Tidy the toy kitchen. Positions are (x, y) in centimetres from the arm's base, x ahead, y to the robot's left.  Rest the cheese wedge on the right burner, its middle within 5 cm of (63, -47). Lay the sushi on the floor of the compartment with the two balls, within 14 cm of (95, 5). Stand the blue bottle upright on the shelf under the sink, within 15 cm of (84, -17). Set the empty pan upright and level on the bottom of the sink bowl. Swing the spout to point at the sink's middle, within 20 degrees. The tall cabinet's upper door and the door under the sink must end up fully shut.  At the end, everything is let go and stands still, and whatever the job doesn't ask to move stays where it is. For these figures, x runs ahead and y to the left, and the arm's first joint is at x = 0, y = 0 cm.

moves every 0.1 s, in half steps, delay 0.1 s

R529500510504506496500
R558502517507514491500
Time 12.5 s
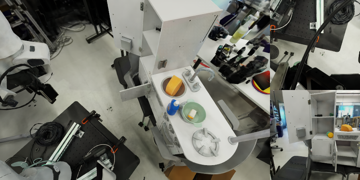C560 R414605302487599491408491539088e376544198

R572502522509516489500
R588504525511520485500
R595504526511522483500
R601504530511524483500
R576504522507520487500
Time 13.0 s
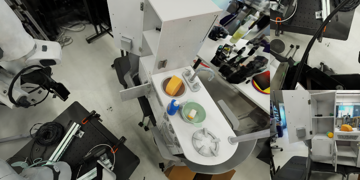C560 R425605305492600497411494546088e375543200

R578502522509520487500
R584500525509520485500
R597500528510524481500
R576500522509518485500
R578500523509520485500
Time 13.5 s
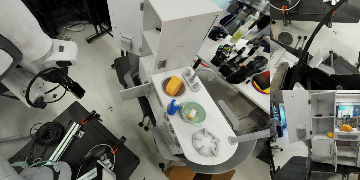C560 R439606309499600504417497556088e376542204

R584498525509520485500
R599498528511524483500
R578498522507518487500
R582498523507520487500
R587496527509520485500
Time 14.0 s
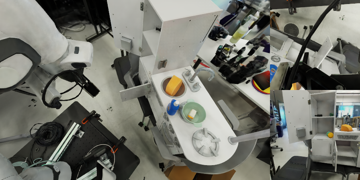C560 R454607314509599511425500566088e377540209

R601492532511524483500
R580492523507518487500
R582494525507518487500
R589492529509520485500
R601492532511524483500
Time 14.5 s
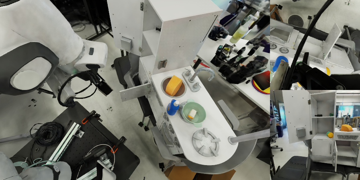C560 R467608318517597515433501574088e380538214

R580494525507518487500
R585494527507518487500
R589494531509520485500
R597492532511522483500
R581494527507518485500
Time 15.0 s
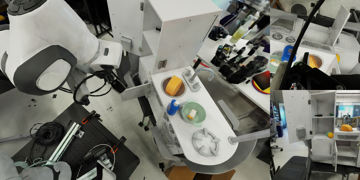C560 R482608322527594519442501581088e384536220

R572494526505516488500
R564492525505514490500
R558492523505514490500
R554492522505512492500
R548492518503510492500
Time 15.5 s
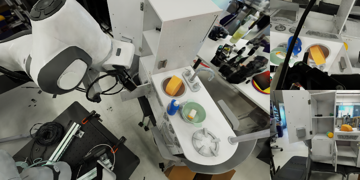C560 R493608325534592520449500586088e389535225

R542492517503510492500
R537492515503508492500
R533492513503508494500
R533492513501506494500
R533490513501506494500
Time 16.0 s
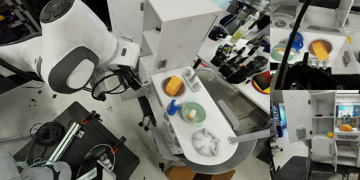C560 R497608326537591521453499588088e391535228

R527490512501506494500
R523492510501504494500
R517492509
R515492507
R513492507
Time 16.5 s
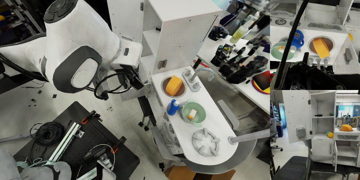C560 R500608327539590521454499589088e392534229

R512492505
R510494505
R508496503
R506498503
hold
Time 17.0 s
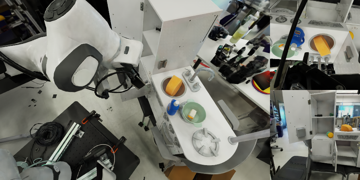C560 R501607328541589520455500589088e392534230

hold
hold
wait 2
R521516508500494502500
R544534516498488502500
R556544521498484502500
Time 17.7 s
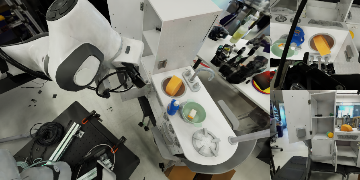C560 R502608328541589521455500589088e394534231

R569554528498480502500
R575558532498478504500
R577560536500476504500
R561544531500480504500
R561544533500480504500
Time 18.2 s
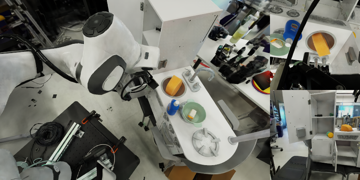C560 R514618332538589523446502584088e405535238

R561544535500478504500
R569548536502476504500
R557538529502480504500
R563542529502480504500
R565544533500478502500
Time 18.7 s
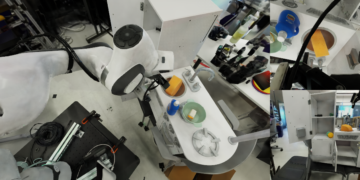C560 R525626337534590526437501578088e416538245

R571550536502476502500
R557538531502482502500
R561542533502482502500
R561542535502480502500
R563542537502478502500
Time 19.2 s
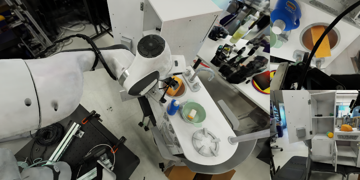C560 R535634340531591529430501572088e426542251

R553534534502482502500
R547532532502484504500
R539526529502484504500
R532522527502486504500
R526518522502486504500
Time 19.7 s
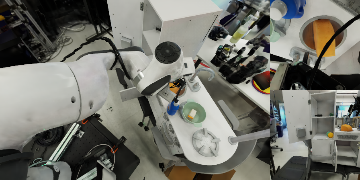C560 R545641345529590531424502565088e436549257

R520514518502488504500
R513512517501490506500
R511510515501490506500
R509508515501490506500
R509508515501490506500
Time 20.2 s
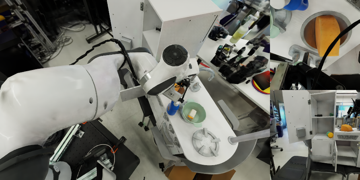C560 R550645347528590532421502562088e441553259

R505508514502490506500
R501504512502492504500
R497502508502492504500
R493498509500494504500
R493496507502494504500
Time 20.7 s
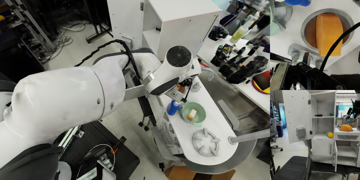C560 R552646348527591533420502560088e443555260

R493496507502494504500
R492498505500496504500
R494500502
R496500502
hold
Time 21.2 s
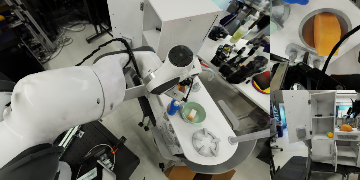C560 R551646348524591534419500558088e443555260

hold
hold
hold
hold
hold
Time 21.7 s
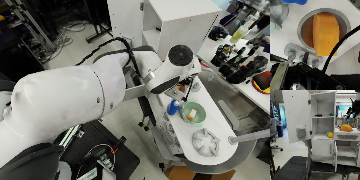C560 R551646349524591534418500558088e443555260

hold
hold
hold
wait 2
R487492485504504498500
R475482470509510493500
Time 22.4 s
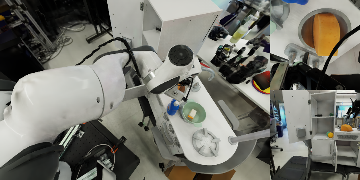C560 R551646349524591534418500558088e443555260

R458470449513514489500
R438462429517518485500
R422456412517522483500
R411454399517524483500
R421466414513518487500
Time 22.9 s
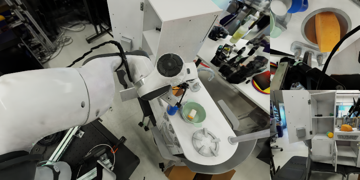C560 R548641343534585540424500565088e437549256

R422476408513522485500
R426484404514528481500
R437492419513524483500
R440504413513528483500
R448508412514530481500
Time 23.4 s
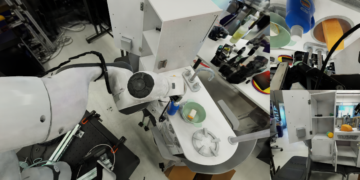C560 R541638330547578541435500576088e426542249

R458508427511524483500
R462514431511524483500
R469512440509524485500
R473510444509524485500
R475504462505516490500
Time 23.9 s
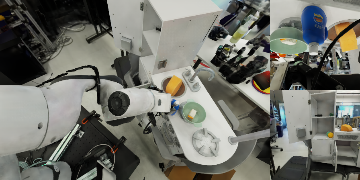C560 R538642319561570537448499586088e423540248

R484508471503514490500
R494510476501512490500
R498512480501512490500
R500516482499512490500
R503516484499512490500
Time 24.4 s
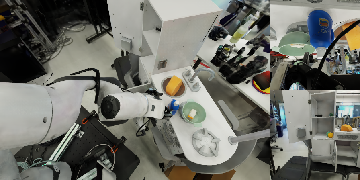C560 R537644315566567533457498590088e423541250

R505514486499510490500
R507512487499510488500
R507506489499506490500
R505500494499504492500
R502496498499502494500
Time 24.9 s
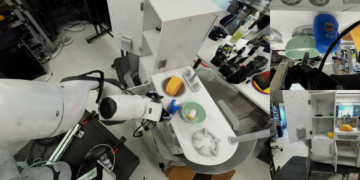C560 R538647313570565529462499593088e426543253

R502492498499502494500
R500490498
R498492498
R498494498
R498498498
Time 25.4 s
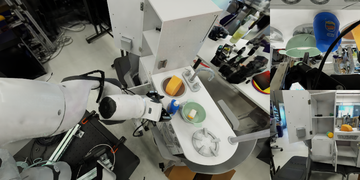C560 R539646313571564529464499593088e426543254

R498500496
R498502496
R498502496
R496500498
R496500498
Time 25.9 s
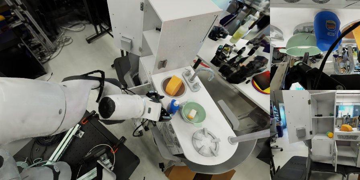C560 R539646313572563528463500593088e426543254

R496500498
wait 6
R519514508
R538530517
R554544524
R569550530
R575550532
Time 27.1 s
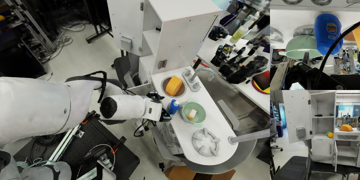C560 R540649313572564528463501593088e429545256

R573546530
R560534527
R550526524
R540516521
R532510517
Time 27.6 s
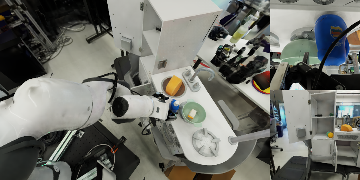C560 R548656316572564527463502593088e436550260

R527508514
R525506512
R523506510504500500460
R521506510504500500460
R519506508504500500460
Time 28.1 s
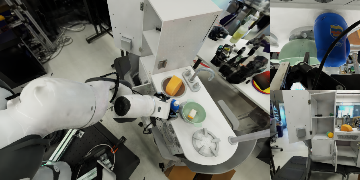C560 R549656317572564527463502593081e437551261

R519506508504500500460
R517506507504500500460
R512506505502500500460
R504508504500500500460e501506510
R500508504500500502460e497504510
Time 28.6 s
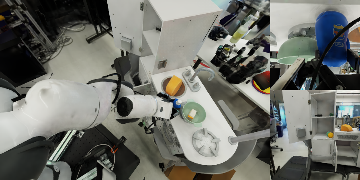C560 R552656318572563528463500593053e439552261

R496508502500500502460
R494508501498500502460
R494508499
R494508499
R494508499
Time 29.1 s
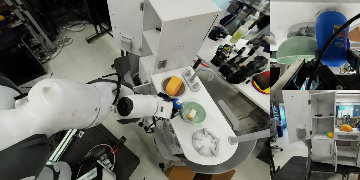C560 R552656318573562529463500593052e439553262

R494508499
R486486497
R477464494
R461446493499498506490
R443428491499496508490
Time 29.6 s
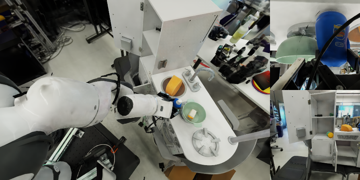C560 R552656319573563528463501593052e438553263

R431426492497492510490
R427430490495490512490
R441442487495492510490
R449452486497492508490
R455460490497492506490
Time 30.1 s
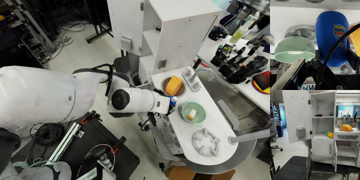C560 R544651320566569528461500592052e427546261

R461466487497492506490
R465466489496492504490
R469466493498492504490
R471468492500494504490
R471470492500494504490
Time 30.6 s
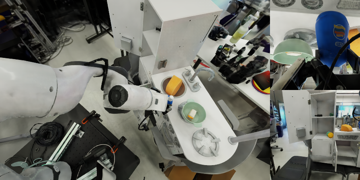C560 R539649320563573528458501591052e421544262

R471470490500494504490
R469472493502494504490
R469474495502494506490
R473478494504496506490
R479478494504496504490
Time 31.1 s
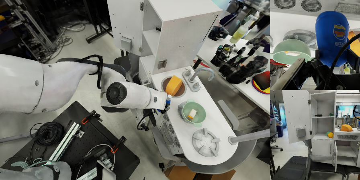C560 R536648320560575527456503590052e415543264

R483482493506498501490
R487484493506498501490
R488482495506498501490
R490480497508498501490
R490480497506498501490
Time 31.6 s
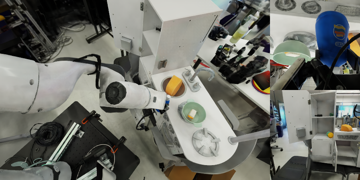C560 R535648319559576527456503590052e413543263

R492484497506498499490
R496488498
R498494498
R502498498
R504500498
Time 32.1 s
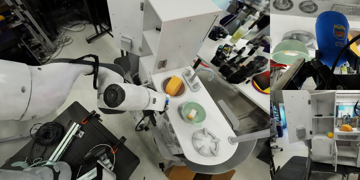C560 R533645319558576531454499589052e413541259

R504504500
R504504500
R504504500
R506504499
R506504499
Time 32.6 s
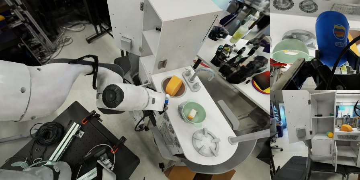C560 R533645319558575531454499589052e414541259

R506504499
R506504499
R506502499
R504500502
R504498504
R504498504
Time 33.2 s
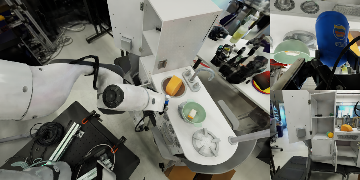C560 R533646318559575530455500589052e414541259

R504496504
R504496504
R502498502
hold
hold
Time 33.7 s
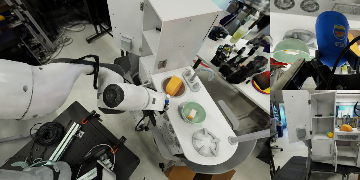C560 R534645319559575530455500589052e413541260

hold
R488502505500504498490
R477502512502506496490
R463502519501510494490
R450508522501512492490
R443510519501514490490
R441512517499516490490
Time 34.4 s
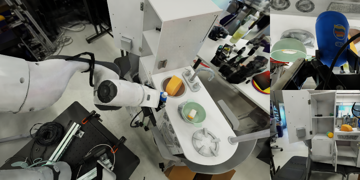C560 R531644322562573529457500590052e411542262

R443520513499518490490
R445524513499518490490
R453540514499518490490
R459556512499516490490
R468574507498514494490
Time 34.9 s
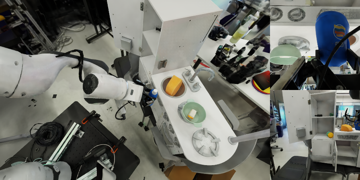C560 R520648328568569523466501594052e400546273

R476590504498514496490e509544561
R488570499498510498490
R496572500498506500490
R501574508500504500490
R503572512
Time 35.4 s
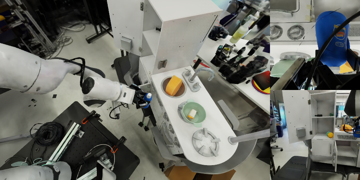C560 R515663329571569517473503596052e401553283

R505580514502502502490
R505586516500502502490e530552548
R506592520500502502490e527560554
R506572518
R504576520500502500490
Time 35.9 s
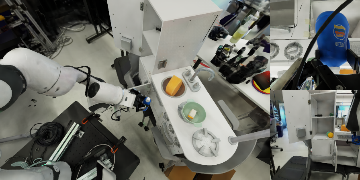C560 R514678330569571515475503597052e407561290

R504580520
R504588522502502502490
R506572520
R510576519
R510578521502500502490
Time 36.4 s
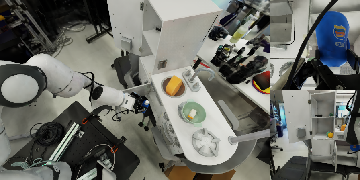C560 R514692332568572513478503597052e410570298

R510588523e514578541
R510572521e505566534
R524572524500500498490
R536570527499500494490
R543564531501498494490e518584529
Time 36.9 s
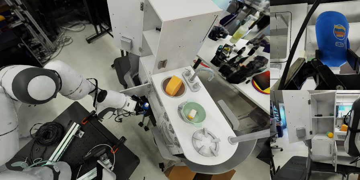C560 R515706334567573513479503598052e413582304

R561554535501496492490e528586524
R579546535503494488490
R585532537503492488490
R596522538505492484490
R598516540505490484490
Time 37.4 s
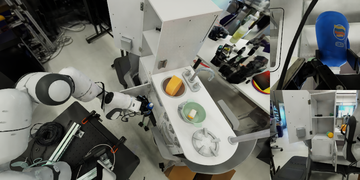C560 R525717339571569514478503598052e418597308

R592512540505490484490
R581512537505492486490e526574502
R569512534503492488490e518568500
R557512531503492490490
R543512529501494494490
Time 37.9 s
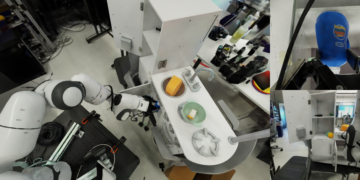C560 R540719343576562517476503597052e424609308

R534512525502494498490
R530510522
R528510518e508524497
R525508514e504522498
R521512510
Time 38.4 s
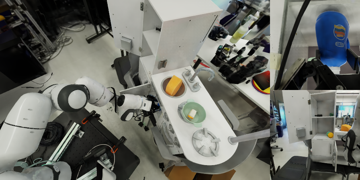C560 R545721346578560520474502596052e426615307

R515514509
R507514511
R505514512
R505508510
R505506508
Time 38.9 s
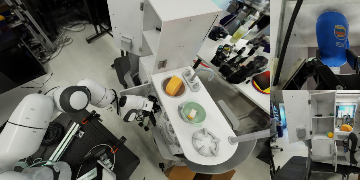C560 R548722346578560520474502596051e426618307

R502506506496500502527
R501506506496500502527
R500506504496500502527
R498504504496500502520
R500502504498500502512
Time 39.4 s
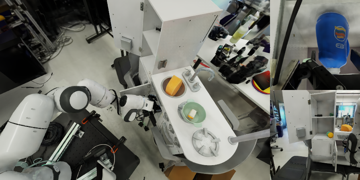C560 R548723347578560520474503596070e426619307

hold
hold
hold
hold
hold
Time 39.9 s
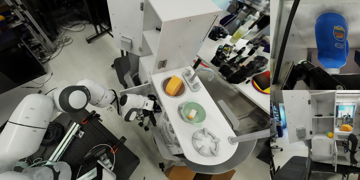C560 R548723347577560519474503596078e426620307

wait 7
R471494490498502504500
R442488481497506510500
R438486479497506510500
R418474475497508514500
R405466470497510516500
R399462464498512518500
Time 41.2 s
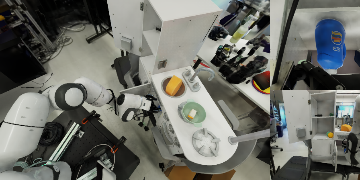C560 R542723346576563518475503597078e421615309

R385436464498516520460
R375414464498518522460
R373388471498520522460
R375372472498518522460
R405400472499514516460
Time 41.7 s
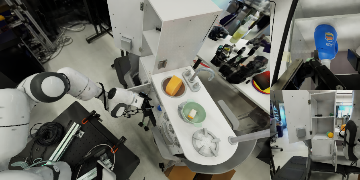C560 R527712344571569512481502598052e409600310

R413408471499512516460
R421414469499512514462
R422414482499512514471
R414416501501512514480
R410434526503510512489
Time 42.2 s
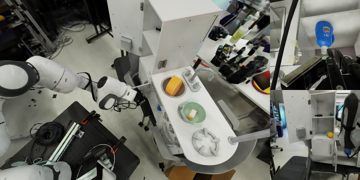C560 R516697343568573507488502599010e394585307

R411450544503508510500
R429468540502506506500
R444482547502504504500
R455492556
R460498570
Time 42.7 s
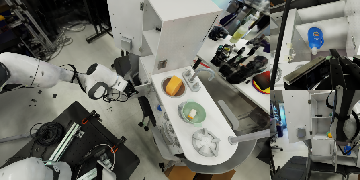C560 R500688353563577505491501600000e376582302

R475498558
R474498566
R470500571
R463498583
R472498567
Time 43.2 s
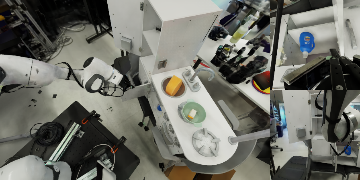C560 R493688364562578505492500600000e370587303

R470502571
R470510573
R477508560
R482530548
R489546533
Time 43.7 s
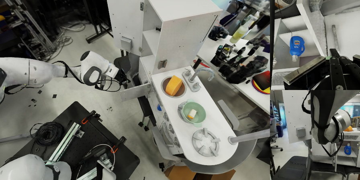C560 R487690375563578505492500600000e367594304

R492546523
R497552514
R501548510
R503542508
R503536510
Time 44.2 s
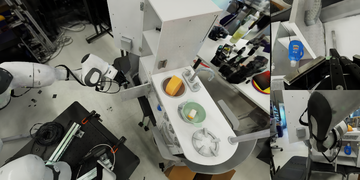C560 R485697377564577503492502600000e366600305

R501528514
R501524514506498499500
R499522516508498499500
R499522514508498499500
R499524514508498501500
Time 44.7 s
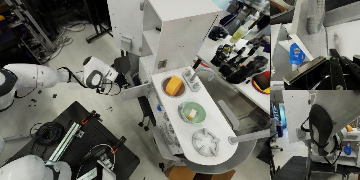C560 R486703375564577502493504600000e367603306

R501518514508498501500e515504507
R501512516508498501500
R502506518506498501500
R500504518506498501500
R498504518506498501500
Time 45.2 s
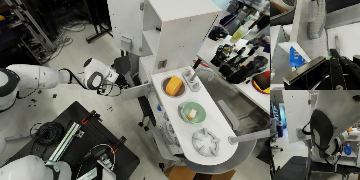C560 R486705375564577502493503600000e368604306

R497504516
R497504512
R499502508
R498500504
hold
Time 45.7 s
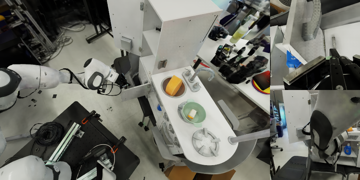C560 R486706377564577504492501600000e369604307

hold
hold
hold
hold
hold
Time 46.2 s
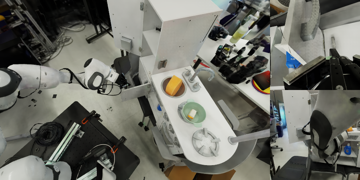C560 R486706377564577505493500600000e369604307

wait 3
R504498480
R509498459
R518498432
R524498410498496500500
R530498399
R533496395498494504500
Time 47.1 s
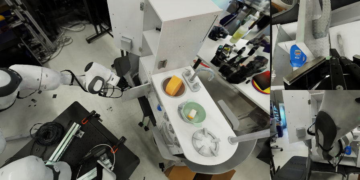C560 R490706370565575506492500600000e370602307

R528494407498494504500
R535492413499494506500
R541490418499494506500
R538490429499496506500
R548492432499494506500
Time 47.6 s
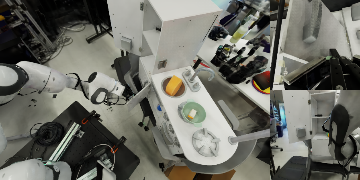C560 R498706355566575508488500599000e379594308

R557492435499494506500
R546494448498494504500
R554494453496494504500
R561496457496492504500
R547500466496492504500
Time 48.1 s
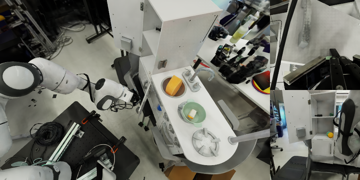C560 R510705346565576509487499599000e396587307

R558502471496492504500
R562502477496492504500
R549502488496492502500
R549504492496494502500
R546506496496494502500
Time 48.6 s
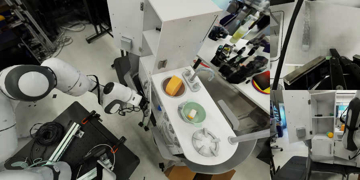C560 R521704341564576511484499599000e409584305

R536510499496494502500
R534512499496494502500
R530512497496494502500
R528512498496494502500
R524514496496494502500
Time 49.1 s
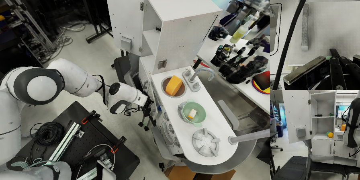C560 R528704341564576512483498599000e416584304

R520514496494494502500
R518514498494494502500
R516514499494496502500
R516516499494496502500
R512520497494496502500
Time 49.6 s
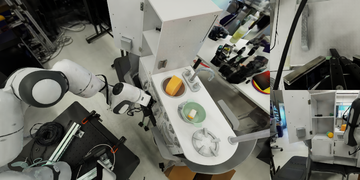C560 R532703342564576513482498598000e419584303

R507522493492496503500
R505522494492496503500
R505522494492496503500
R505522494492496503500
R505522494492496503500
R505520492494498502500
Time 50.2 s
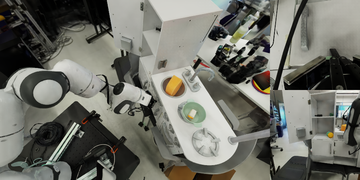C560 R533703343564576514481499598000e420584303

R505516494
R504512496
R502506500
hold
hold
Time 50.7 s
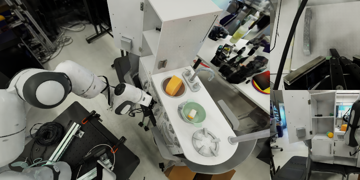C560 R533706341563577512480501598000e421585303

R502496502
R502496502
R502496502
R502496502
R502496502
R502496502
R502496502
R502496502
R482470498
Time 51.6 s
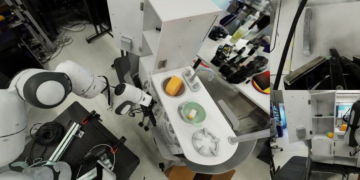C560 R533706342563577512480500598000e421585303

R461444493
R449416490500494500540
R440398483500490502540
R438390475499482508540
R439386467497474510540
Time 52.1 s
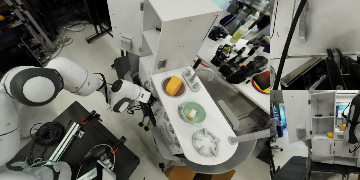C560 R532696344565575514478501598016e417580301

R443384463495466512540
R443384463495462512540
R443384467495460512540
R440386473495458514540
R440400481495458514533
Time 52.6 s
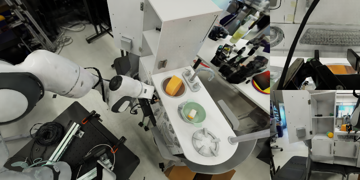C560 R531677342562576522463503593055e419562289

R445410485497460514524
R451426488497464512516
R457440488497468510507
R461454491497472508500
R463464495497474506500
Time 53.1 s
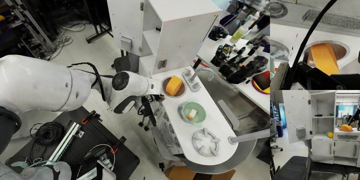C560 R531659341552579533446501584088e424548268

R470472499495474506500
R474474500494476504500
R484474503494476504500
R491472507496476504500
R501474510496474504500
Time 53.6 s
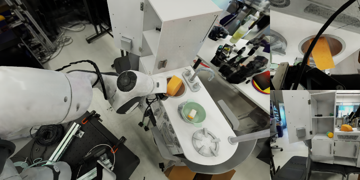C560 R532654340546580537437501577088e428546258

R509474513496474504500
R526478520496470504500
R534482525496470504500
R537492531498472504500
R533500533498474504500
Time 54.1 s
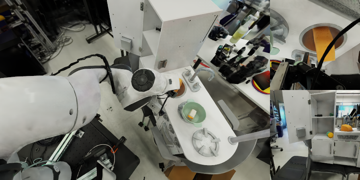C560 R540648340540582541427502568088e433546253

R525506536500476504500
R515508537500478504500
R509506535500482504500
R503506532500484504500
R499504530502484504500
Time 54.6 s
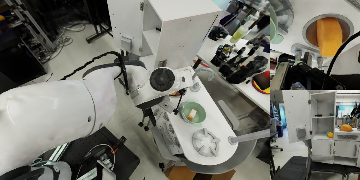C560 R548647341536583543421502562088e440550252

R494504529502486504500
R494504529502486504500
R494504527500486504500
R488506527502488504500
R482506526502490504500
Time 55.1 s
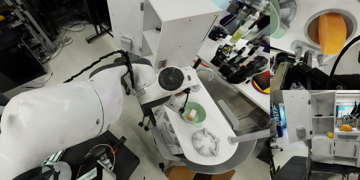C560 R552646343533583545419501558088e443552252

R478508524502490502500
R474508524502490502500
R474506522502492502500
R474506522502492504500
R477506518500494502500
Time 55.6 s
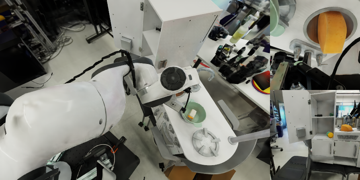C560 R552646344532583546418501557088e444552252

R483504509
R490504503
R494502499
R496502496
R496502496
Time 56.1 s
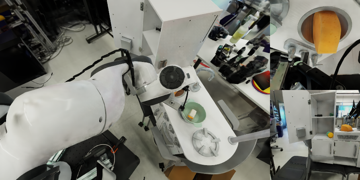C560 R550647346530583547416500554088e444553252

R496502496
R496500496
hold
R500498496
R500496496
R500496496
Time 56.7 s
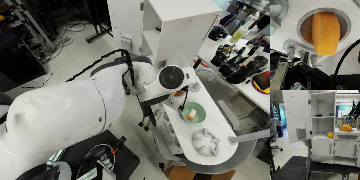C560 R550647346530583546416500554088e444552253

R500496498
R500496498
R498496498
R498496498
hold
hold
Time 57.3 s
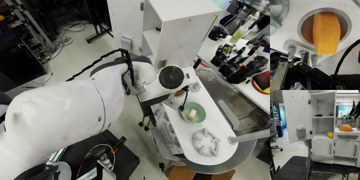C560 R550647346530583546416500554088e443552253

hold
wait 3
R511526513
R518552527
R521560530
R530578542
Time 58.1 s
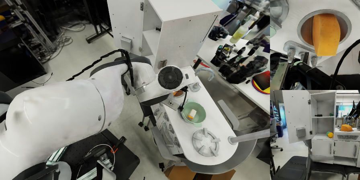C560 R549649346530584546416501555088e444553253

R538586549
R544574548
R549574552
R551572552
R548564550
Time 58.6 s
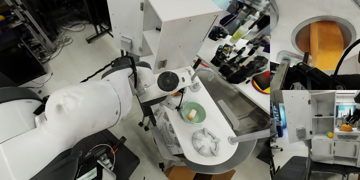C560 R551662351530584546416500555088e450560258

R546560546
R541546539
R537534531
R532524523502500498460
R530516518502500498460
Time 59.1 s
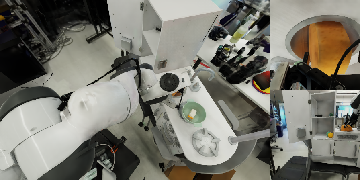C560 R554669356530584546416499555087e454567263

R525512516502500498460
R523512514500500498460
R521512512500500498460
R521514512500500498460
R517514511500500498460
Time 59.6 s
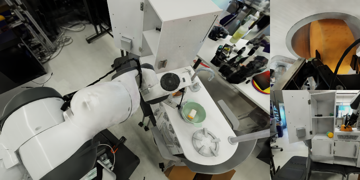C560 R555669357530583546416499555051e455568263

R515514509500500500460
R511512507500500500460
R508512505
R506512505
R506512505
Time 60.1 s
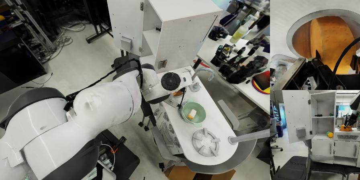C560 R557670357531583546417500555050e455569263

R506512503
R506488503
R504466504
R504432504
R500404502
R494376501
R488360497498498502460
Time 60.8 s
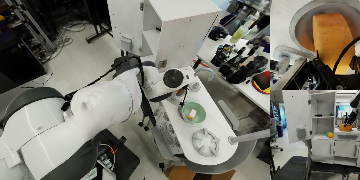C560 R559663359532582547417500556047e454568263

R485354491496498504460
R483356485496498504460
R481400484494498504490
R481442484494498504490
R481480486494498504490
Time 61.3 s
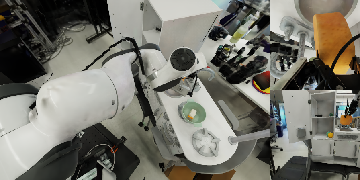C560 R560640360532581548417500555047e449560261

R483498487496500504490
R485500487
R485500487
R485498489
R487496489
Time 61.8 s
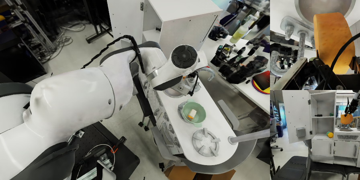C560 R559638359531582547417500555047e447559261

R487494491
R489494493
R492496495
R496498496
hold
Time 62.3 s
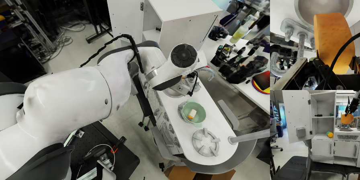C560 R558637358530583547417500555047e446558260

hold
R502502502
R502502504
R502500504
R502500504
R502500504
R502500504
R502500504
R518480470496512504490
R531460437495526508490
R537446417493532511490
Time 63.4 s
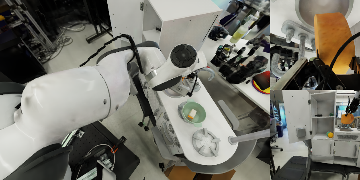C560 R558637356531584545418499558046e446557259

R538440408491534511490
R533442413491532511490
R523460438491524509490
R525472438491524509490
R528482433491526511490
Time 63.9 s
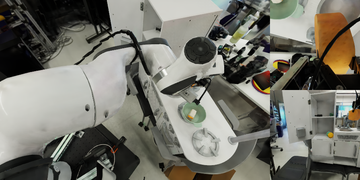C560 R564628341533587536431497572046e442553257

R535484421491530511490
R531486439493522509490
R531490435491522509490
R530496433491524509490
R536500423489528509490
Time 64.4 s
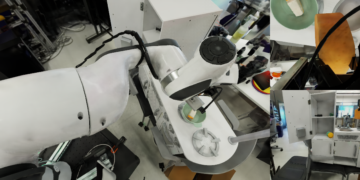C560 R569626328533590528443495582046e442553256

R533502437491524507490
R535502435491524509490
R538504433491526509490
R544506424491528511490
R543508440491522507490
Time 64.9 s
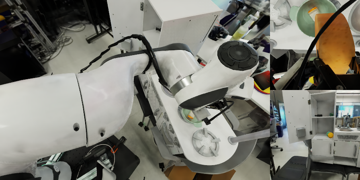C560 R574625311531594518460496592046e443553254

R545510440491524507490
R547512436491526509490
R552512425489528511490e550542498
R547510438491522507490
R551518435491522507490
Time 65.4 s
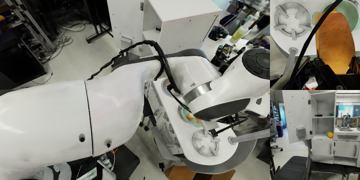C560 R579625297527596509477497597046e447555254

R551524434491524509490
R552530427491526509490
R546526446493518507490
R542544454492514505490
R539562459494510502490
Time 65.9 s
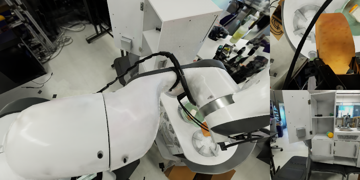C560 R584628284523597502491500600046e452560252

R535566463494508502490
R533574467496506500490
R534572475
R533568481
R527564486
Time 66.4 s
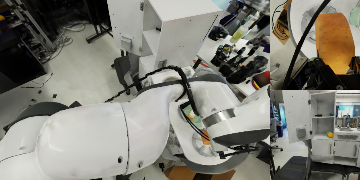C560 R587639277520598499496502600045e456564252

R521548492
R516542497
R514536499
R512534501
R512534501
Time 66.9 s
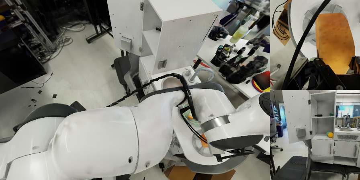C560 R589645275521598498497503600045e458566252

R512534501
R512532501
R510530501
R510528501
R510526501
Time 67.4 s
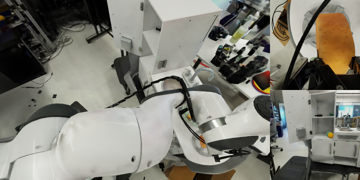C560 R589649275521598498497503600045e459567252

R510522503502496498537
R510520503502496498537
R510520503502496498537
R510520503502496498530
R510518503502496498521
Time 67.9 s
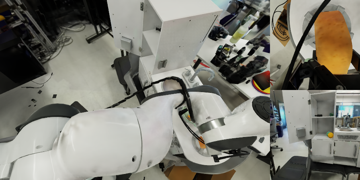C560 R589650275521598498497503600065e459567252

R508516503502496500512
R506510503
R504504502
R504498502
R504494504
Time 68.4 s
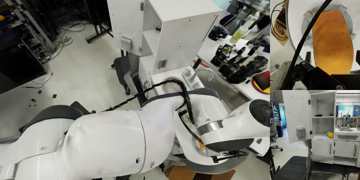C560 R590653275521598498496503600082e460568252

R502494504
R502496504
hold
hold
hold
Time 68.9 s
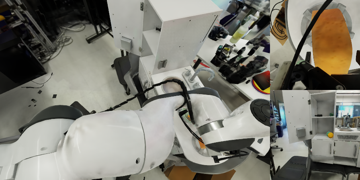C560 R590652275522598499495502600082e460568252

hold
hold
hold
hold
hold
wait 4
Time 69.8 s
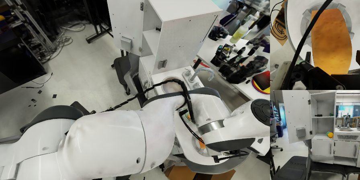C560 R590652276521598499495502600082e460569252

hold
R492462499
R484424499
R474398504500498498461
R466384507500494498461
R459410517500484498464
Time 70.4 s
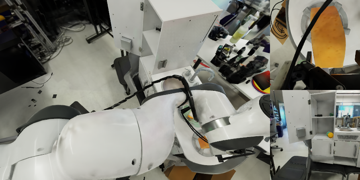C560 R590644276522598500495501600074e459567252

R458444526500474498473
R457482540500462498483
R454508550502454498492
R455516558504448496500
R457516560505446494500
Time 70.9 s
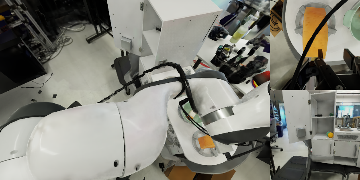C560 R586635283522597505475501597043e455562251

R459512558505446494500
R457510556505446492500
R457508556507444491500
R457508558507444491500
R458508552505448492500
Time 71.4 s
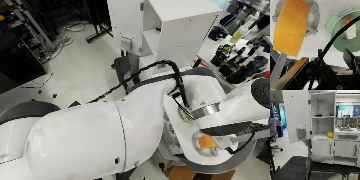C560 R582639294521597514447499585043e454561251

R462506545505454492500
R465504539503462492500
R472500524503474494500
R475498518503478494500
R477498516503482494500
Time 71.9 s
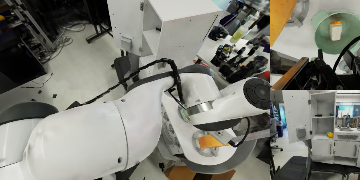C560 R578641304518596523425498566043e454560250

R477500516501482494500
R477500516501484494500
R477502518501484494500
R479502518503484494500
R481502514504486496500
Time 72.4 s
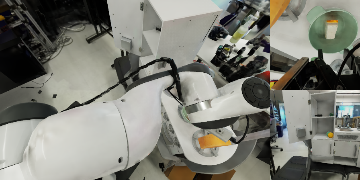C560 R576641307516595526418498557043e454560250

R485500507502492496500
R488500501502496496500
R488500501
R488500501
R488500499
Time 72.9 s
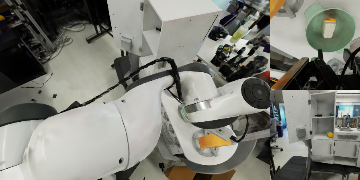C560 R575641309515595527415498553043e454560249

R488500499
R488500497
R490498497
R492498497
R496498498
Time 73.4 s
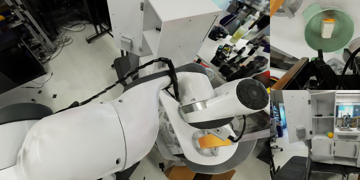C560 R574641309516595528415499553043e453559249

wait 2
R504502502
R504502502
R504502502
R504502502
R504502502
R504502502
R504502502
R504532500500506500500
R504562500500512500500
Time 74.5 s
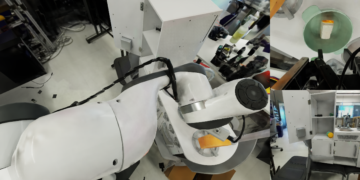C560 R573641308517595528415499553043e452558249

R504574500500516500500
R502588500498516500500
R502592502498516500500
R500582502498512500500
R500574502498510500500
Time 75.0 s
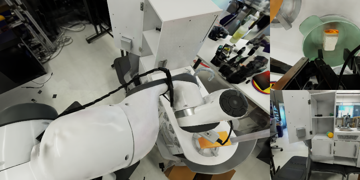C560 R574655308519594527418500558043e454561250

R500550500498508500500
R502530502498506500500
R502516502
R502512504
R500508504500504500460
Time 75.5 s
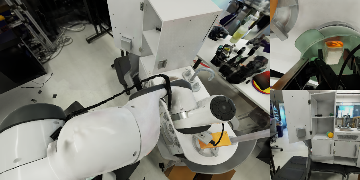C560 R573663308519595526419500559043e456563250

R500508504500504500460
R500506502498504500460
R500506502498504500469
R500506502498504500473
R500506502498504500473
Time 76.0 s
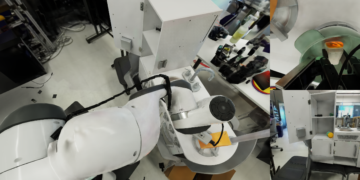C560 R574663308519594527419500559027e456563251

R500506502498502500473
R500506500
R500506500
R500506498
R500506498
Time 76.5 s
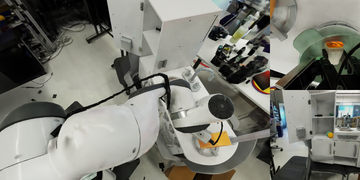C560 R574663308520595526420500560027e456563251

R500486498
R500468498
R500440498
R500410498
R498376498
R496356496
R491382493
R491420491
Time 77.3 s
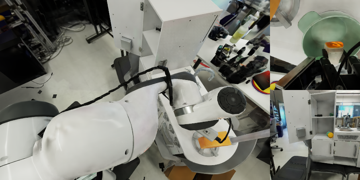C560 R575653309520594527421500561027e454561251

R491458489
R493480491
R493484491
R493484493
R495482492
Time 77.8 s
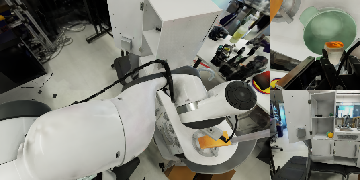C560 R574645309520594527420500561027e452558250

R498482494
R498486496
R498492498
hold
hold
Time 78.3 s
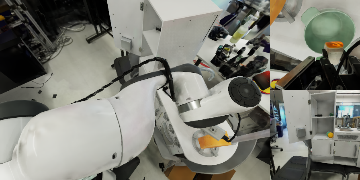C560 R574642308519595525420500560027e451558250

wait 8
R477504518502506500490
R455504538504510498490
R442502549504512496490
R429498558505514494490
R421494557505516492490
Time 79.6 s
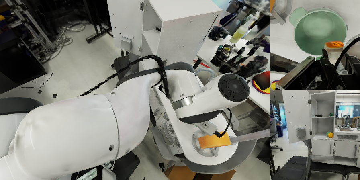C560 R570644312519595526422499563027e450557251

R416494555505516492490
R429492538503514492490
R429492536503514492490
R429494536503516492490
R423494543503516492490
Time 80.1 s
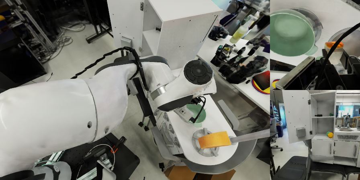C560 R557645325524593526428499570027e441551253

R435494536503514492490
R433492538505514492490
R433492538505514492490
R427494544505516492490
R437492537505514492490
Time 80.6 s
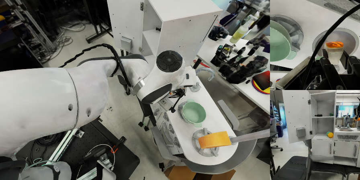C560 R544645335529592525435500576027e434547255

R435494542505512492490
R435494544507512491490
R432496548507514491490
R443496541507512491490
R444500545507510491490
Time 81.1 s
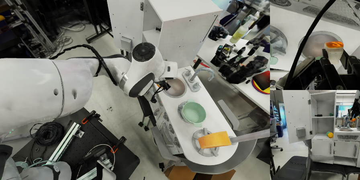C560 R532646345535591524441501581027e428545258

R444504549507508491490
R441508557507506491490
R450506548507504491490
R452512554509502491490
R457518558509502491490
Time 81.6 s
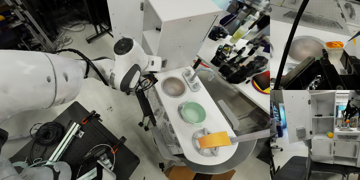C560 R521649355539589525445501583027e425545261

R455526566509500489490
R465524559509500491490
R468532567509496491490
R470534571509494489490
R469538579509494489490
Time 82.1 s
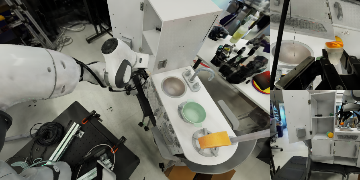C560 R512653365543586528445500583027e422547266

R476532568509496489490
R480534576509494489490
R485534584509494489490
R486538594509494487490
R491532581507494489490
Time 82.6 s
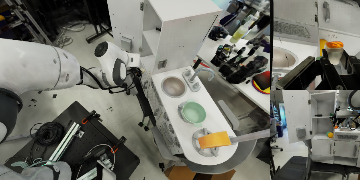C560 R505660375546582533443500582027e420551274

R495536587507494489490
R502538592509494487490
R506542600509494487490
R507536588507494489490
R512540593507494489490
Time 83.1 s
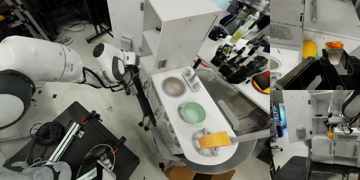C560 R501667387549579536441500581027e417558285

R518540597509494489490
R523544604509494489490
R521536587509494489490
R526540588509494491490
R530542592509494491490
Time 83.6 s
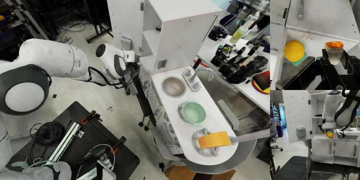C560 R502675400551577539439501579027e418569295

R532544598509496493490
R550546598509496493490
R564550595508496495490
R565544579506498498490
R576538568
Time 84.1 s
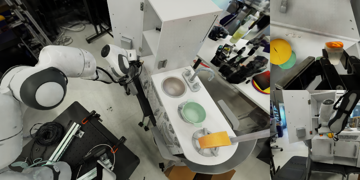C560 R507682412553574542438501578027e422582301

R577532560
R571526554
R562524549
R554524546
R544522540
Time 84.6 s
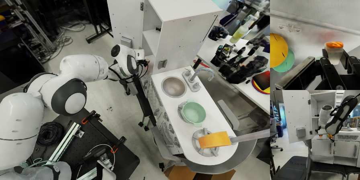C560 R519687418554573542438501578027e432595302

R537520537
R527516530
R522516526
R520516522
R518518521
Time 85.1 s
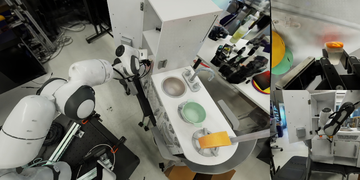C560 R524689421554573542438501578027e436603302

R516518519
R511518515
R509518513
R507514511500496500527
R505510512500496500527
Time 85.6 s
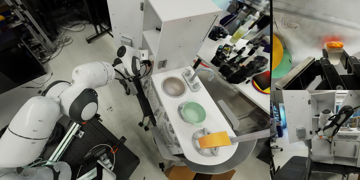C560 R526691422554572543438501578027e437608302

R503508510500498502527
R503506510502498502519
R503506510500498502511
R503506508
R503506508
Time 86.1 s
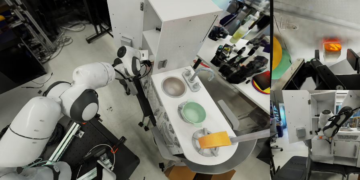C560 R526692423554572543437501578054e438610302

R502506506
R502504504
hold
hold
hold
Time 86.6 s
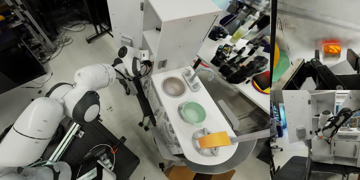C560 R526693424554572543437500577054e438612302

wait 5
R485490491
R471482484
R447470472
R429458462
R411442449502502500534
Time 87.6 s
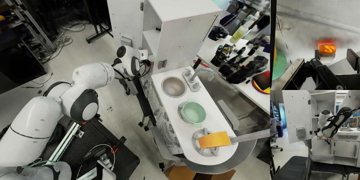C560 R524692424553572544436501577054e437611302

R400432438502502500534
R394420439504500498532
R393414441506500496523
R395412447507498493514
R400414452509498493505
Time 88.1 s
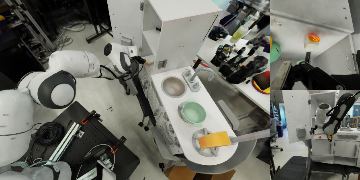C560 R509681423555569547434502575083e423593305

R404418460511496493500
R409420466514496495500
R410416476513496493500
R410412485515498493500
R408404504517498491500
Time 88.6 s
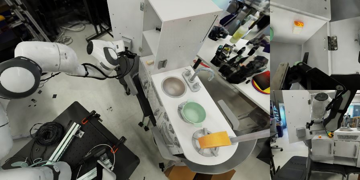C560 R490664424560559554431503572088e400582305

R407398520521500488500
R411396542523500486500
R419396557525502484500
R428402572526504480500
R435402584526506478500
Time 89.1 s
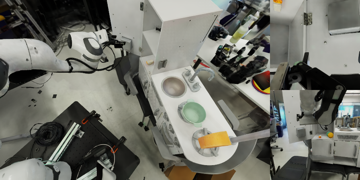C560 R472645432564547561430502571088e381582303

R438400596526506476500
R437398604526506476500
R439396608528504476500
R439394610528504476500
R444400603526502478500
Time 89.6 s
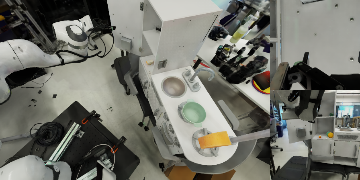C560 R458627448571529564433502574088e371592305

R450408599524502478500
R479428586521500482500
R506444576517500487500
R533462559513498493500
R546472548512498495500
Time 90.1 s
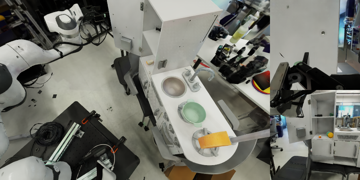C560 R450614462575515565434503575088e376601309

R539478533510498497500
R532482525508498499500
R524484522508498499500
R520484518506498501500
R517486515506498501500
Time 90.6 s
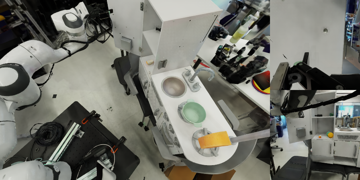C560 R456613467575512565434503575088e386605311

R519486514
R521486512
R521486512
R523486514
R519486510
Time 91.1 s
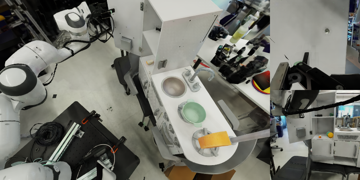C560 R459613468575512565434502575088e392607312

R513486509
R509486507
R504486506
R504486504
R506486503
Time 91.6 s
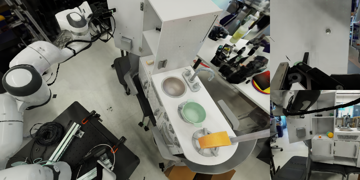C560 R460613469575511566434501575088e396608312

R506488501
R506490501
R502494500
hold
hold
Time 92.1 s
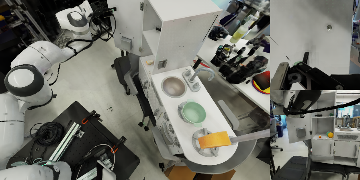C560 R461611470574511566434500575088e397608312

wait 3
R509498493500502500500
R519498486
R528498480500506500500
R536498475500506500500
R528496470500508500500
R519494466500508500500
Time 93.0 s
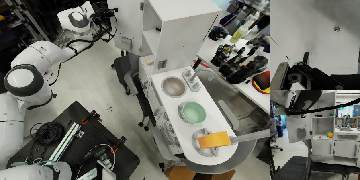C560 R464612468576511564436500576088e396607312

R503492460500508500500
R496492452500508502500
R493492442498506504500
R490494435497502506500
R491494420497498508500
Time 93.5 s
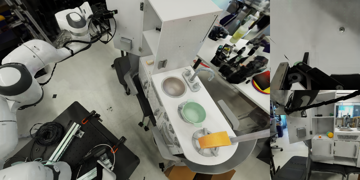C560 R463612463578513561438501579088e387604311

R490494408495496508500
R495494394491494511500
R498496382487492511500
R507498371485490513500
R512500362483488517500
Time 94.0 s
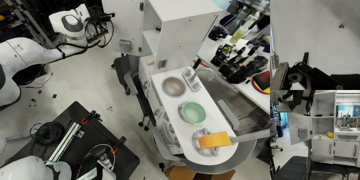C560 R460612454575518564435500576088e374596307

R516504378485490515500
R522506378485490517500
R520510380484486519500
R513512395486486519500
R523512390484486519500
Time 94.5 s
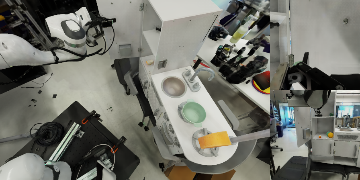C560 R462611436568527568429502570088e368580298

R532510385484488521500
R532508399486490519500
R543506394486492519500
R553504389486492519500
R552504397489494517500
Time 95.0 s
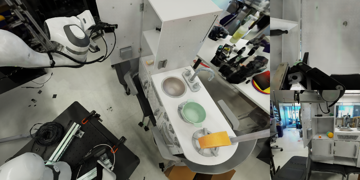C560 R465612423560538570423503564088e373565290

R560502397489494517500
R562504396489494517500
R554504407489496517500
R562502406489496517500
R570500408489496517500
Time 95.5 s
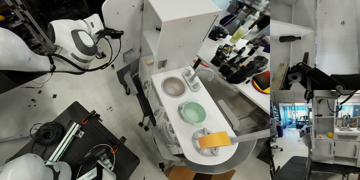C560 R474612409556546569421503561088e383552280

R558498425491498515500
R560496427491500513500
R560494431491502511500
R565496432493508511500
R569494432493512511500
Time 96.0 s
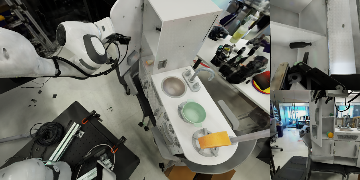C560 R482613400551553568419502559088e397545271

R576494429495520508500
R580496429495524508500
R567502440495524506500
R574510446495526506500
R580512449495530508500
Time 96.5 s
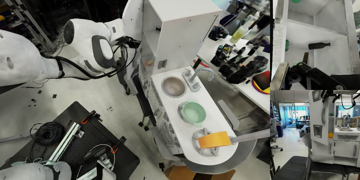C560 R497611389556557560426501567088e404542265

R588512450495532508500
R597512458495534508500
R595514466495532508500
R584516475495528506500
R577520483496526504500
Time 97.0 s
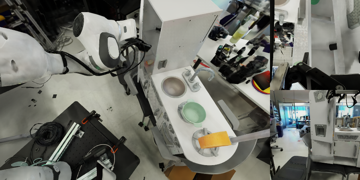C560 R511610382562561549438500579088e407542265

R567520488496524504500
R562522493496522504500
R552520494496518502500
R546520494496516502500
R542520492496514502500
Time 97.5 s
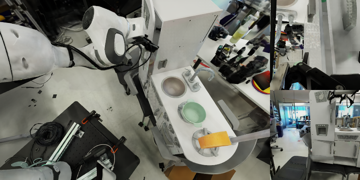C560 R520610382565563542446499584088e409545269

R540518493496512502500
R536518493496512500500
R531518491496510500500
R529518491496508500500
R529518491498508502500
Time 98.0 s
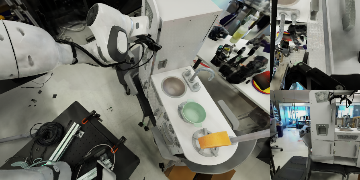C560 R524610382566564539449500586088e410546272

R529518491498508502500
R527518490498508502500
R523520490498508500500
R519520490498506500500
R517520489498506500500
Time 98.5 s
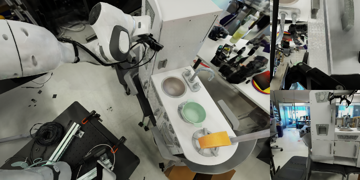C560 R525610383567564539450499586088e411547273

R517518489498506500500
R517518489498506502500
R515516489498506502500
R511512493
R509508493
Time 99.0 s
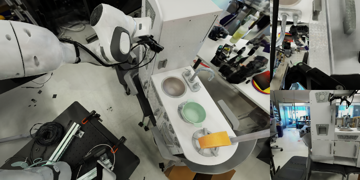C560 R526612382567564538451500587088e411547273

R510504495
R510502495
R510502495
R510502495
R510502495
R510502495
R510502495
R510502495
R510502495
R510502495
R486502477496504504500
R462502459493502511500
R458500457493502511500
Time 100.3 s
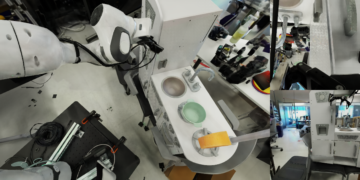C560 R526613381566565536452501588088e411547273

R441498443493494515460
R428502428489488517460
R428510408486474519460
R433514395482464522462
R439512415486466519471
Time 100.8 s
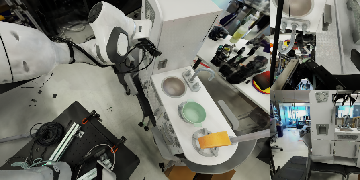C560 R523614372562572532450504587062e411544266

R444512412486462519480
R446516412486456519490
R450514432489464515500
R462514427489462515500
R470516424489462515500
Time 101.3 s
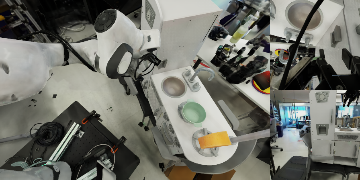C560 R522618357548581533435508576038e412539254

R473514436491466513500
R488516435491468511500
R498518434491468511500
R505520435491468511500
R521520436491472511500
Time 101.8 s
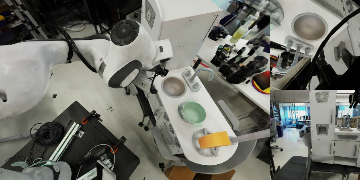C560 R524621346538586534424508564038e414538250

R535518441491474509500
R550520446491476509500
R541516464492482505500
R550518470492484505500
R554522471492484505500
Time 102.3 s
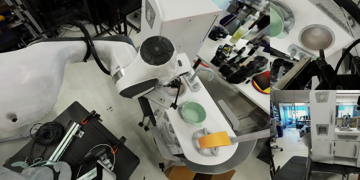C560 R532626332526590533415505553038e417539251

R565524464490482505500
R554518471492486503500
R558518469492486503500
R560520469492486505500
R565520466492484505500
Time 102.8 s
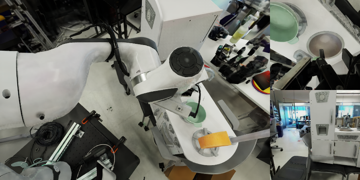C560 R543631324520593530411505545038e424543257

R558516471494486502500
R554514475494488502500
R545512482494490502500
R539508485496490502500
R535504487496492502500
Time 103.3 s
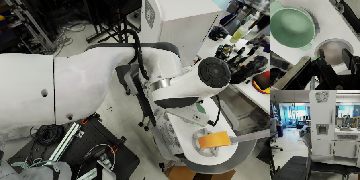C560 R553635317515595527408503539038e432549262

R529502490498492500500
R525500492498494500500
R520498494498494500500
R518496494
R518496494498494500500
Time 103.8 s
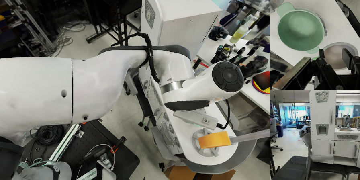C560 R557637315513596526407503536038e436552264

R518496494
R514494497
R508494499
R504492502
R500490504
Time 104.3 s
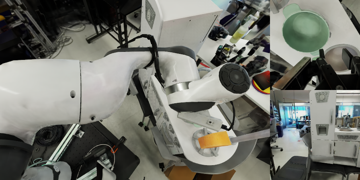C560 R560638313512596525406503534038e438554264

R498490504
R498490502
R498490500
R498492500
R496494498
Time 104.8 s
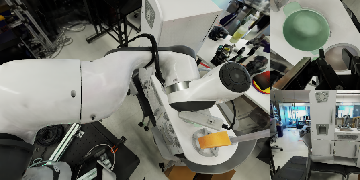C560 R560638314512596525406503534038e439554264

R496496498
R494496499
R494496499
R494496499
R496498498
R496500498
R496502498
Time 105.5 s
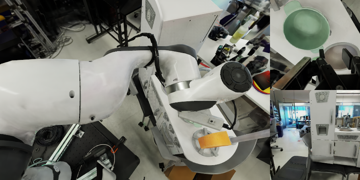C560 R560637314512596525406503533038e439554264

R496502498
R496504498
R496532496
R498562496
R500566496500500502500
R508578499
R516584501
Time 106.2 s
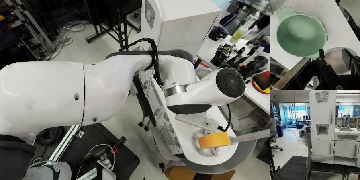C560 R558642313509596525405501533038e439554264

R520582502
R520578502499502494500
R522558504499502494500
R522540504499502494500
R522526502499502494500
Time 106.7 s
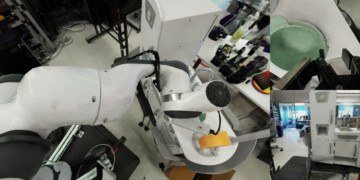C560 R557655313508596526405499532038e441557266

R522520502501502494500
R520516502501502494462
R520516502501502494462
R520514502499502494465
R520514502499502494474
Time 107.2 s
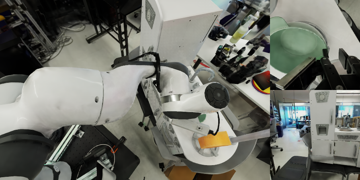C560 R557657313508596526405499532026e442557266

R520514502499502494483
R520514502499502494493
R518514500
R514512499
R512512497
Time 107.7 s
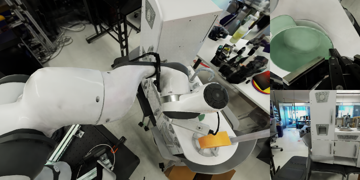C560 R558657313510596527406500533003e442558266

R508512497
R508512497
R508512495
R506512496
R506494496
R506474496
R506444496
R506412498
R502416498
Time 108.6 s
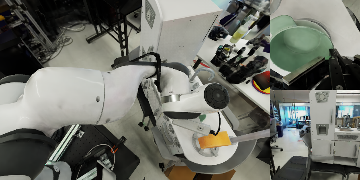C560 R560655313512596527406502533003e442558266

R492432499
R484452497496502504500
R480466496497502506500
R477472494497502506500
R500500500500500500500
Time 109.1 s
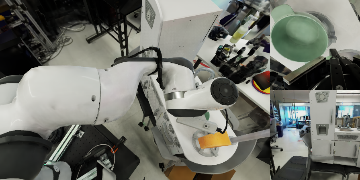C560 R562649314513595527405504532000e442557266

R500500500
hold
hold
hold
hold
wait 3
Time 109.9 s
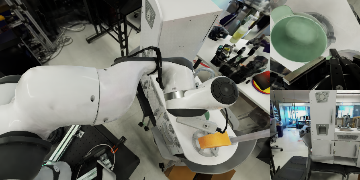C560 R562649314513596527406504533000e442557265

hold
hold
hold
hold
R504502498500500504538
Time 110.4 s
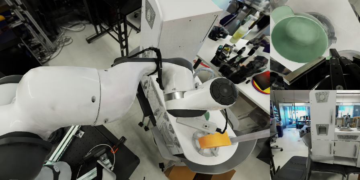C560 R562650314513595527405504532000e442557265

R507508493502502506538
R509520493503502508536
R512530495503500508527
R508538501503500508518
R506544505502500506509
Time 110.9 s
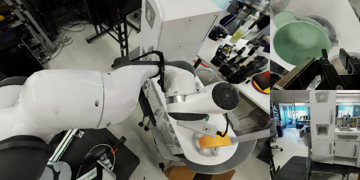C560 R563652311512595528406502533033e443558265

R507538509
R509530511
R511520509
R513514509
R513510509
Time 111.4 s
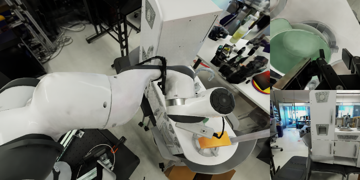C560 R562658311510596528406500533038e445560265

R513506509
R513506507502500500462
R513504507502500500462
R513504507502500500465
R513504507500500500474
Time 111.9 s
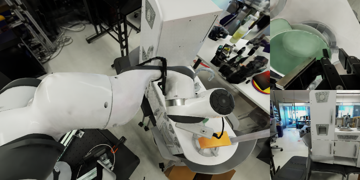C560 R563658312510595528406500533021e445560265

R511504507500500500483
R508502505500500500493
R504502502500500500495
hold
R498502496
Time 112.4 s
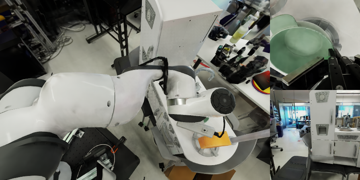C560 R564658313511595529406501533004e446561266

R496502496
R496502496
R496502496
R496502496
R496484496
R496468496
R496432496
R496398498
R494406501
R490426499
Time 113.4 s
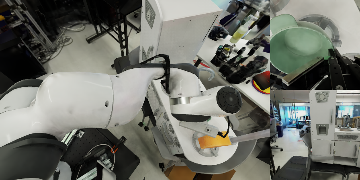C560 R566653313510595530405500532004e446561266

R488456497
R488478495496504502496
R488484495494504502496
R490484495494504501496
R490484497
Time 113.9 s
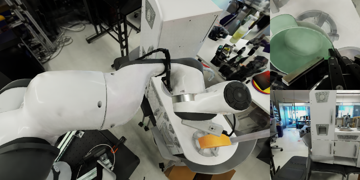C560 R565647313510595530405500533004e445559264

R492484501
R492490499
R494496497
R494502495
R496506496
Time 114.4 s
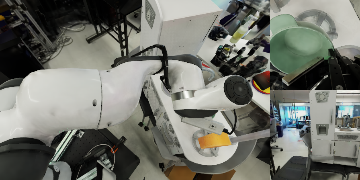C560 R565645313511595528406501534004e444558264

R496506498
R498502500
R498500500
hold
hold
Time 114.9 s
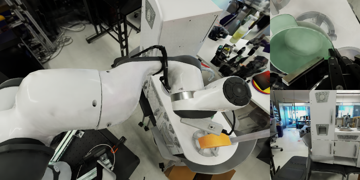C560 R564646312510595528406500534004e444558264

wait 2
R504502500
R504502500
R496504528502502502496
R487506557502506504496
R482506576502510506496
R480508592505512508496
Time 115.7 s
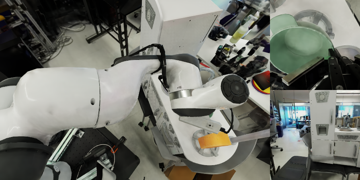C560 R562645315509595528406499534004e443557264

R482510598505514508496
R486512600505516508496
R499512580502514506496
R503516582502514504496
R503516586502514504496
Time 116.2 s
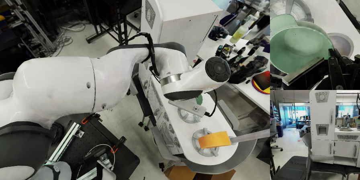C560 R555646331507595530409494540004e441558269

R500518598502514506496
R503516584502510504496
R501518588502510504496
R502518590502512506496
R498518600502512506496
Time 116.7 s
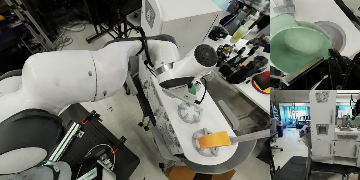C560 R551647344506595531411491545004e441561273

R501518584502510506496
R499532582502508506496
R499546582502510506496
R504542566502508506496
R509560553502506504496
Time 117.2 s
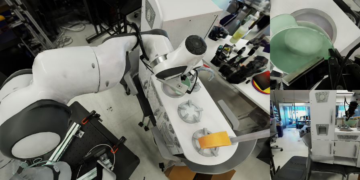C560 R547649356505595531414489549004e441565278

R514570541504506502496
R517576533504506502496
R516560527504506504496
R514554523504504504496
R516544521506504503496
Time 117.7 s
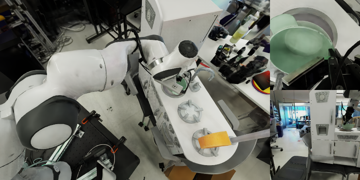C560 R546659361505595530414489551004e443570281

R516540523508504503496
R516540521508504503496
R514538519506502503496
R513536517506502503496
R514534519506502503496
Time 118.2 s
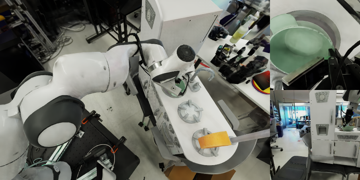C560 R546665362505596529415489552004e444573282

R514534519508502501496
R514532519508502501496
R513528517508500503496
R511522515506500503496
R511518515506500503496
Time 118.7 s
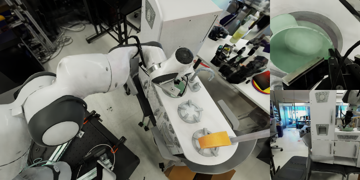C560 R547668362506595529415489552004e444574283

R513514515506500503496
R511514515506500503496
R511514515506500503496
R511512515506500501496
R511510511
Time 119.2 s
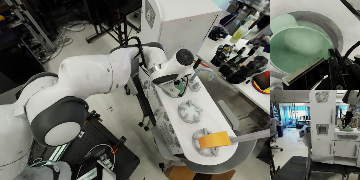C560 R547669362505595530416488552004e445575283

R507504507
R502500506
R500496502
R498496500
R496498498
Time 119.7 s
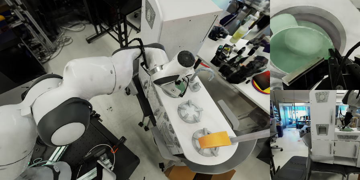C560 R549671364505594532416487552004e446578284

R496500496
R496500496
R496500496
R496500496
R496500496
R496500496
R496506496
R496512498
R496518498498500498496
R498516498
R500516500
R502514500
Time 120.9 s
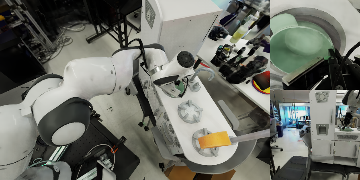C560 R548672364504595532416486552004e446578284

R502514500
R502514500
R502512502500500496514
R504508502500500496513
R504506502500500496512
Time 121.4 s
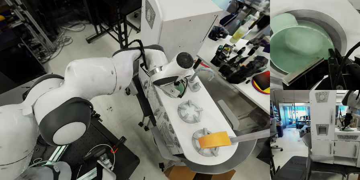C560 R548673364504595532416486552009e447578284

R504506500
R504506500
R502506500
R500504500
hold
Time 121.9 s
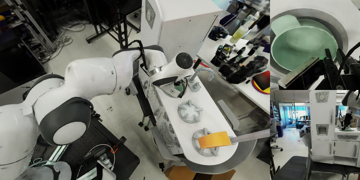C560 R548674364505595532415487552017e447578284

hold
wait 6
R500474498
R500446498
R499442488500508496482
R494444478499516494482
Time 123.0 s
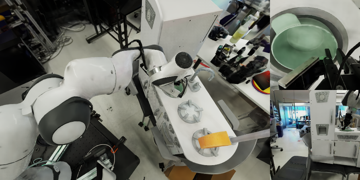C560 R549672364507594532415488552016e446577284

R486464459497532492485
R479482444495542488495
R472492434495548486500
R468494430495550486500
R466496435497546488500
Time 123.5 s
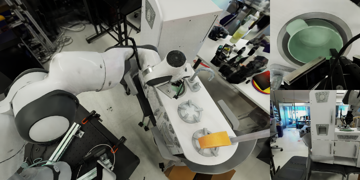C560 R550667358521593529426496567000e439571284

R469498440497542490500
R474508456500528496500
R479514470500518500500
R484516481500510502500
R489508489500506502500
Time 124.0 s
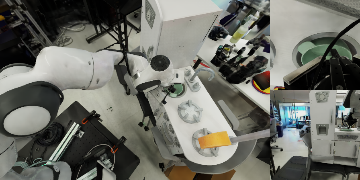C560 R548669351531592523440501580000e432566286

R492504497
R492502501
R492504505
R492508505
R492510505
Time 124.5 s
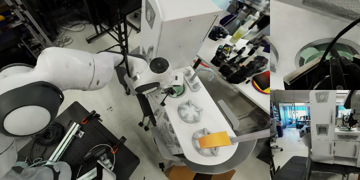C560 R547672349532592522441501581000e432566286

R494512504
R496510504
R499508506
R501506506
R501504506
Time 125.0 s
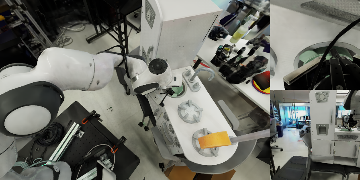C560 R546673349532592522441501581000e432566286

R502504506
R502504506
R502502506
R502500504
R502498504
R502498504
R502498504
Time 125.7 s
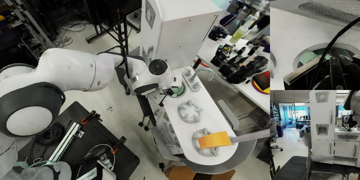C560 R546674349531592522442500581000e432566286

R504496504
R504498502
hold
hold
hold
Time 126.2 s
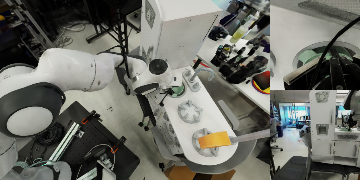C560 R546673350532592523442500581000e432566285

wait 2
R500468500
R500436500
R510406497504500496500
R513386491509500491500
R521370486515500485500
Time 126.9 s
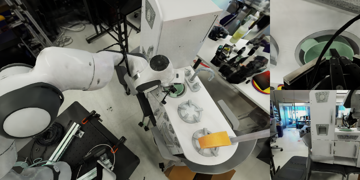C560 R550667351535591523442501581000e432565284

R530362479518500480500
R546366478520500474500
R556376475520498472500
R572394478520496472500
R587408487520496474500
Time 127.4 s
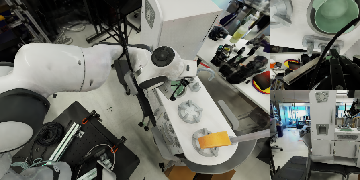C560 R561642349549581532444501583000e432559278

R592426494518496476500
R591442502516496479500
R585458509514496481500
R565476513511498485500
R557484513509498487500
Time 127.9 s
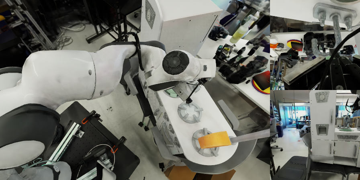C560 R577629347558571540443500582000e439560274

R551488514507498487500
R547486514507498487500
R543486512505498490500
R537488511505498490500
R531490509505496492500
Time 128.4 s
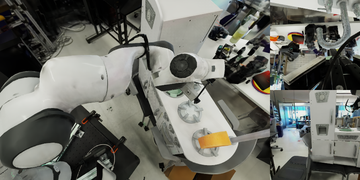C560 R584627348561567542444499583000e443565274

R525492510503496492500
R523492508503498492500
R523492508503498492500
R521494510503498492500
R515496509503498494500
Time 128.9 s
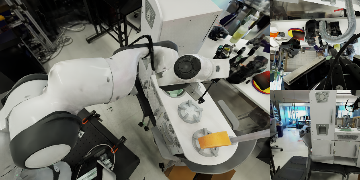C560 R589625348563564544444500583000e446567274

R511498507502498496500
R504500506
R502500506
R501500506
R501500506
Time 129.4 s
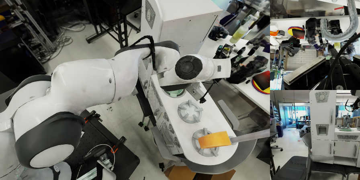C560 R591624349564563544444500583000e447568274

R501500506
R500500504
hold
hold
hold
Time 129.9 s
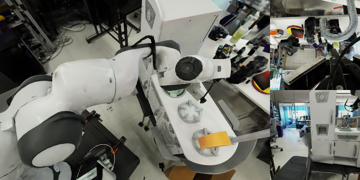C560 R591625349564562545443500582000e448569275

hold
hold
hold
hold
hold
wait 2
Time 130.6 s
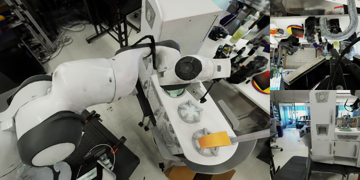C560 R591624349564562545443500582000e448570275

hold
R510506519
R523508540
R535514559
R542522573
R546532572
R548538568
R545540558
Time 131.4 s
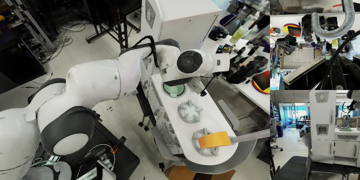C560 R594626358564562545443500582000e451578279

R542540551
R537532537
R534524525
R526518504
R519514486
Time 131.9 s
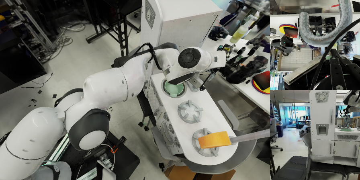C560 R599633369564562546442500582000e457596283

R509514465
R500510452
R489508443
R473506436
R453506440499500506500
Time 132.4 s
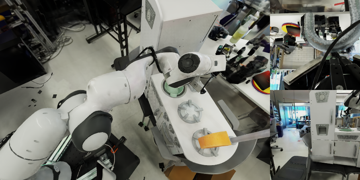C560 R601636366566560545443501582000e458598282

R437506443499498508500
R422508454499498508500
R413510463497498510500
R410510476497498510500
R412510483497496510500
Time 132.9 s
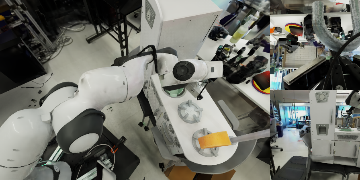C560 R597636359568558545444501583000e454585281

R419510489497496508500
R435510489497496508500
R443508493499498508500
R449506494499498506500
R454502498499498506500
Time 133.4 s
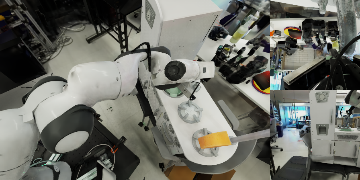C560 R589637358567560544444501583000e449577280

R454500502499498506500
R454498504501498506500
R458498502
R464496497
R469496495
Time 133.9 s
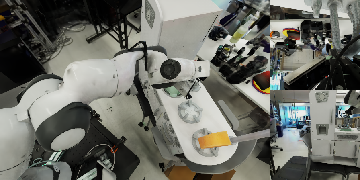C560 R585638360566560544443502582000e447575281

R473496492
R475494492
R477494492
R477494492
R479496492
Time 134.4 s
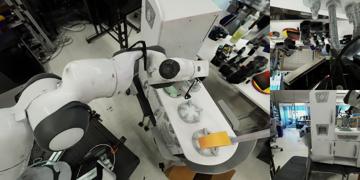C560 R584638360566561544443501582000e447575281

R483500493
R490504495
R496506496
R502506498
R504504500
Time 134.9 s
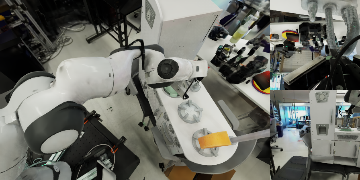C560 R581637359564562545443499582000e445571279

R506500501
R506498501
R506498501
R506498501
R506498501
R506498501
R504498504
R504498504
R504498504
R504500504
R504500504
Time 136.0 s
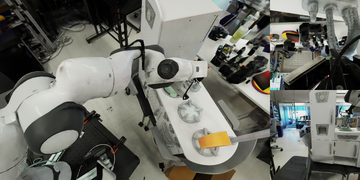C560 R581637359564562545443500582000e445571279

R504502502
R502504502
R502504502
R502504502
R502504502
R502502502
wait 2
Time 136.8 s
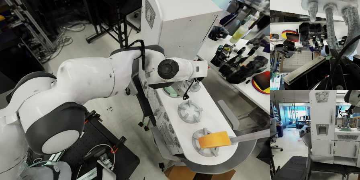C560 R581637359564562545443500582000e445571279

hold
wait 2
R482488477
R464476457
R447468442498500502540
R428462432497500506540
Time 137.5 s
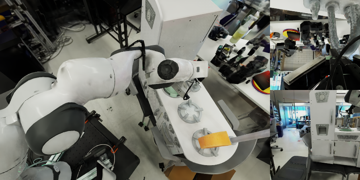C560 R582636358566561544444500583001e445570279

R410458429495500510540
R398460428491502515540
R392466429490502519540
R388474431488504525540
R386480429490506529540
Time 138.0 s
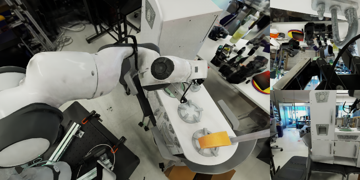C560 R573628349565564541445503583042e437559274

R387482425490508529540
R387482423490510529533
R385484421491510531524
R387486425493510531516
R394490431495508531507
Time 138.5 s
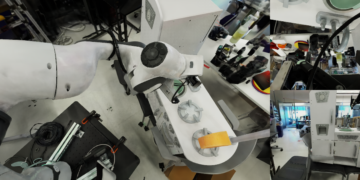C560 R561621339560573532449505586085e424549269

R403494440498508528500
R413500447500506524500
R422504456500504522500
R431508464500504520500
R437508469502502520500
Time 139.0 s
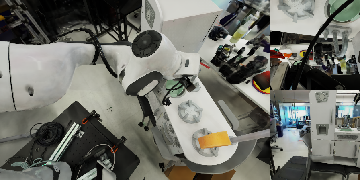C560 R551617331555580525453505588088e416542261

R442510473502502518500
R446510474503502516500
R446510476503502516500
R446510476503502516500
R450512480503500516500
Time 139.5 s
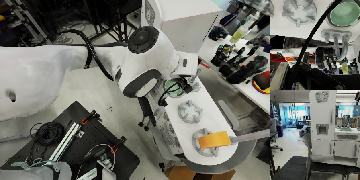C560 R548616329553582523454505589088e415540256

R454512484503500516500
R459514485503500514500
R463516487503500512500
R465516489503500512500
R465518491505500512500
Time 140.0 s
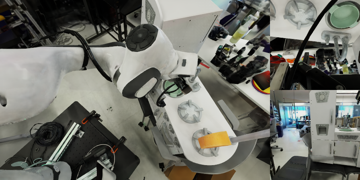C560 R545615327551583522454504589088e414539253

R471512492505500510500
R479506494505498508500
R488502495
R496498498
hold
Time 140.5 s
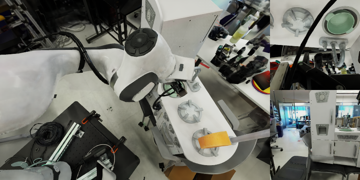C560 R541617326547585524454500589088e414538250

R504500504
R504500504
R504502502
R506502501
R506502501
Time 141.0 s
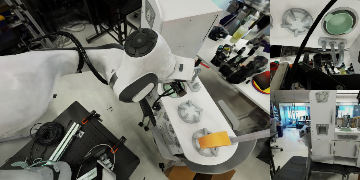C560 R541617326546585525454499589088e414538249

R506500501
R506500501
R506500501
R506500501
R506500501
R506498501
R506498501
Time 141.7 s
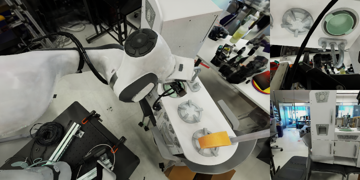C560 R541618326546585525453500588088e414538249

R504496502
R504496502
hold
hold
hold
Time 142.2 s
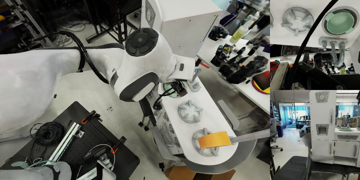C560 R542617326547585525454500589088e414538250

hold
hold
hold
hold
hold
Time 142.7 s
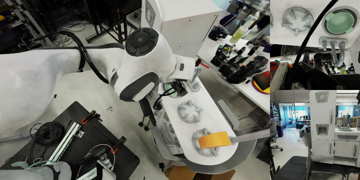C560 R542617326547585525454500589088e414538250

done
